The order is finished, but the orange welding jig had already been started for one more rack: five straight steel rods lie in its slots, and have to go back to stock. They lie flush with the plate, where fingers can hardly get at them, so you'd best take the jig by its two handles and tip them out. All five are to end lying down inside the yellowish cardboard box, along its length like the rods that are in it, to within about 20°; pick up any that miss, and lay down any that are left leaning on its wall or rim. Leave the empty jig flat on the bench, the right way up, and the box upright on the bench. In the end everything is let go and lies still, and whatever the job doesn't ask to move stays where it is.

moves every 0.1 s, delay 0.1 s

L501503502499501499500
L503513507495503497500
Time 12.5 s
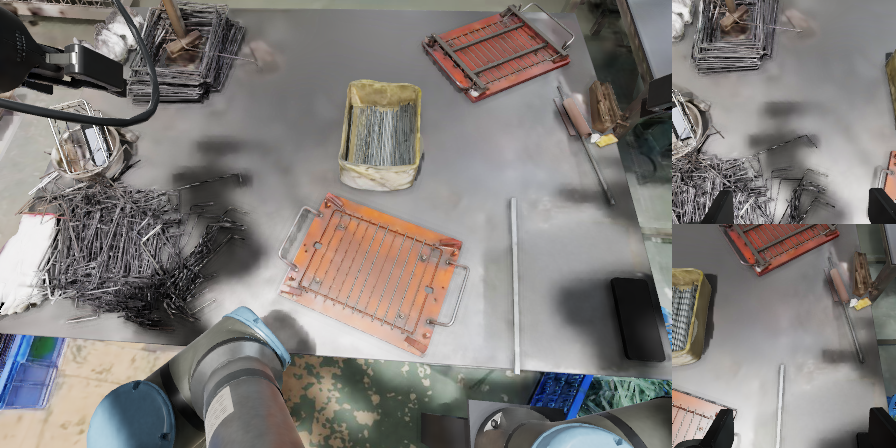C566 R592588322505588547599500490088 L422586336503587549600501492087

L507527514489506494500
L513542520483509492500
L520555523478511490500
L528566523474513490500
L536576521471516490500
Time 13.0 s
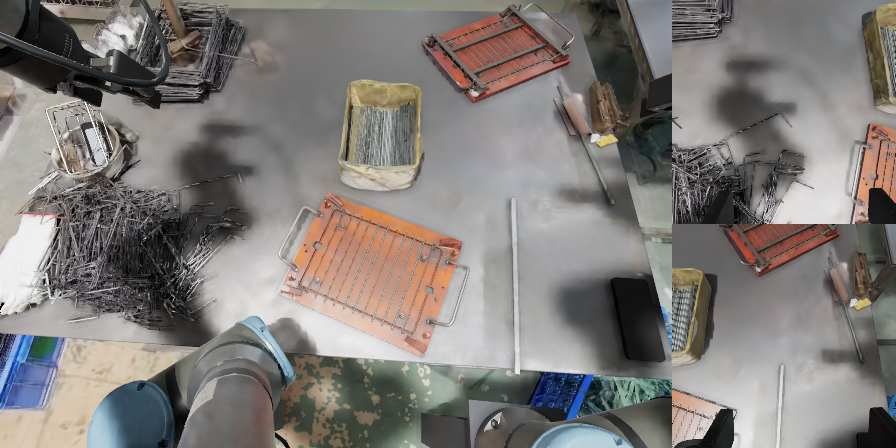C566 R592588322505588547599500490088 L428603343517595527598487482087

L543584516468518491500
L549588509467519493500
L553589500466519496500
L553586491467519498500
L550580484469518499500
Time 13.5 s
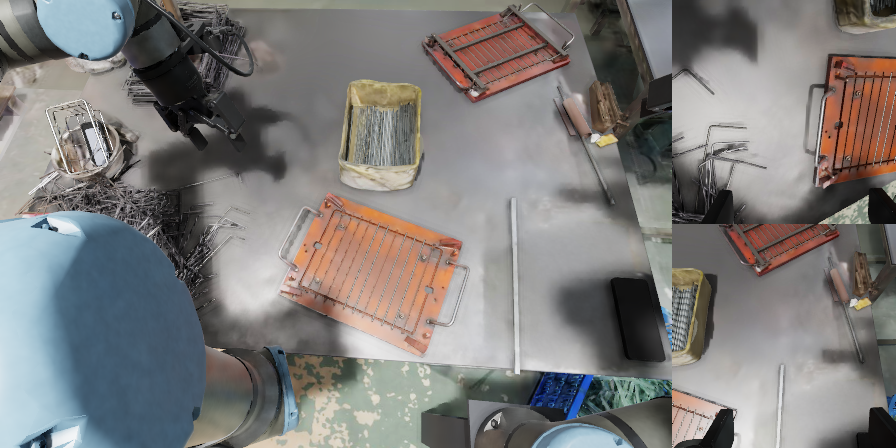C566 R592588322505588547599500490088 L449641348527592471588464468087

L544570479473517500500
L537559478478514501500
L527544480483511502500
L516527487489507501500
L507512494495504500500
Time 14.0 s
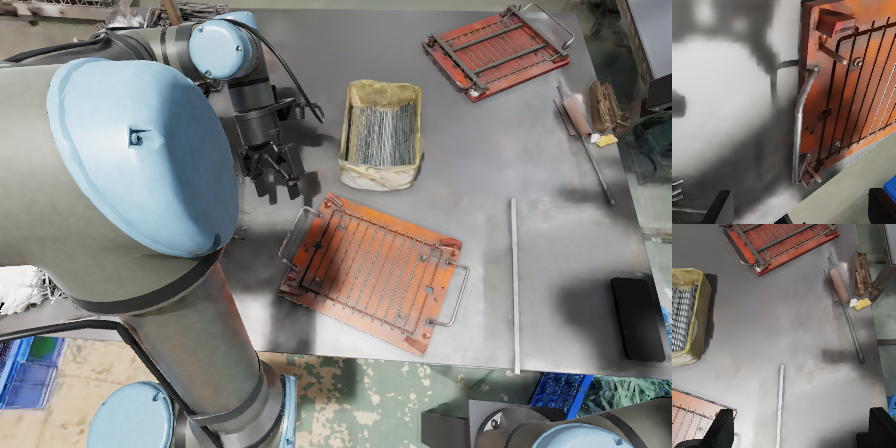C566 R592588322505588547599500490088 L466669339515574435580452465087

L501503499
hold
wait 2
R497509501498499501500
R488534504491497504500
R477568505482495508500
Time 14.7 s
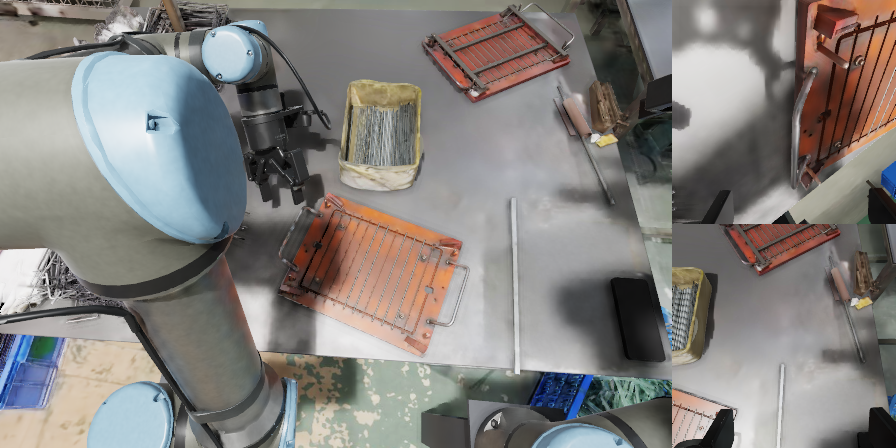C566 R591590322504589545600500490088 L467671338514572432579451464087

R467599500473494513500
R462618489467495518500
R459624476464496522500
R459619463463499525500
R460605454465503527500
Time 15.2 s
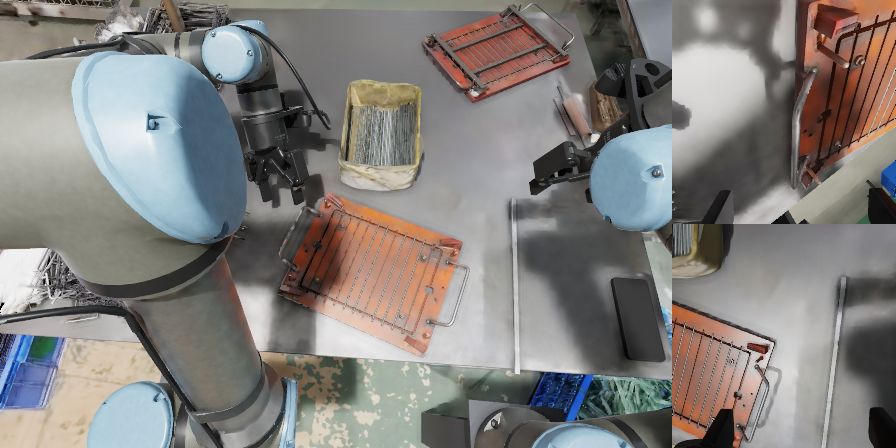C566 R575637318477597501597523493088 L467671338514572432579451464087

R463585451468506527500
R468564454473508524500
R475543464480508519500
R484525477487506512500
R493511490495503505500
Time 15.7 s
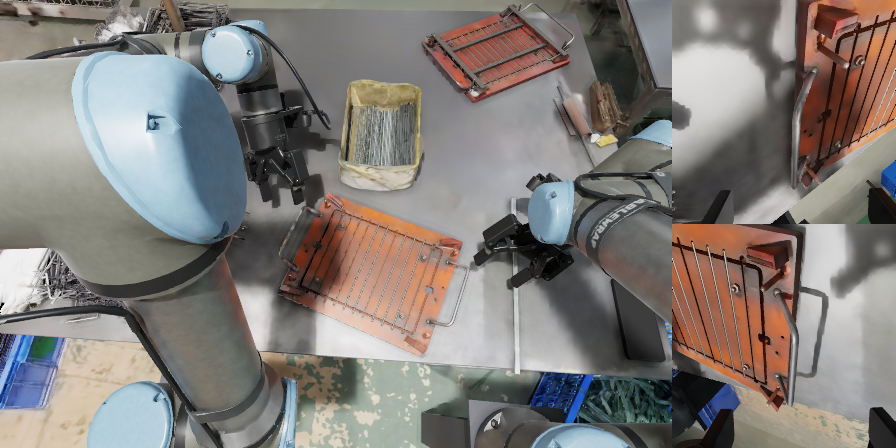C566 R561669299442575467581549468088 L467671338514572432579451464087

R499503497
R500500500
hold
hold
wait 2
R497504499500500500460 L501504497500500501460
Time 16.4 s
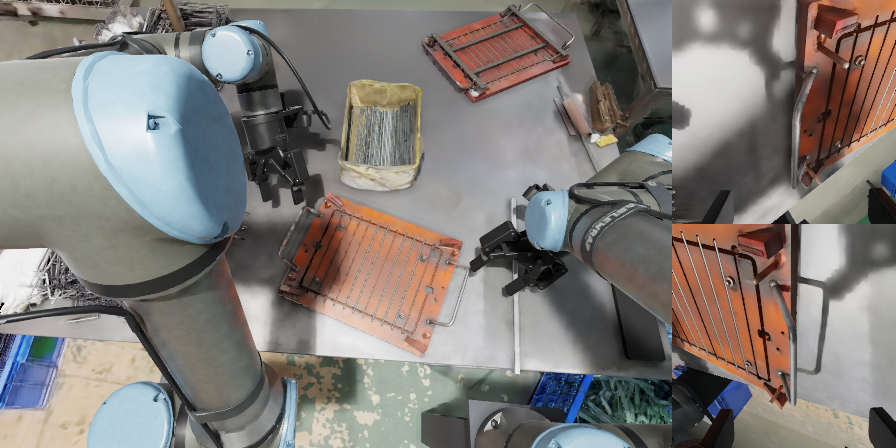C566 R559671297440572466579550466088 L467671338514572432579451464087

R493508498500500500460 L501507493500500501460
R490512496500500500460 L502510490501500501460
R489513496500500500465 L502510490501500500466
R490512496500500500482 L502509491501500500481
R491511496500500500489 L502508492500500500490
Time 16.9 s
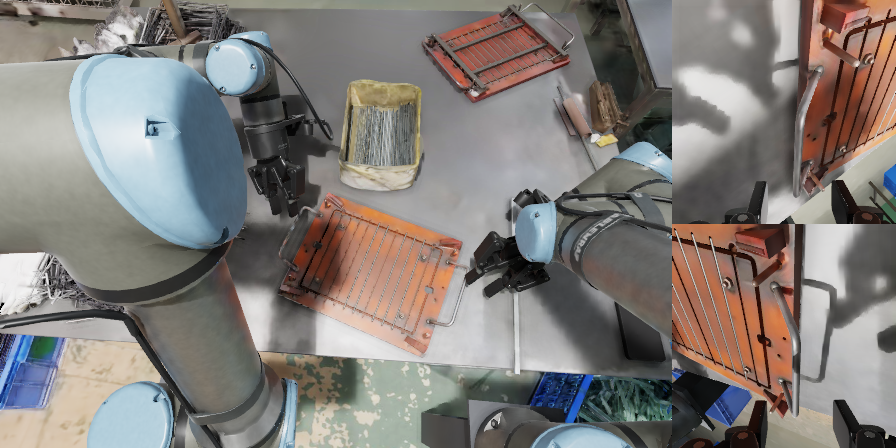C566 R556675296440573467580550466042 L467675335513573433580452464040

R493509496 L502507492
R493509496 L502506493
R494508496 L502506493
R496506497 L502504496
R496505497501500500500 L502503496
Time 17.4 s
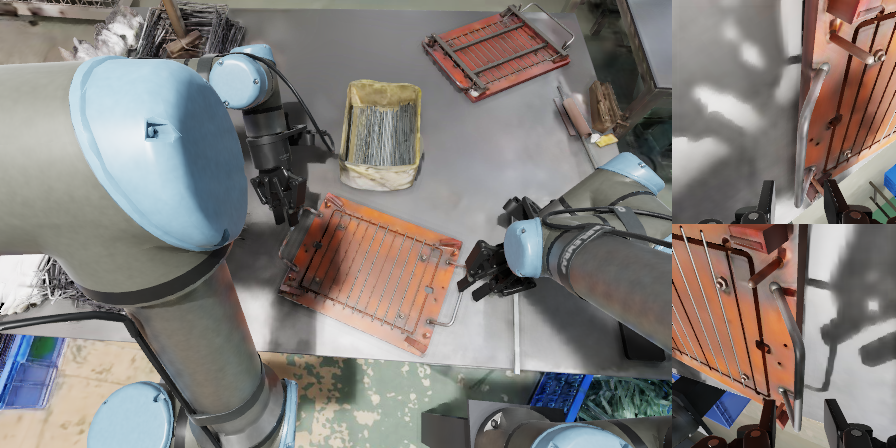C566 R553679295440573467580550466036 L468678331513573433580452464035

R496505498 L501503496
R495506497 L501504495
R496505498 L501504496
R497504497 L501503497501500500500
R497504497 L502503497
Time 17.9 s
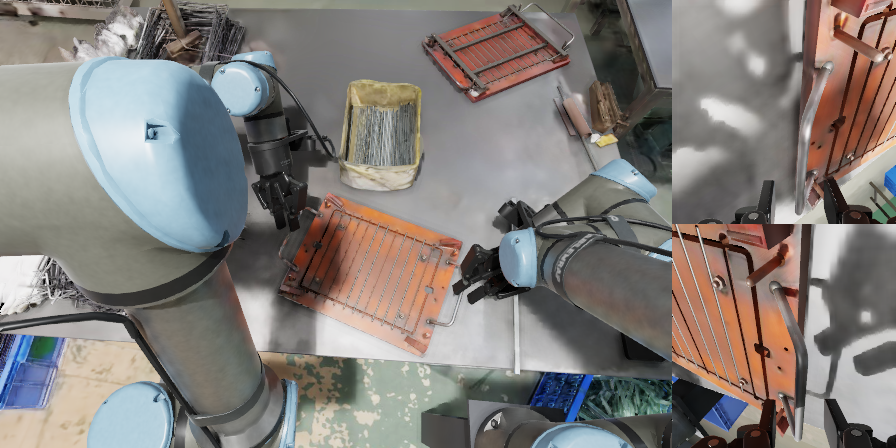C566 R551681294440573468580551467036 L468680330513573433580452464035

R497504498 L502502497
R497504498 L502502497
R498504498 L501502497
R498503497 L501502498
R498503498 L501501498
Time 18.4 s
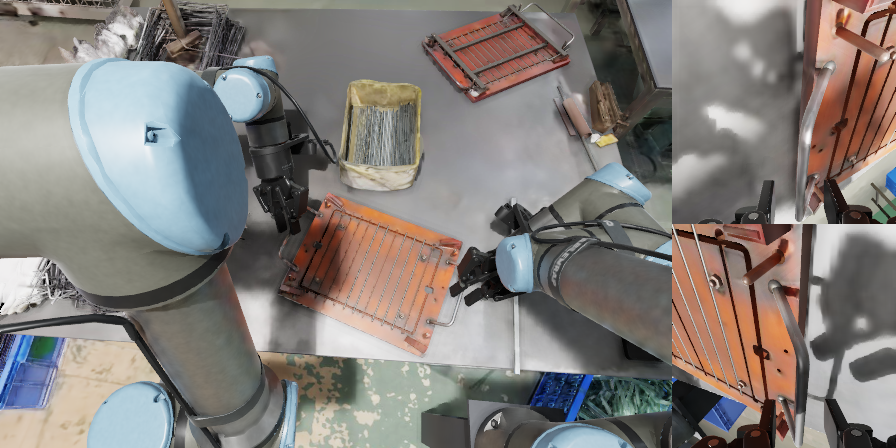C566 R550682294440573468580551467036 L468681328513573433580452463035

R498502499 L501501498
R498502499 L501501498
R498503498 L501501498
R498503498 L501501498
R499503498 L501501498
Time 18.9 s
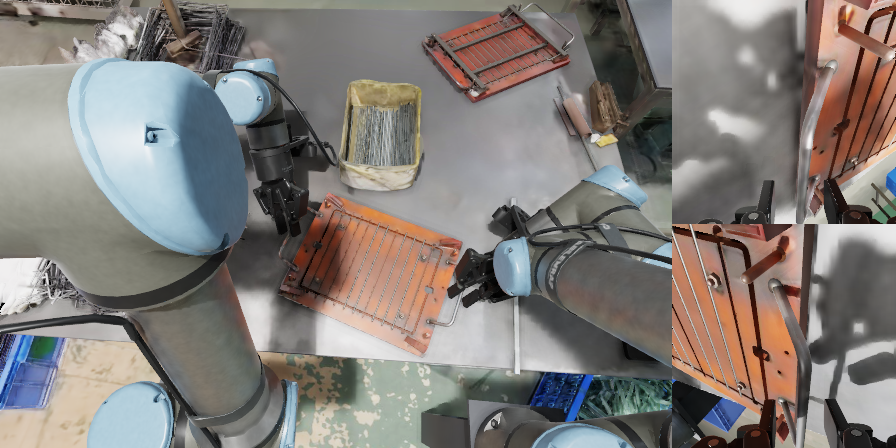C566 R549683293440573468580551467036 L468682328513573433580452463035

R499502498 L501501499
R499502498500500500484 L501501499501500500484
R498502499500500500484 L501501498501500500484
R498503499500500500484 L501501497500500500485
R498503498 L501501498
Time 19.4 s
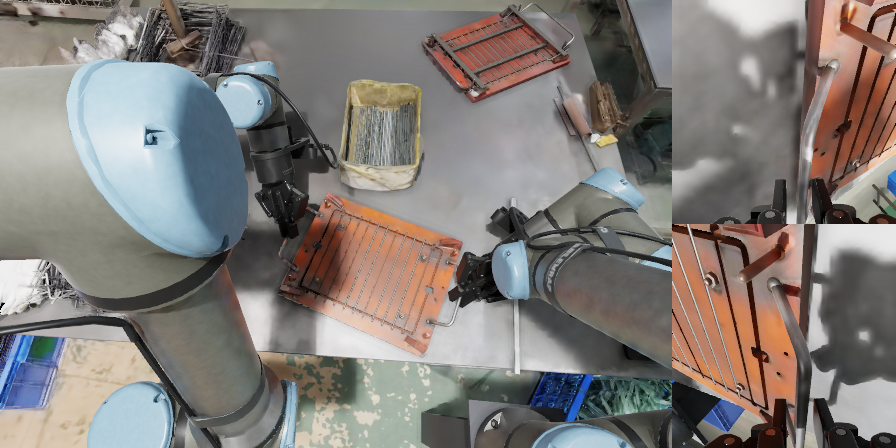C566 R549684293440573468580551467021 L469683327513574433580452463020

R499502498 L501501498
R499502498 L501502499
R499501499500500500480 L501501499500499500480
R499501499500500500480 L501501499501499500480
R500501499499500500481 L501500499500500500481
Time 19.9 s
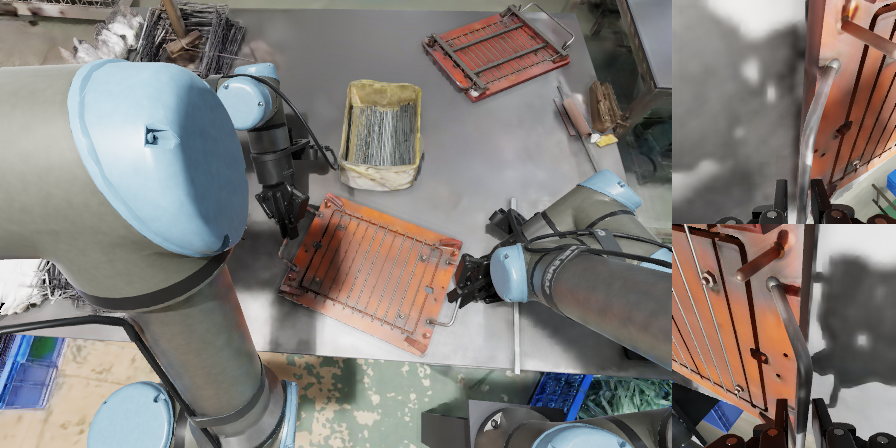C566 R548684293440573468580551467013 L469683327513573433580452464012

R501501499499500500493 L499500500501500500493
R501501499499500500493 L499500500500500500493
R501501499500500500493 L499500500500500500493
R500501499
hold
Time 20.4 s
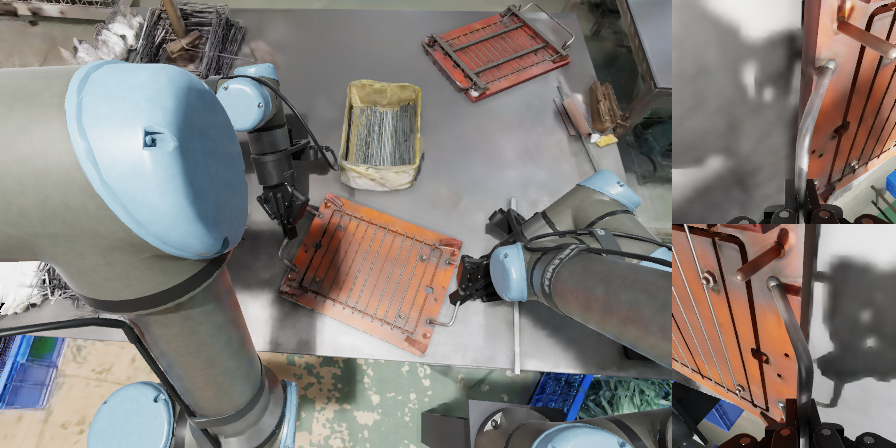C566 R548684292440573468579551467007 L469683326514573433580452464006

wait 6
R501497500 L499497500
R501494500 L499494500
R501484500 L499484501
R500476501 L499475502
R500462501502499499493 L499461502503500500493
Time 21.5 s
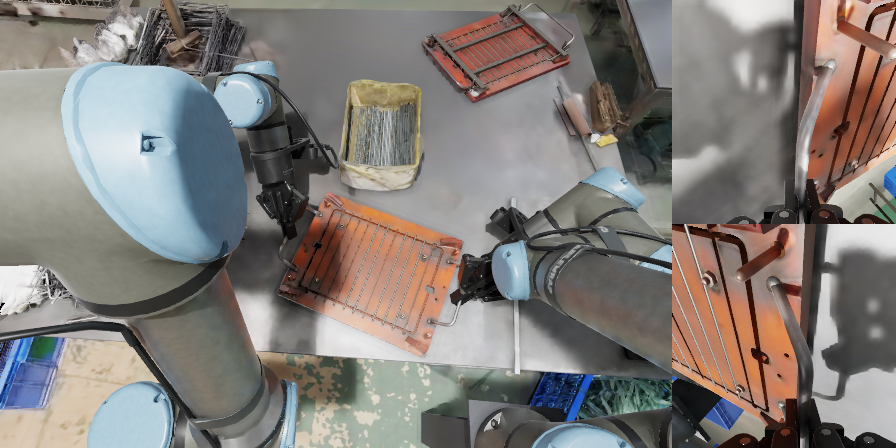C566 R548681292440573467579551467007 L469680326514573433580452464006

R500454501503499499493 L499453501504500499493
R501444504506499498493 L499443502506499498493
R501440507507499497493 L499439503507498497493
R503442521511498495493 L499442514511497496493
R503448533513497494493 L499448525514497495493
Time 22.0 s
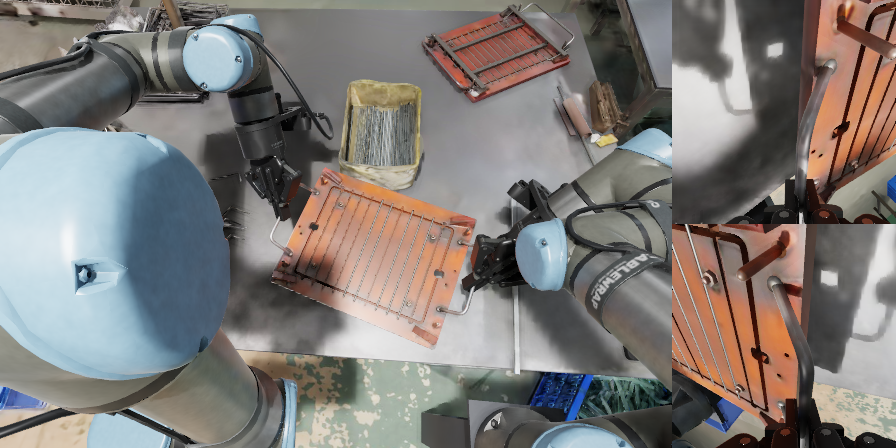C566 R548658294443577472581551472007 L469657327517577438579452461006

R504456546516497494493 L500457537516497494493
R504461550516497494493 L499461541517497494493
R504464554517497494493 L499464543518496494493
R504464555518496494493 L499464543518496494493
R504464555519496494493 L499464543519496494493
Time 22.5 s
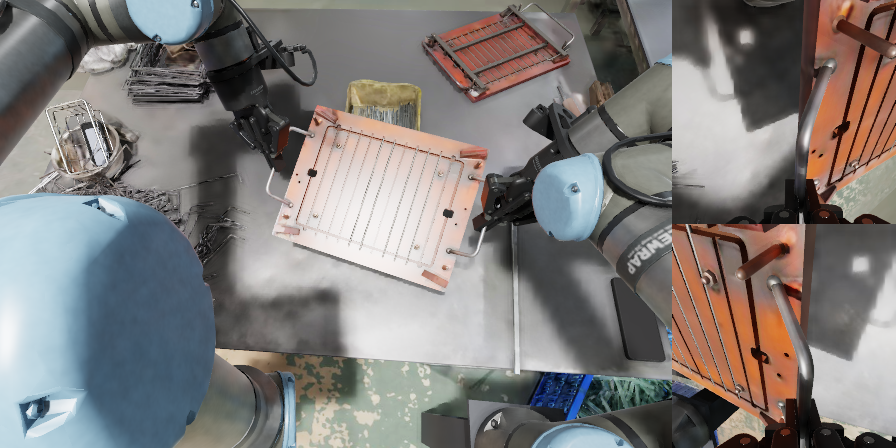C566 R550639315452587489587547488007 L469639343527588460577455454006

R504464555519496494493 L499465543519496494493
R504465555519496494493 L499465542520496494493
R504465554519496494493 L499465542520495494493
R503469547517496495493 L499469536518496495493
R503473541515497495493 L499472532515496496493
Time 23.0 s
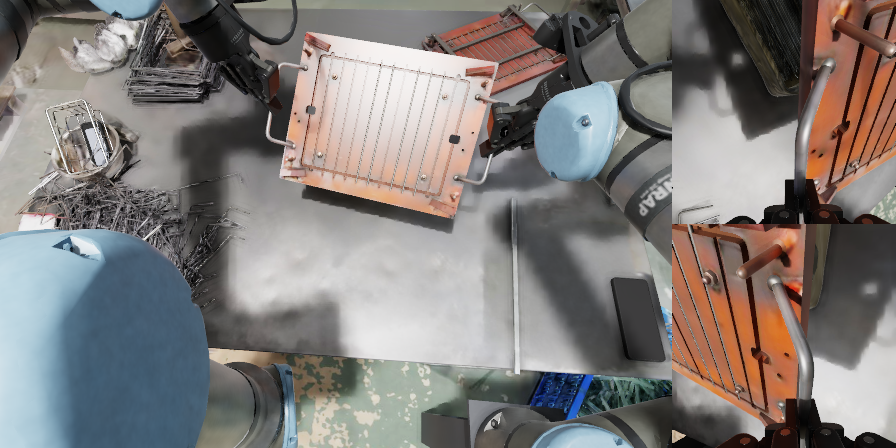C566 R552624339460591512592539506007 L470624362538592489576462447006

R502481529511497497493 L499480522511498498493
R502486522508498498493 L499485517508498498493
R501490516506499499493 L499490512506499499493
R501492514505500499493 L499492510505499499493
R501493514506499499493 L499493511506499499493
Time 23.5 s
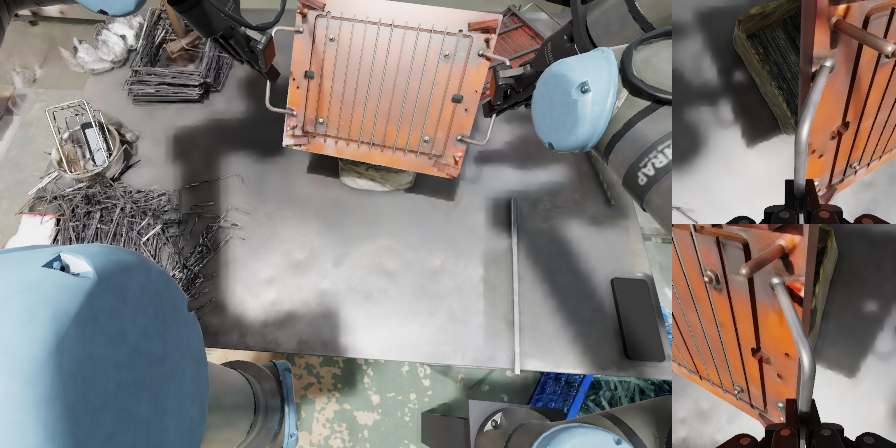C566 R553617350463590524593534515007 L470617371542591503576467444006

R501493515506499499493 L499493511506498499493
R502493517506499498493 L499493513507498499493
R502493516505499498493 L499493512506498499493
R501496517506499498493 L499496513506499499493
R501498517506499499493 L499498513506499499493
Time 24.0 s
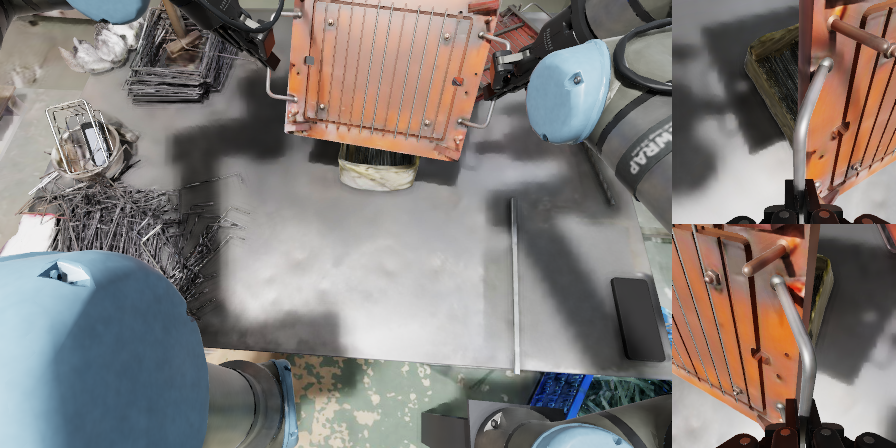C566 R553615356465589531593530519007 L470615376543590511577470443006

R501500518507499499493 L499500514506499499493
R501500516505498499493 L499501512505499498493
R501501517506499499493 L500502513505498498493
R502503517505499499493 L500504513506498499493
R502503517506499499493 L500504514506498499493
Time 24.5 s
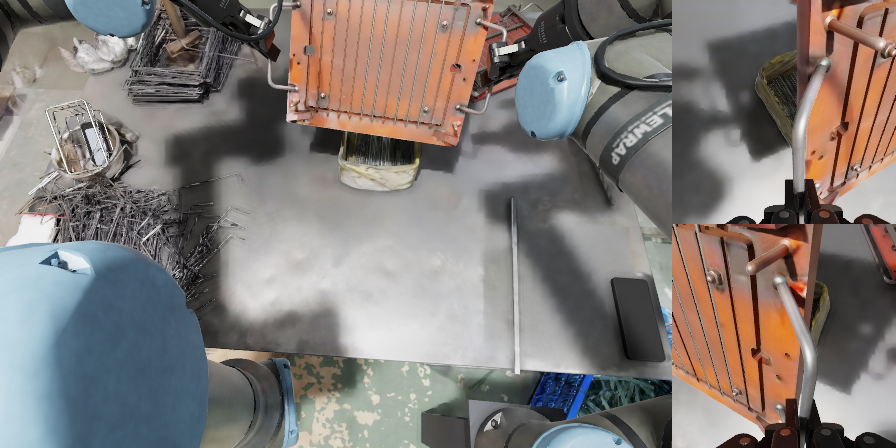C566 R554615364466586537594527523007 L470615381545587519577473442006

R502503515505499499493 L500504512505499499493
R501503516505499499493 L500504512505499499493
R501504516505499499493 L499505512505499499493
R501505517506499499493 L499505513505499499493
R501503516506499499493 L500504513505499499493
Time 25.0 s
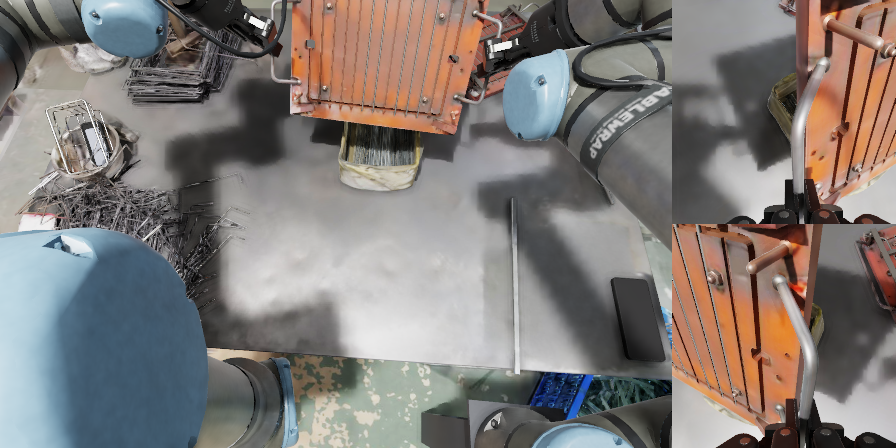C566 R554617371467584543594524526007 L470618387546585527578477441006

R502505516505499499493 L500505512505499499493
R502504516505499499493 L500505512505499499493
R502504517505499499493 L500505513505499499493
R501503516505499499493 L500504513505499499493
R501504515505499499493 L500505513505499499493
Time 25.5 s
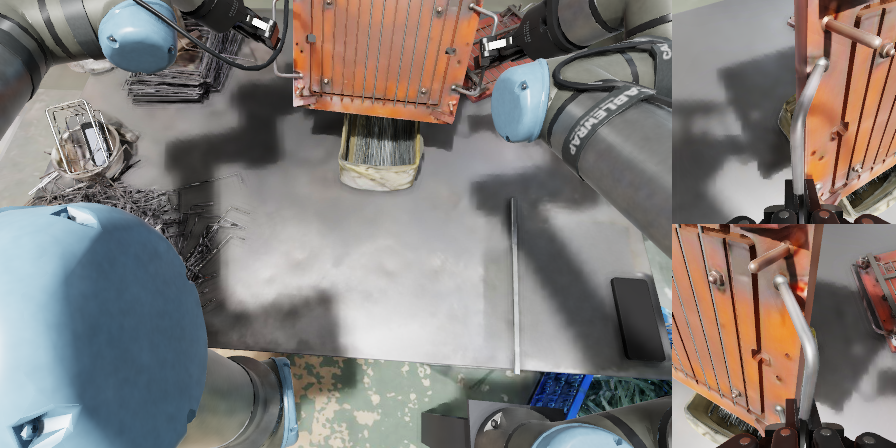C566 R554620378467581549593520530007 L470620392546582534578480441006

R501503516505500499493 L500504513505499499493
R501504517505499499493 L500505513505499499493
R501504516505499500493 L499505512505499499493
R501503516505499500493 L500504512505499499493
R501502516505499500493 L499504513505499499493
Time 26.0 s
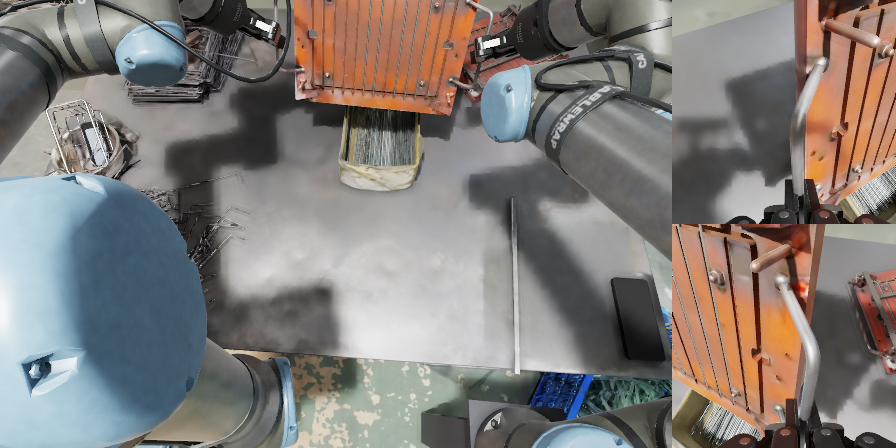C566 R555622384467578554593517532007 L470623398547578540579483441006

R501504516505499499493 L500505513504499500493
R502503516505499499493 L500504513504499500493
R501503516505500499493 L500505512504499500493
R501503516505500499493 L500505513505499499493
R501503517505499499493 L500505513505499499493
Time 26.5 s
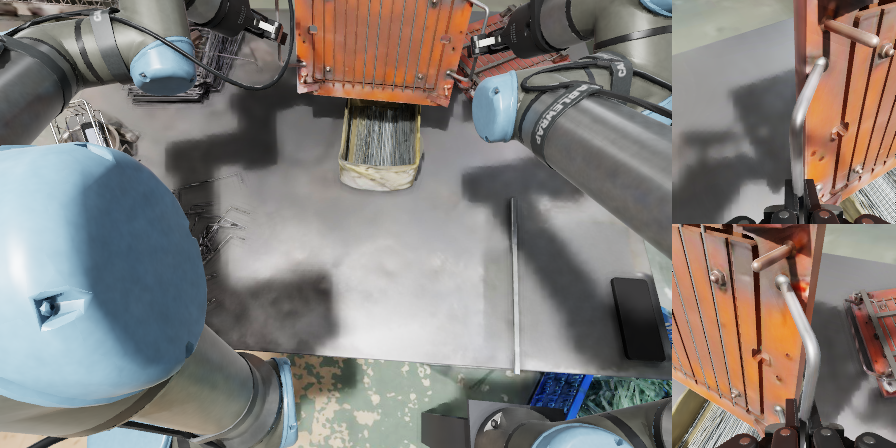C566 R555625391468574559593513534007 L470625404547575546579486441007

R501502516505499500493 L500504513505499499493
R501502516505499500493 L500504513504499499493
R501503516505500500493 L500504513504499500493
R501503517504499499493 L500505513504499500493
R501502517504499499493 L500503513505499500493
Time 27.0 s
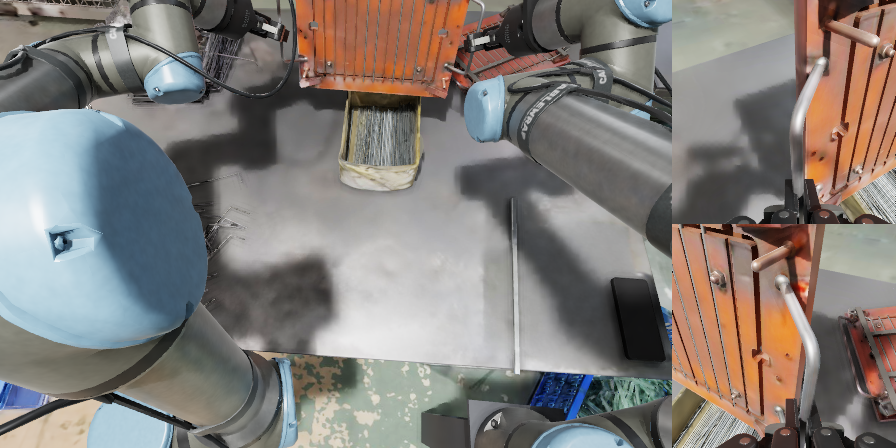C566 R555628398468571563593510536007 L471628409547572551580489441007

R501502517504499500493 L500504513504499499493
R502503516505500500493 L500504513504499499493
R502503516505500500493 L500504513504500499493
R501502516504499499493 L500503513504500500493
R501500511 L500501508
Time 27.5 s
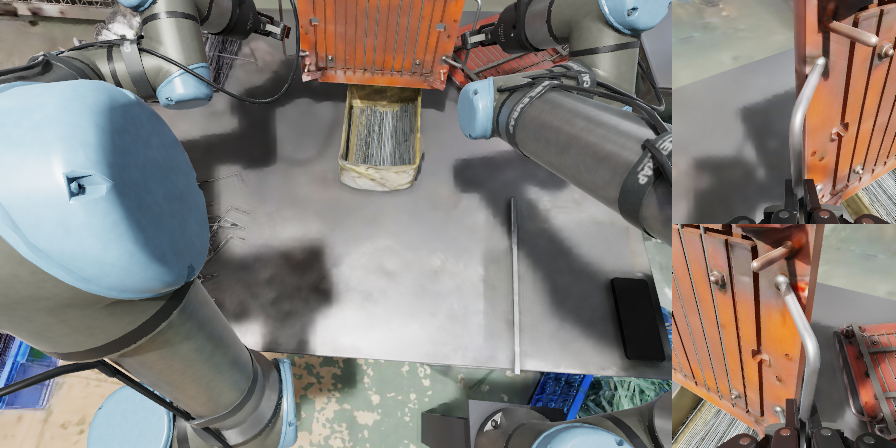C566 R556630404467567566592508538007 L471630415547568556581492441007

R501500510503499500493 L500501508502499500493
R501501509 L500501508503499500493
R501501512503500500493 L500502511503499500493
R501500511503500500493 L499501509503500500493
R501500510503500500493 L500501508
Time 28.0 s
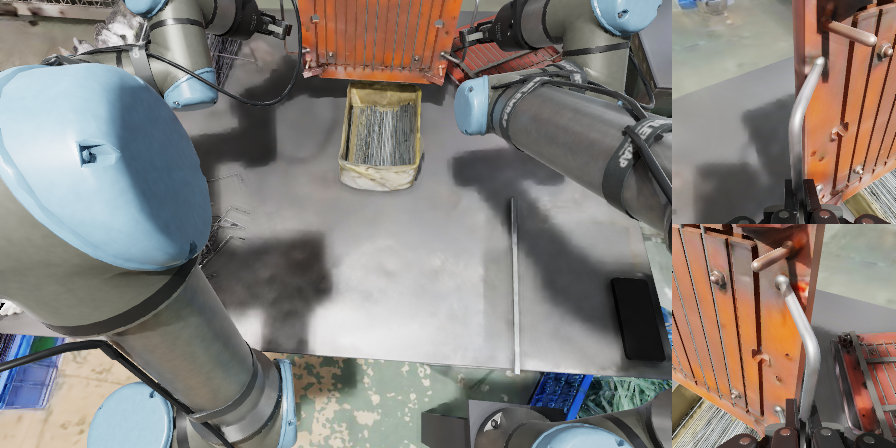C566 R556632409467565568592506539007 L471632419547566558581493442007

R501500509 L500501507502500500493
R501499508502500500493 L499501507
R501499507 L499500506502499500493
R501498507 L499500506
R501498507 L500500506
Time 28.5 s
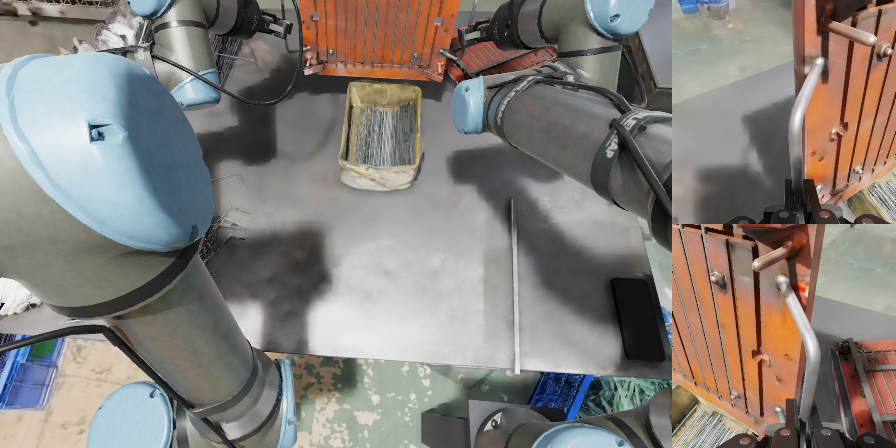C566 R556633412467564569592505539007 L471633422547565559581494442007

R501499506 L500501505
R501499505502500500493 L500500505
R501499505 L499500504
R500498505 L499499504
R501499504 L500500503
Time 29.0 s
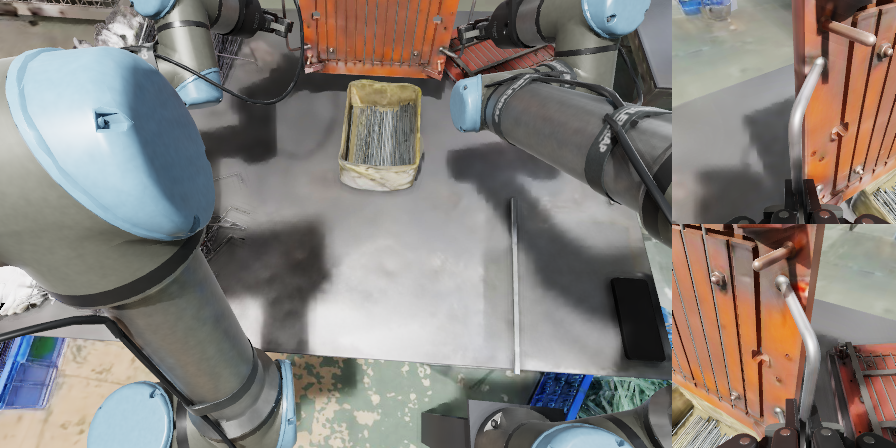C566 R556634414467563570592505539007 L471634423547565560581494442007

R501498504 L500499504502500500493
R501498504 L500499504
R500498504 L499498504
R500498504 L499499503
R501498504 L499499503
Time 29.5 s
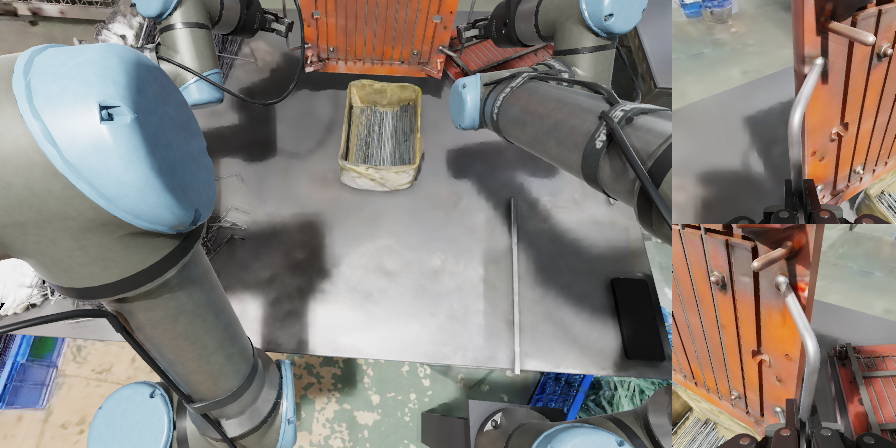C566 R556634415467563570592505539007 L471635425547564561581495442007

R501498504 L500499503
R501499504 L500499503
R501499504 L500499503
R501498504 L499499503
R501498504 L500499503
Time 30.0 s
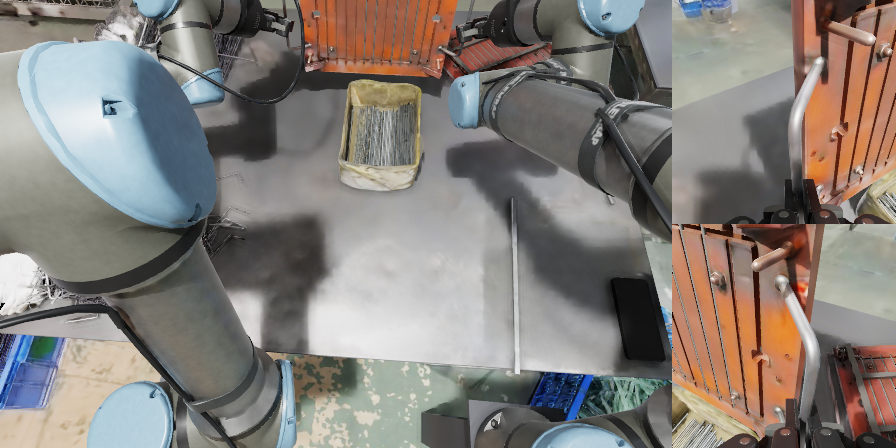C566 R556635416467563570592505539007 L471635426547564560581495442007

R501498503 L500498502
R501497502 L500498502
R500497501 L499497501
R500497501 L499497501
R500497501 L499498500
R500497501 L499498500
R500497501 L499498500
R500498501
R500498498504500499493 L499499498503500500493
R500499496506500499493 L499500495506500500493
R500502492509500499493 L499502492509500499493
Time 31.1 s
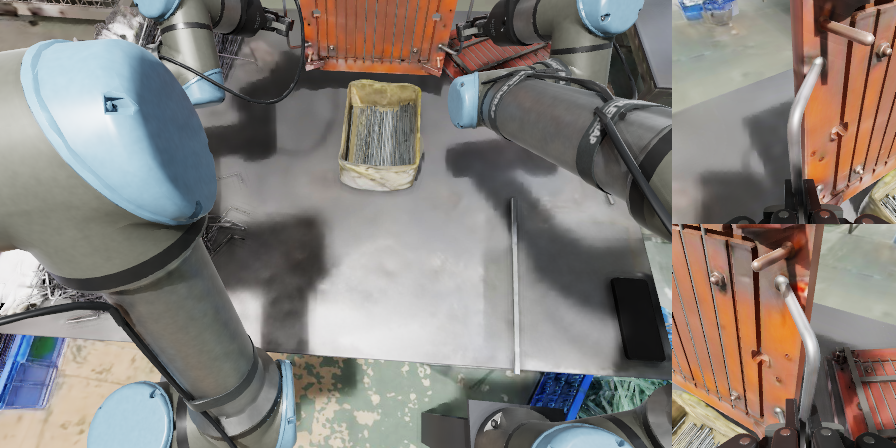C566 R556635416467562572592503539007 L471635426547563562581496442007

R499502492509500499493 L499502492509500499493
R499503492509500499493 L499502492508500499493
R499503493507500499493 L499503493507500499493
R500503493507500499493 L499503493507500499493
R499502493507500499493 L499503494507500499493
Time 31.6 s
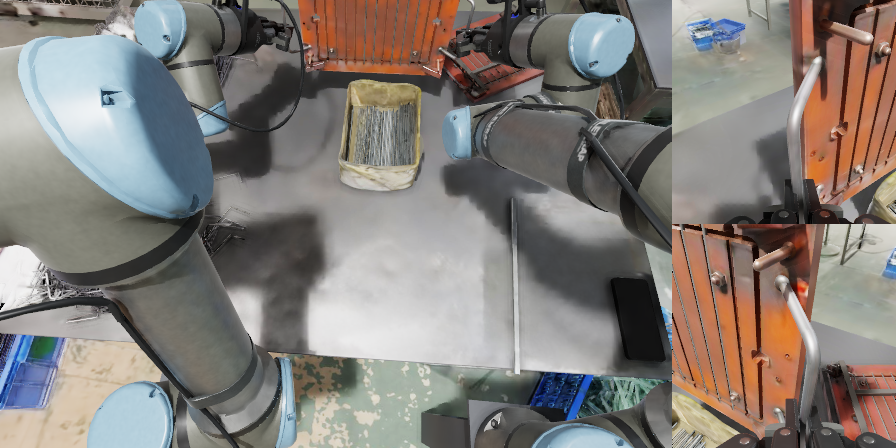C566 R556635413468552579592497539007 L471636423548554569581502442007

R499503494507500499493 L499502494507500499493
R499502496504500500493 L499501496505500499493
R500502496504500500493 L500502496504500500493
R500502496504500499493 L500501496504500500493
R500502495505500499493 L500502496505500500493
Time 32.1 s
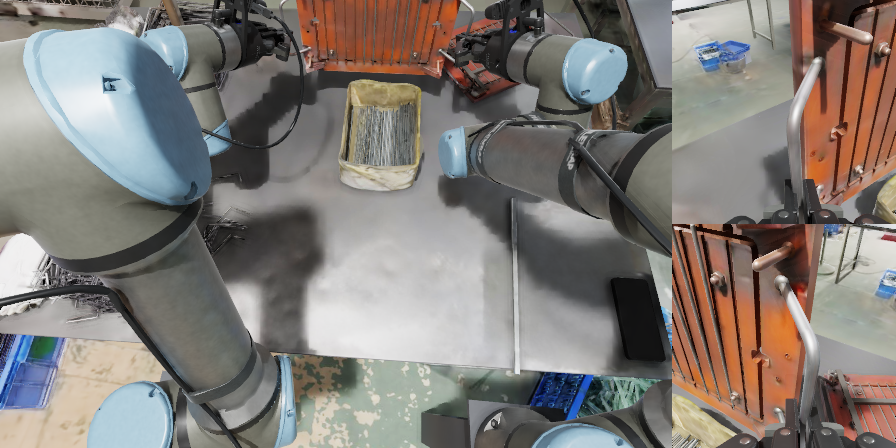C566 R556636411469546583592493539007 L471637421549547574581507442007

R499501496504500499493 L499502496504500499493
R499502497504500500493 L499502497504500499493
R499502497503500500493 L499502496503500499493
R500502497503500500493 L500501497503500500493
R500501497503500499493 L500501497
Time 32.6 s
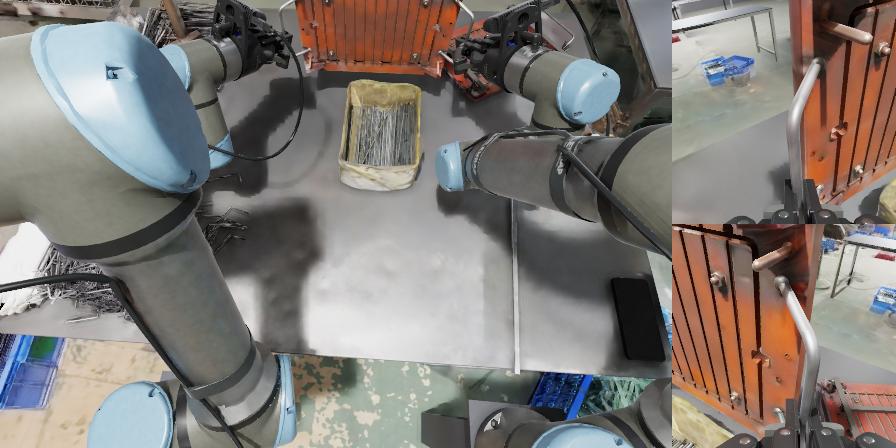C566 R556636409469540586592490538007 L470637419549542577581510443007

R500501497503500499493 L500501498503500500493
R499502498503500499493 L499502497
R499502497 L499502497503500499493
R499502498503500500493 L499501497503500499493
R500501497503500500493 L500501497504500499493
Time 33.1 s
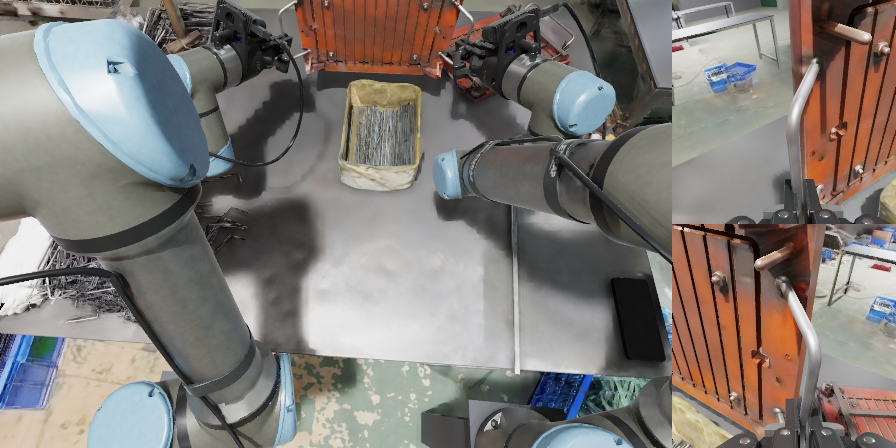C566 R555637408469537588592487538007 L470638418549538578581512443007

R500501497504500500493 L500501497503500500493
R500502497 L500502497502500500493
R500502497503500500493 L500502498502500500493
R499501498 L499501499
L499501499
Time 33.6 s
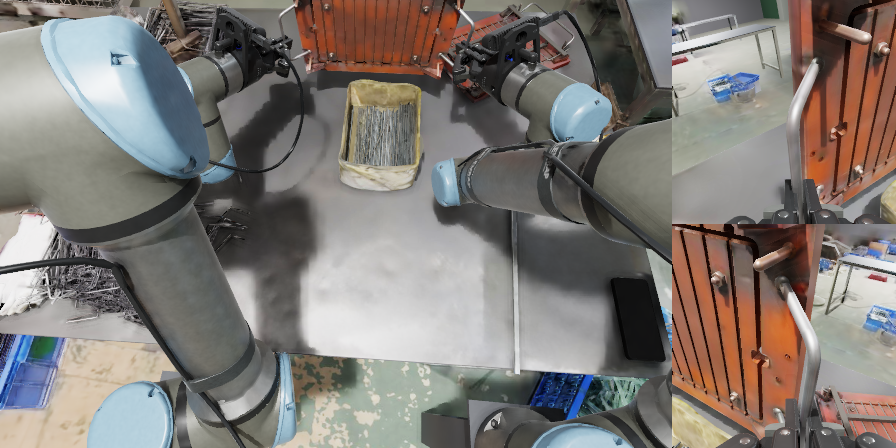C566 R555637407469533589592485537007 L470638417549535580581514444007

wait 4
R500498497 L500497497
R500496495 L500495494
R500489486498500500493 L500489487499500500493
R500485480496500500493 L500485482497500500493
R500477468491501501493 L500476472491501501493
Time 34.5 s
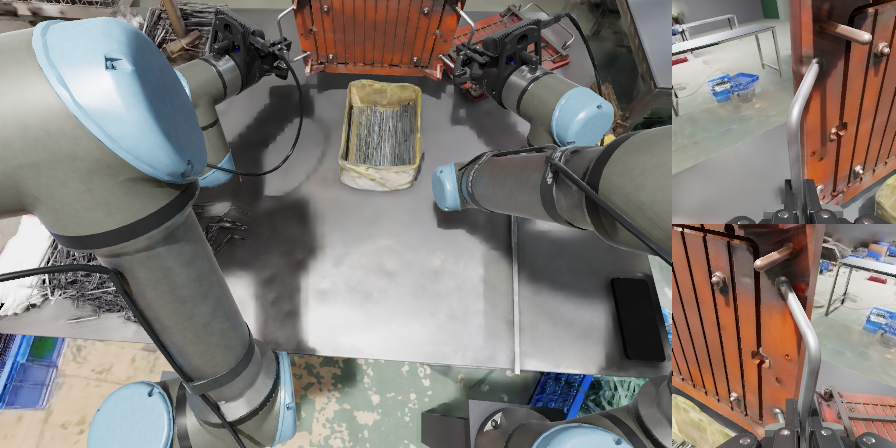C566 R555635404469534589592486537007 L470636414549535579581513443007

R499473461487502502493 L500472467487502502493
R499468454483503502493 L500467461483503503493
R499468452481503502493 L500468461482503503493
R499472457482503502493 L499471465483503503493
R499476463484503503493 L500475472485503502493
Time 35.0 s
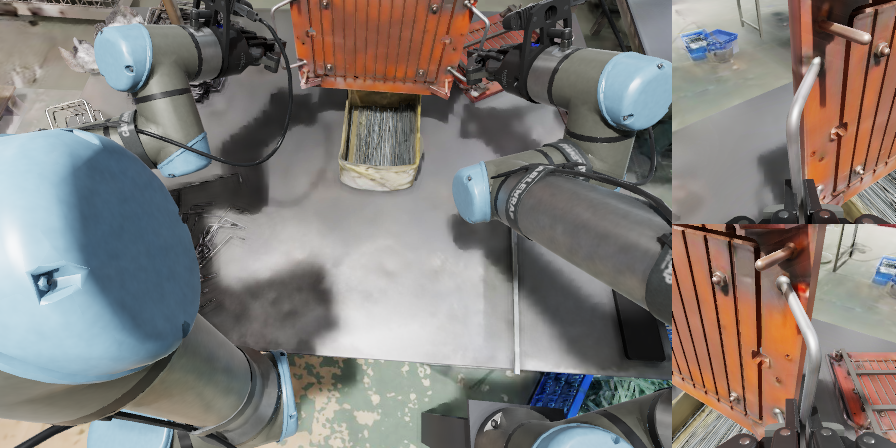C566 R555623385471553580593497536007 L470624398550554567579502439007

R499485475489502502493 L499483481489502502493
R499488481492501502493 L500487486491501502493
R499492485493501501493 L499492488493501502493
R499492485493501502493 L500492488493501501493
R499492485493502502493 L500492488494501501493
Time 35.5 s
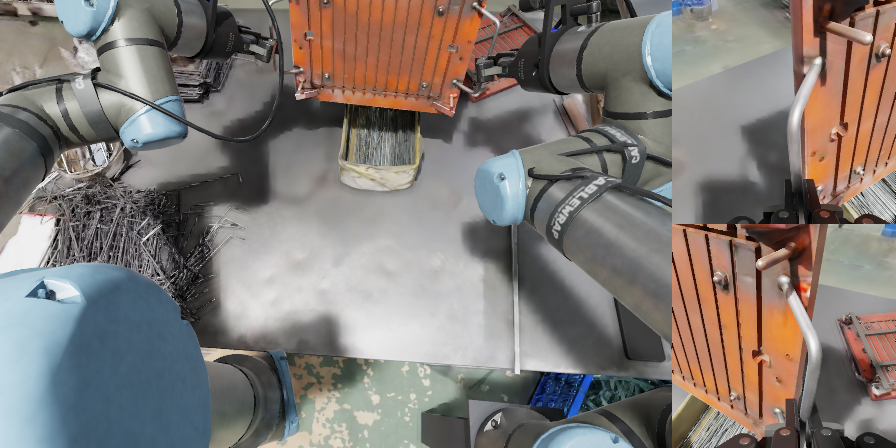C566 R554617374471565571594505533007 L470618390550566555577494437007

R499494490496501501493 L500493493496501501493
R500496489495501501493 L500496492496501501493
R500499488494501501493 L500499491494501501493
R499500484492501502493 L500500487492501502493
R499501484492501502493 L500500488492501502493
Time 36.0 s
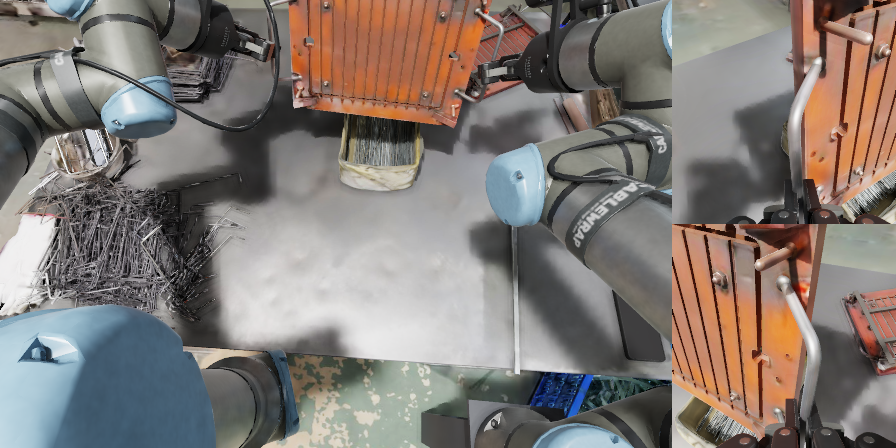C566 R554616368471571565595510531007 L470617385550572548577489437007

R499501484492501502493 L500500487493502502493
R500500487494501501493 L501500490495501501493
R500502488494501501493 L500502491495501502493
R500504487494501501493 L500504491494501502493
R499506485493502502493 L500506489493502502493
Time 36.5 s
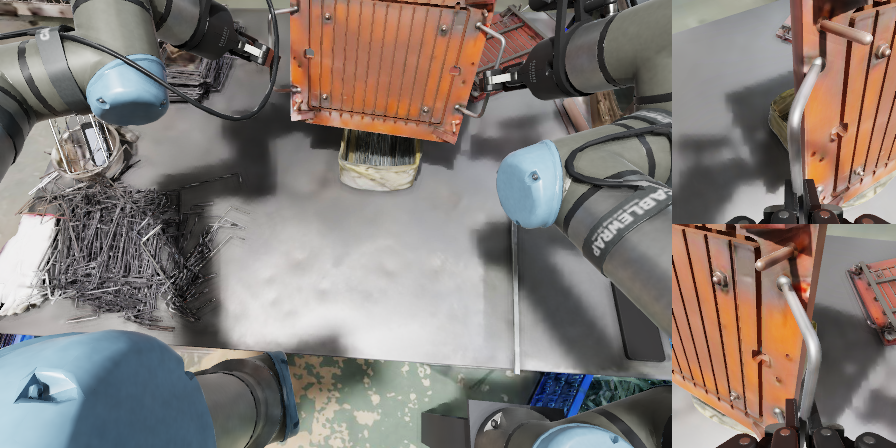C566 R554617362470577557595516528007 L470618380549578540576484437007

R500506485493502502493 L500506488493502502493
R499508484493501502493 L500508488493501502493
R499507486494501501493 L500506490494501502493
R499506486494501501493 L501506490494501501493
R500507486493501501493 L501506490494501501493
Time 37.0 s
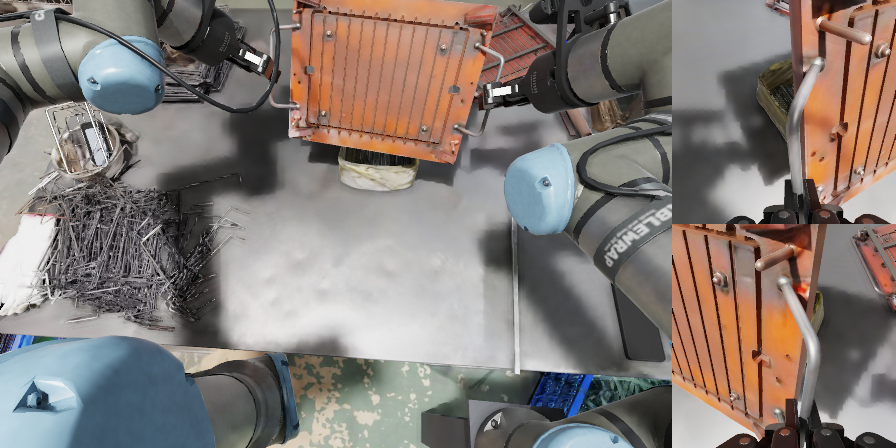C566 R553620356470581550595521524007 L469621375547583530575480437007

R500508484493501502493 L501508489493501502493
R499508485493501502493 L500507489493501502493
R499508485493502502493 L500508489493501502493
R499507486493501502493 L500507490493501501493
R500507486493501502493 L501507490494502502493
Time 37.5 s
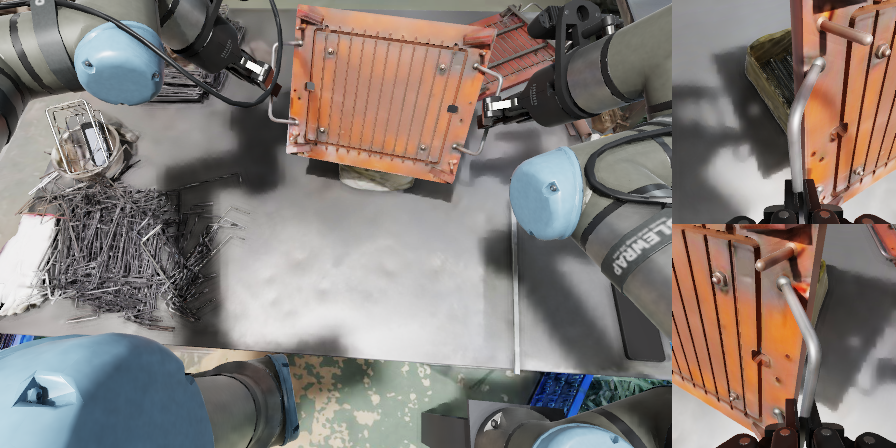C566 R553624349468585541595526520007 L469624370546587520575475439007

R499507485493501502493 L501507490493502502493
R499508485493502502493 L501508489493502502493
R499508485493502502493 L500508489493501502493
R499509485493501502493 L500508488493501502493
R499507485494501502493 L501507490494501502493
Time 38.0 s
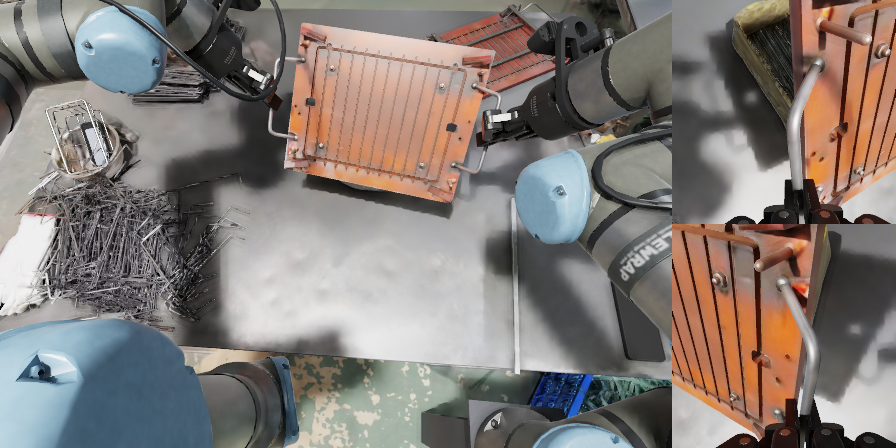C566 R552627343466588533594530515007 L469627365543590510574471440007

R499507485494501502493 L501507490494501502493
R499507485493501502493 L501507490494501502493
R499508485493501502493 L501507488493501502493
R499508484493501502493 L501507489493502502493
R499508484493501502493 L500508489493501502493
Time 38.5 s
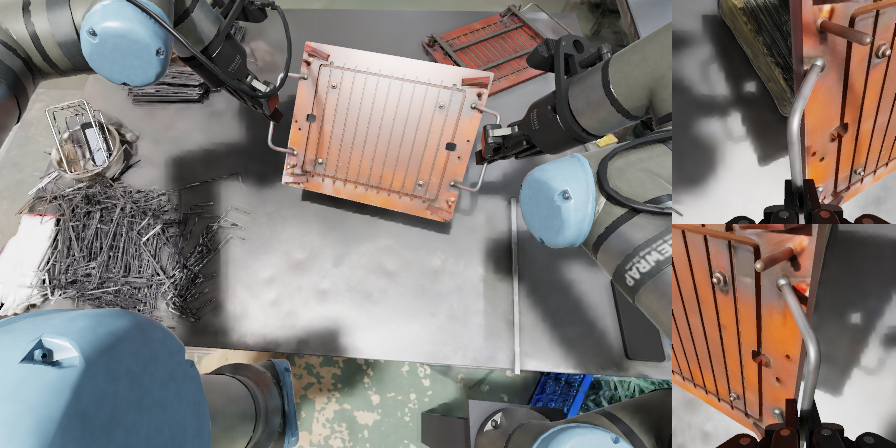C566 R552631336464590524593534511007 L469631360540591500575467442007

R499507486493501502493 L501507490494501501493
R499508486493501502493 L500507490494501501493
R499508485493501502493 L501507489494502502493
R499509484493501502493 L501508488493502502493
R499508484493502502493 L501507488493501502493
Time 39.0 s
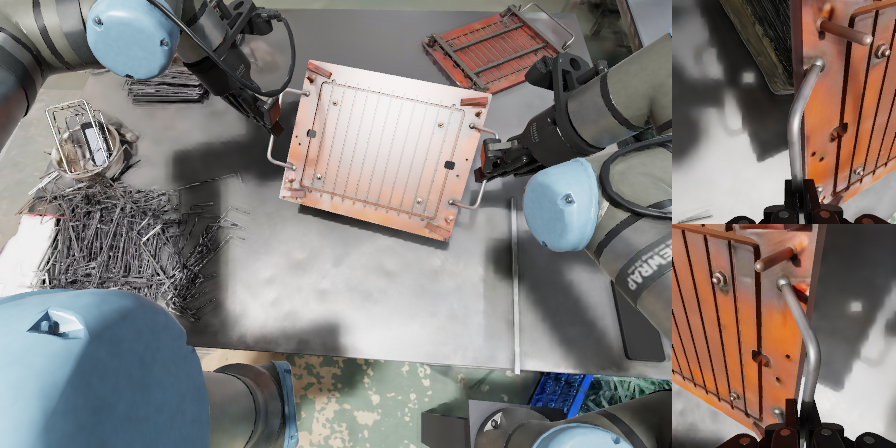C566 R551634330462591516592538505007 L469634355538592491574464444007

R499508484493502503493 L501507489493501502493
R499507485494501502493 L501507490494501502493
R499507485494501502493 L500507490494501502493
R498507485494501502493 L500507489494501502493
R498508484493501503493 L500508488493501503493
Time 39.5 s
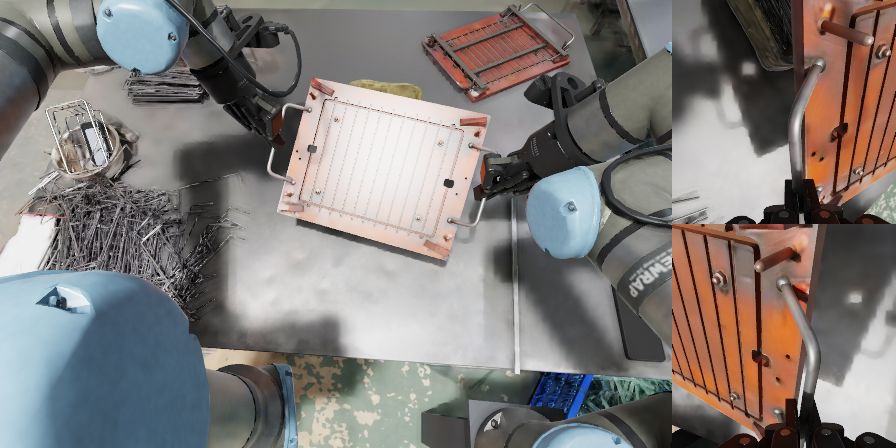C566 R551637324459591508591541500007 L469637350535592481575460447007

R499508484493501503493 L501508488493501503493
R499508484493501502493 L501508488493501502493
R499508486494501502493 L501507489494502502493
R498508486494501502493 L500507489494502502493
R498508485494501502493 L500507489494501502493
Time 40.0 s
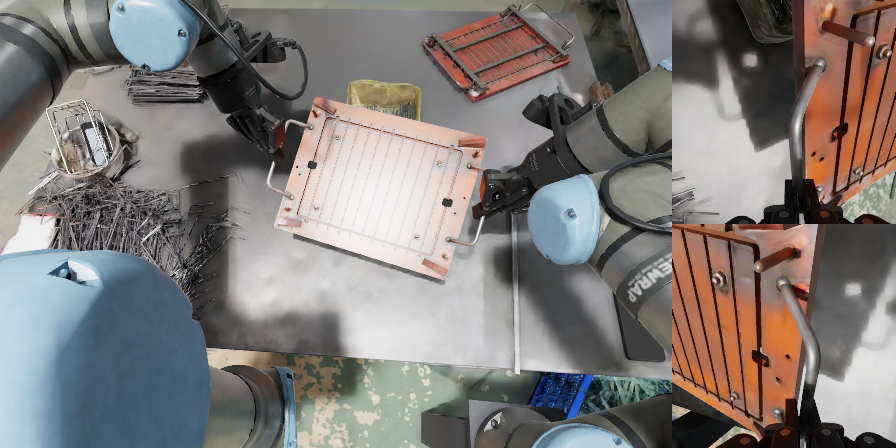C566 R551641317456590500590544494007 L469640345531591471575458449007

R498508484493501502493 L500508488494501502493
R499508484493501502493 L501508488494501502493
R499508484493501503493 L501508487494502502493
R499507485494501502493 L501507488494501502493
R499507486494501502493 L501507488494501502493
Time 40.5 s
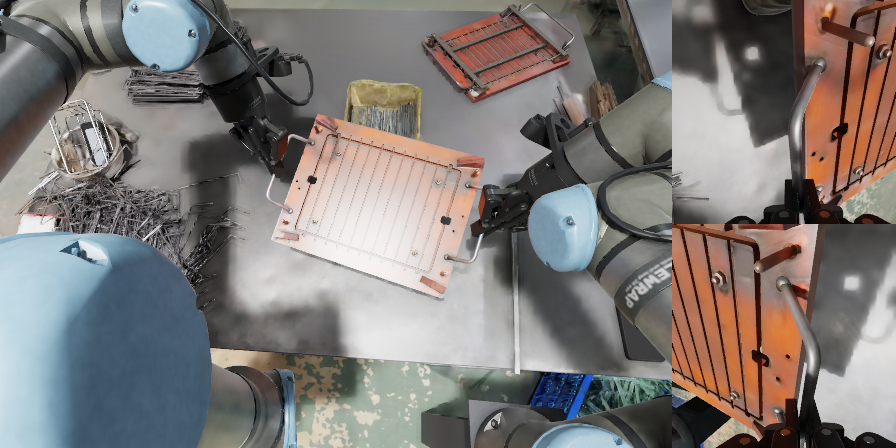C566 R550644311453588492588546489007 L469644340528589463576456452007

R499508485494501502493 L500508488494501502493
R498508484494501503493 L500509487494501502493
R498509484494501503493 L500509487494501502493
R499508484494501502493 L501509488494501503493
R499507486494501502493 L501508489494501502493
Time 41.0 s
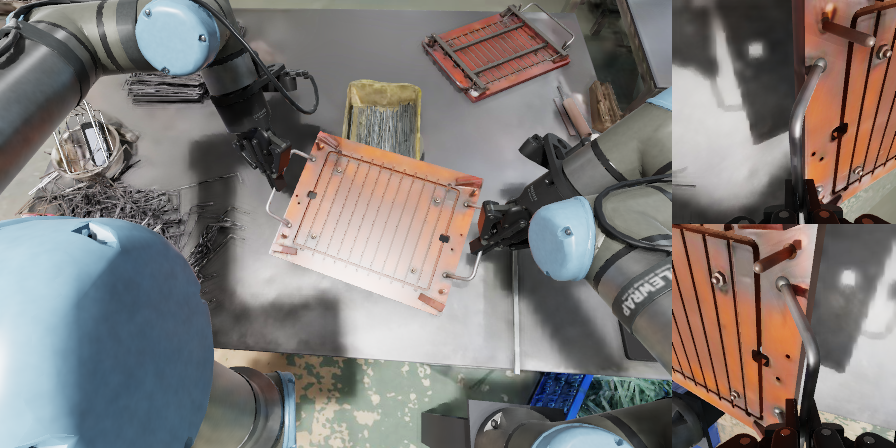C566 R549648304449585485586548484007 L469647335524586455577455455007

R499508486494501502493 L501509489494501502493
R498510487494501503493 L500510489494501502493
R498512487494501502493 L500512489494501503493
R498512487494501502493 L500512489494501503493
R499511487494501502493 L501511489494501502493
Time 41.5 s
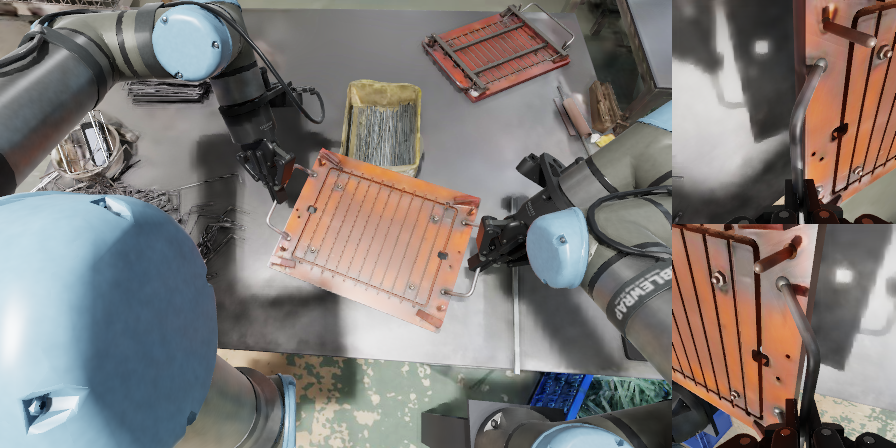C566 R549652299447582479584549478007 L469651330521583448578454458007

R499510488495501503493 L501510490494501502493
R499512491495501502493 L501512493495501502493
R498514494496501502493 L500514496496501502493
R499516495496501502493 L500516497496501501493
R499516495496501502493 L501516497496501501493
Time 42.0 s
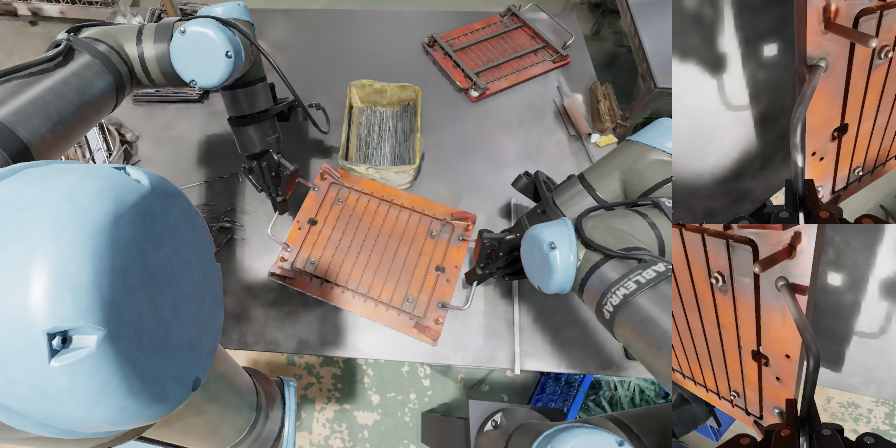C566 R549658295444579474582550474007 L469656327518579442579453460006

R499516495495501502493 L501517496495501502493
R499514496496501501493 L500515497496501502493
R499514497497500501493 L500515497497501501493
R499514498498500501493 L500515498498501501493
R499517498497500501493 L500517498497501501493
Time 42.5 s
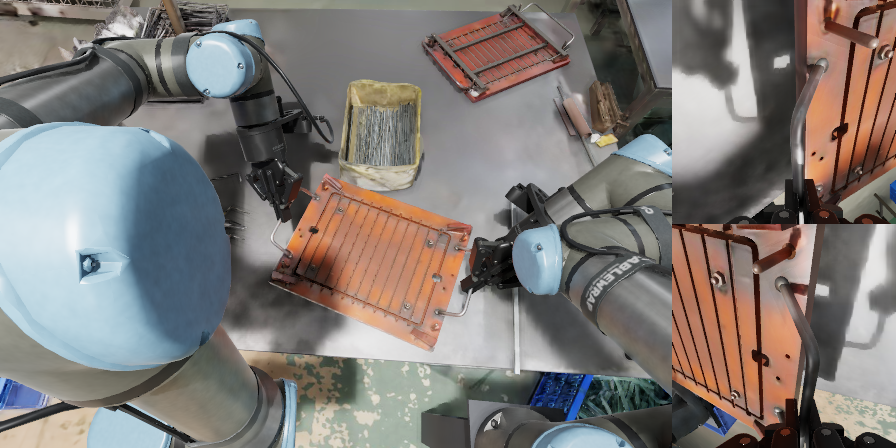C566 R548665293442576471581550471007 L469663327515577438579453461006

R499517498497501501493 L501517499497501501493
R499516498497501501493 L501517499
R499514498 L501515499498500501493
R499513499 L500514498
R499513499499500501493 L500513498
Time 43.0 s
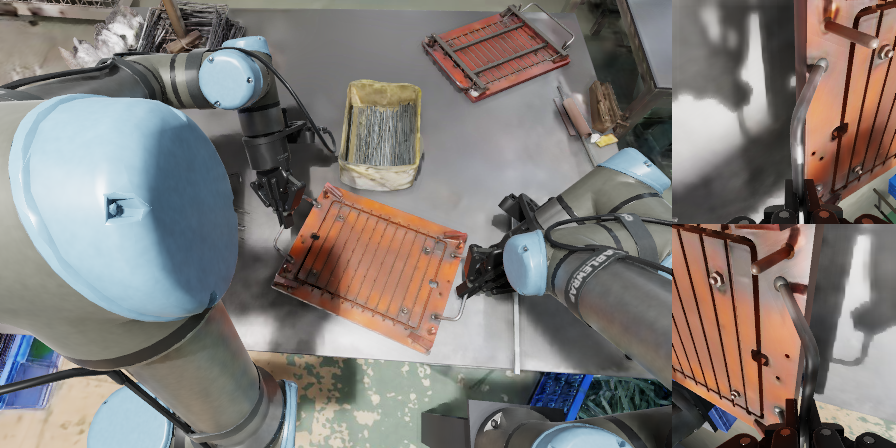C566 R548672293441575469580550468007 L469670327514575436580453462006

R499512499 L500513498
R499511499 L501512499498501500493
R499510499498500501493 L501510499
R499509499 L501509499
R499506499 L500506498
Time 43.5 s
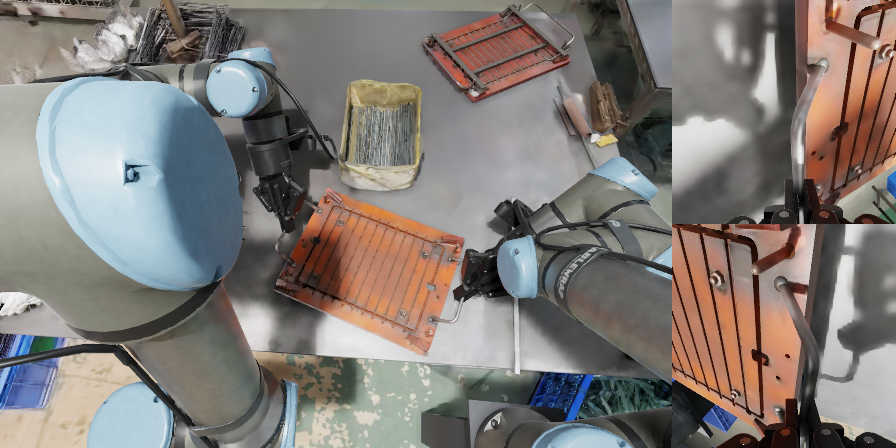C566 R548677293441574468580551468007 L469676327514574434580453463006

R500505500 L500507498
R500505499 L500506498
R499506499 L501507498
R499506499 L501506499
R499504499 L501505498
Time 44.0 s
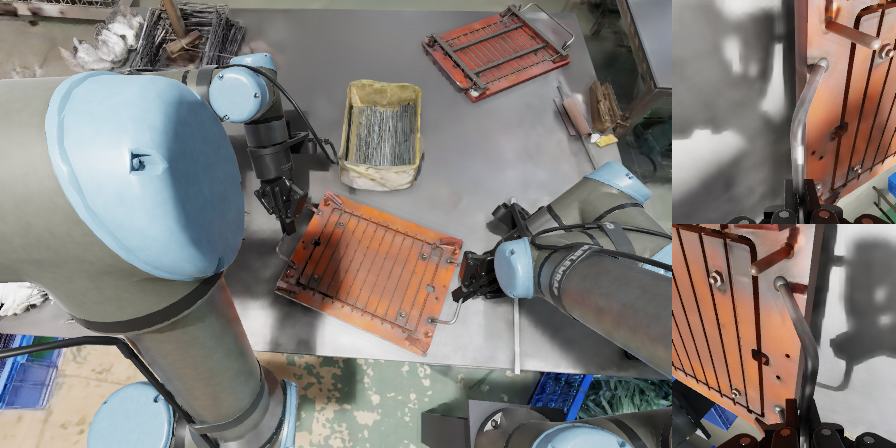C566 R548680293440574468580551468007 L469678327514574434580452463006

R500504499 L501504498
R500503499 L501504498
R499504499 L501504498
R499503499 L500504498
R499503499 L500504498
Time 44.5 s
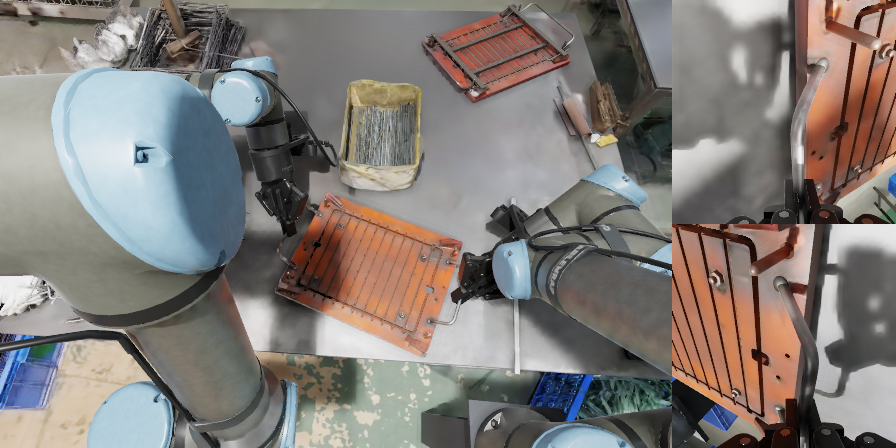C566 R548681293440574468580551468007 L469680327514574435580453463006

R499502499 L501503498
R499502499 L501503498499500501493
R499503499 L501503498
R499503499 L501503498
R499503499 L501503499
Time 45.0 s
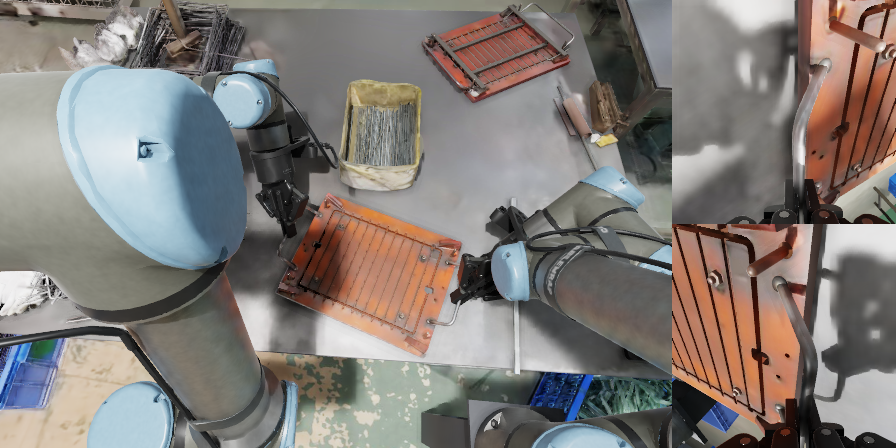C566 R548683293440574468580551468007 L469681327513574434580453463006

L501503499
R500502499 L501503498
R500502499 L501502498
R500502499 L501502498
R499502499 L501502499
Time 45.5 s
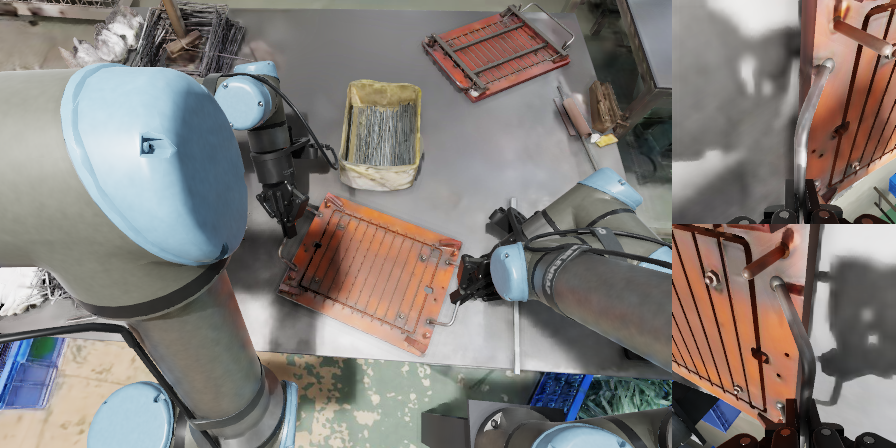C566 R548684293440573468580551468007 L469682327513574434580453463006

R499502499 L501503498
R499503499 L501503498
R500500500 L500500500
R500500500500500500493 L500500500
hold
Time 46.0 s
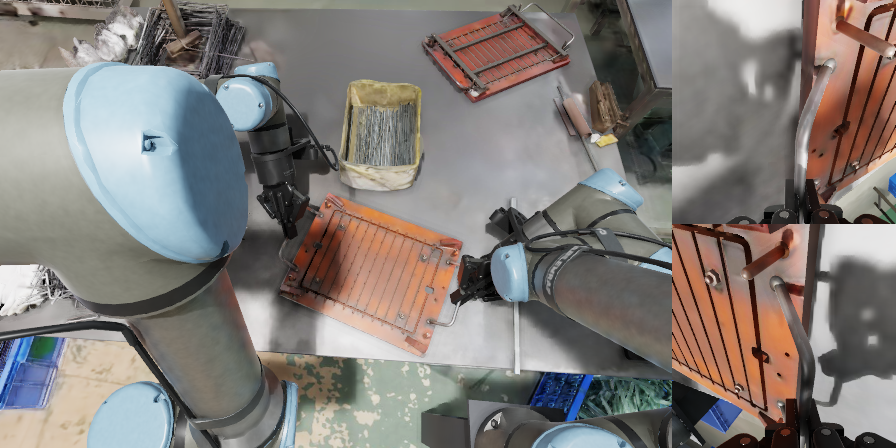C566 R548684293440574468580551468007 L469683327513574434580453463006

hold
hold
hold
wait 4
R500500499499500500540 L500501499500500500540
R500500499499500500540 L500500499500500500540
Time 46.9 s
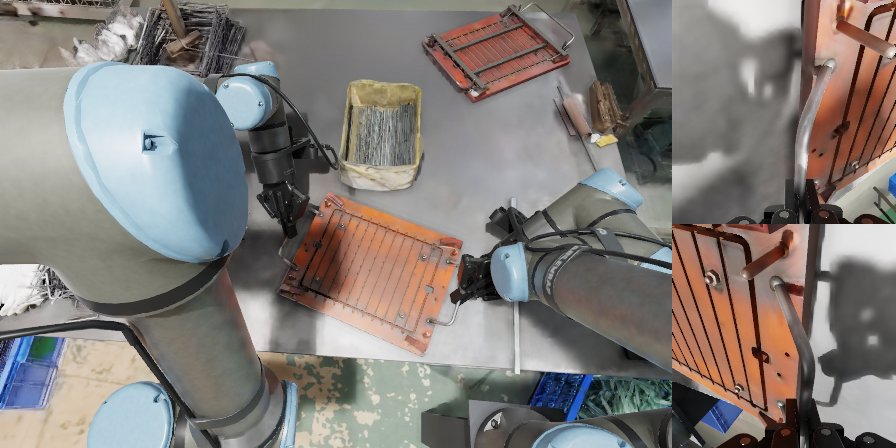C566 R548684293440574468580551468007 L469683327513574434580453463006

R500500499500500500540 L500500499500500500540
R500499499500500500540 L500499499500500500540
R503495501500500500528 L499496503500500500528
R506491503499500500514 L499491507500500500516
R513481508 L497480515
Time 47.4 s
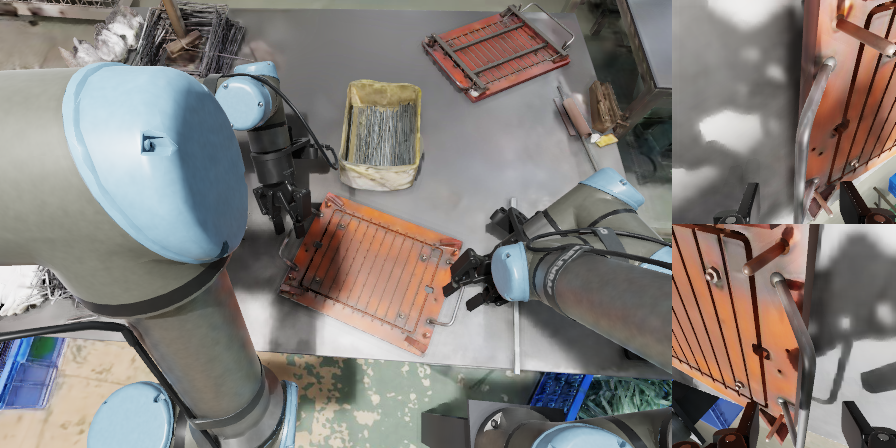C566 R549683293440574468580551468059 L469682327513574434580453463057

R518473510 L496473520
R524459514 L494459526
R526451515 L494451528
R523448514 L494448526
R520452511 L495452522
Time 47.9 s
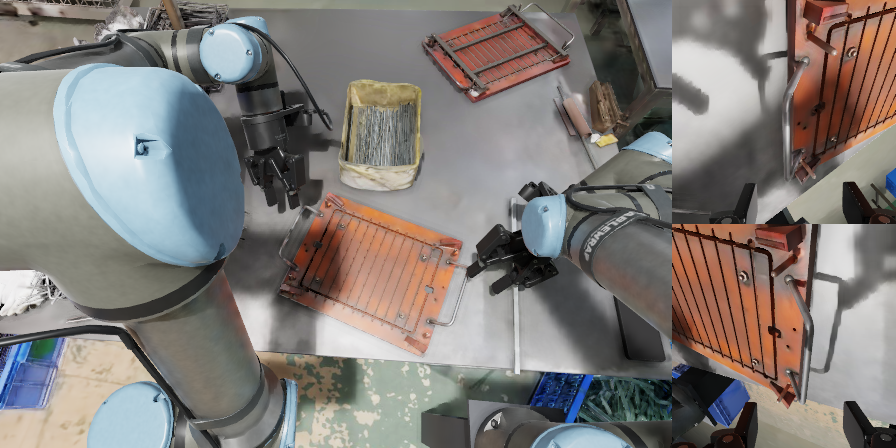C566 R558667298440573468580551468060 L467666337513574434580453463059

R514462508 L496462515
R511470506 L498469512
R505485503 L499484505
R502493501 L499493503
hold
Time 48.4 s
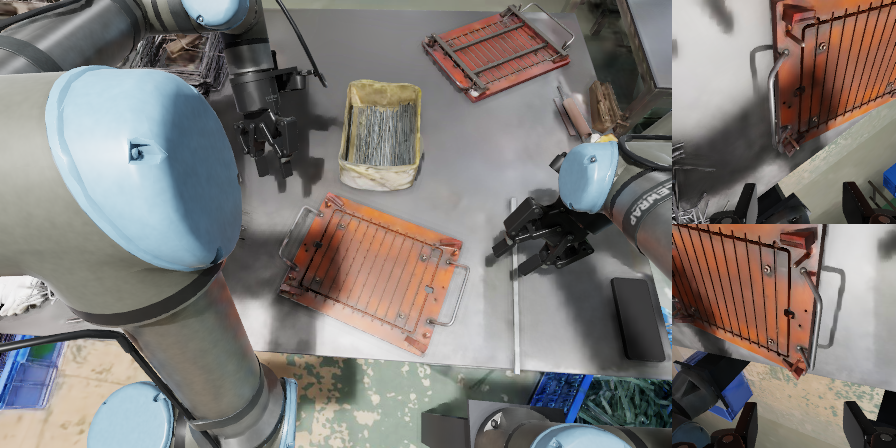C566 R563653301440573468580551468060 L466652343513574434580453463059

hold
hold
hold
hold
hold
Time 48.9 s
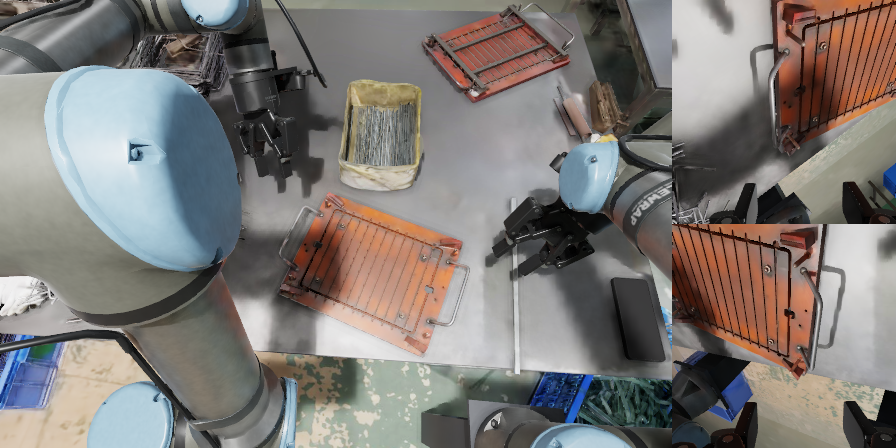C566 R563653301440574468580551468060 L466652343513574434580453463059

hold
hold
hold
hold
hold
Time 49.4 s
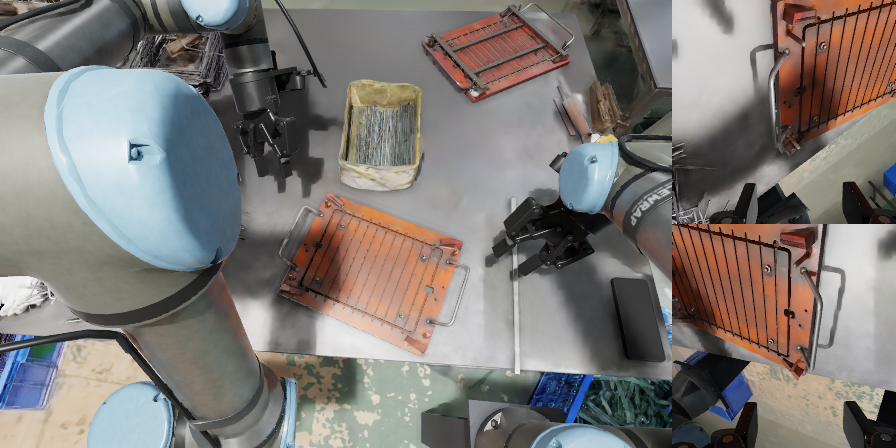C566 R563653300440574468580551468060 L466652343513574434580453463059

hold
hold
hold
hold
hold
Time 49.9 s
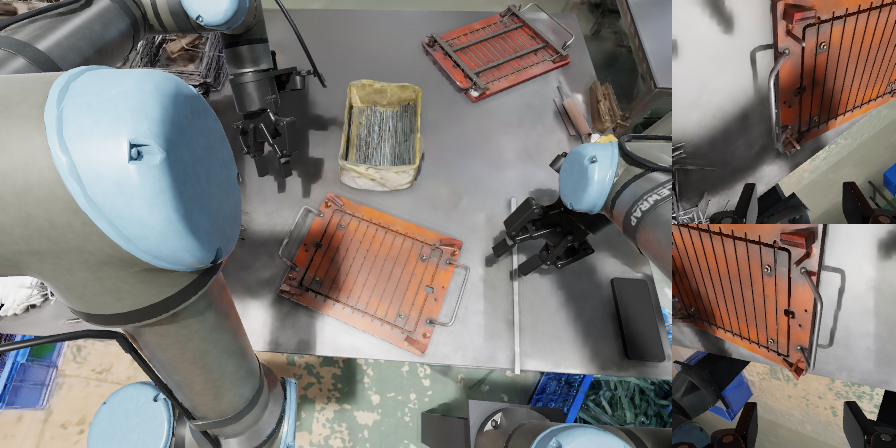C566 R563653300440574468580551468060 L466652343513574434580453463059

done
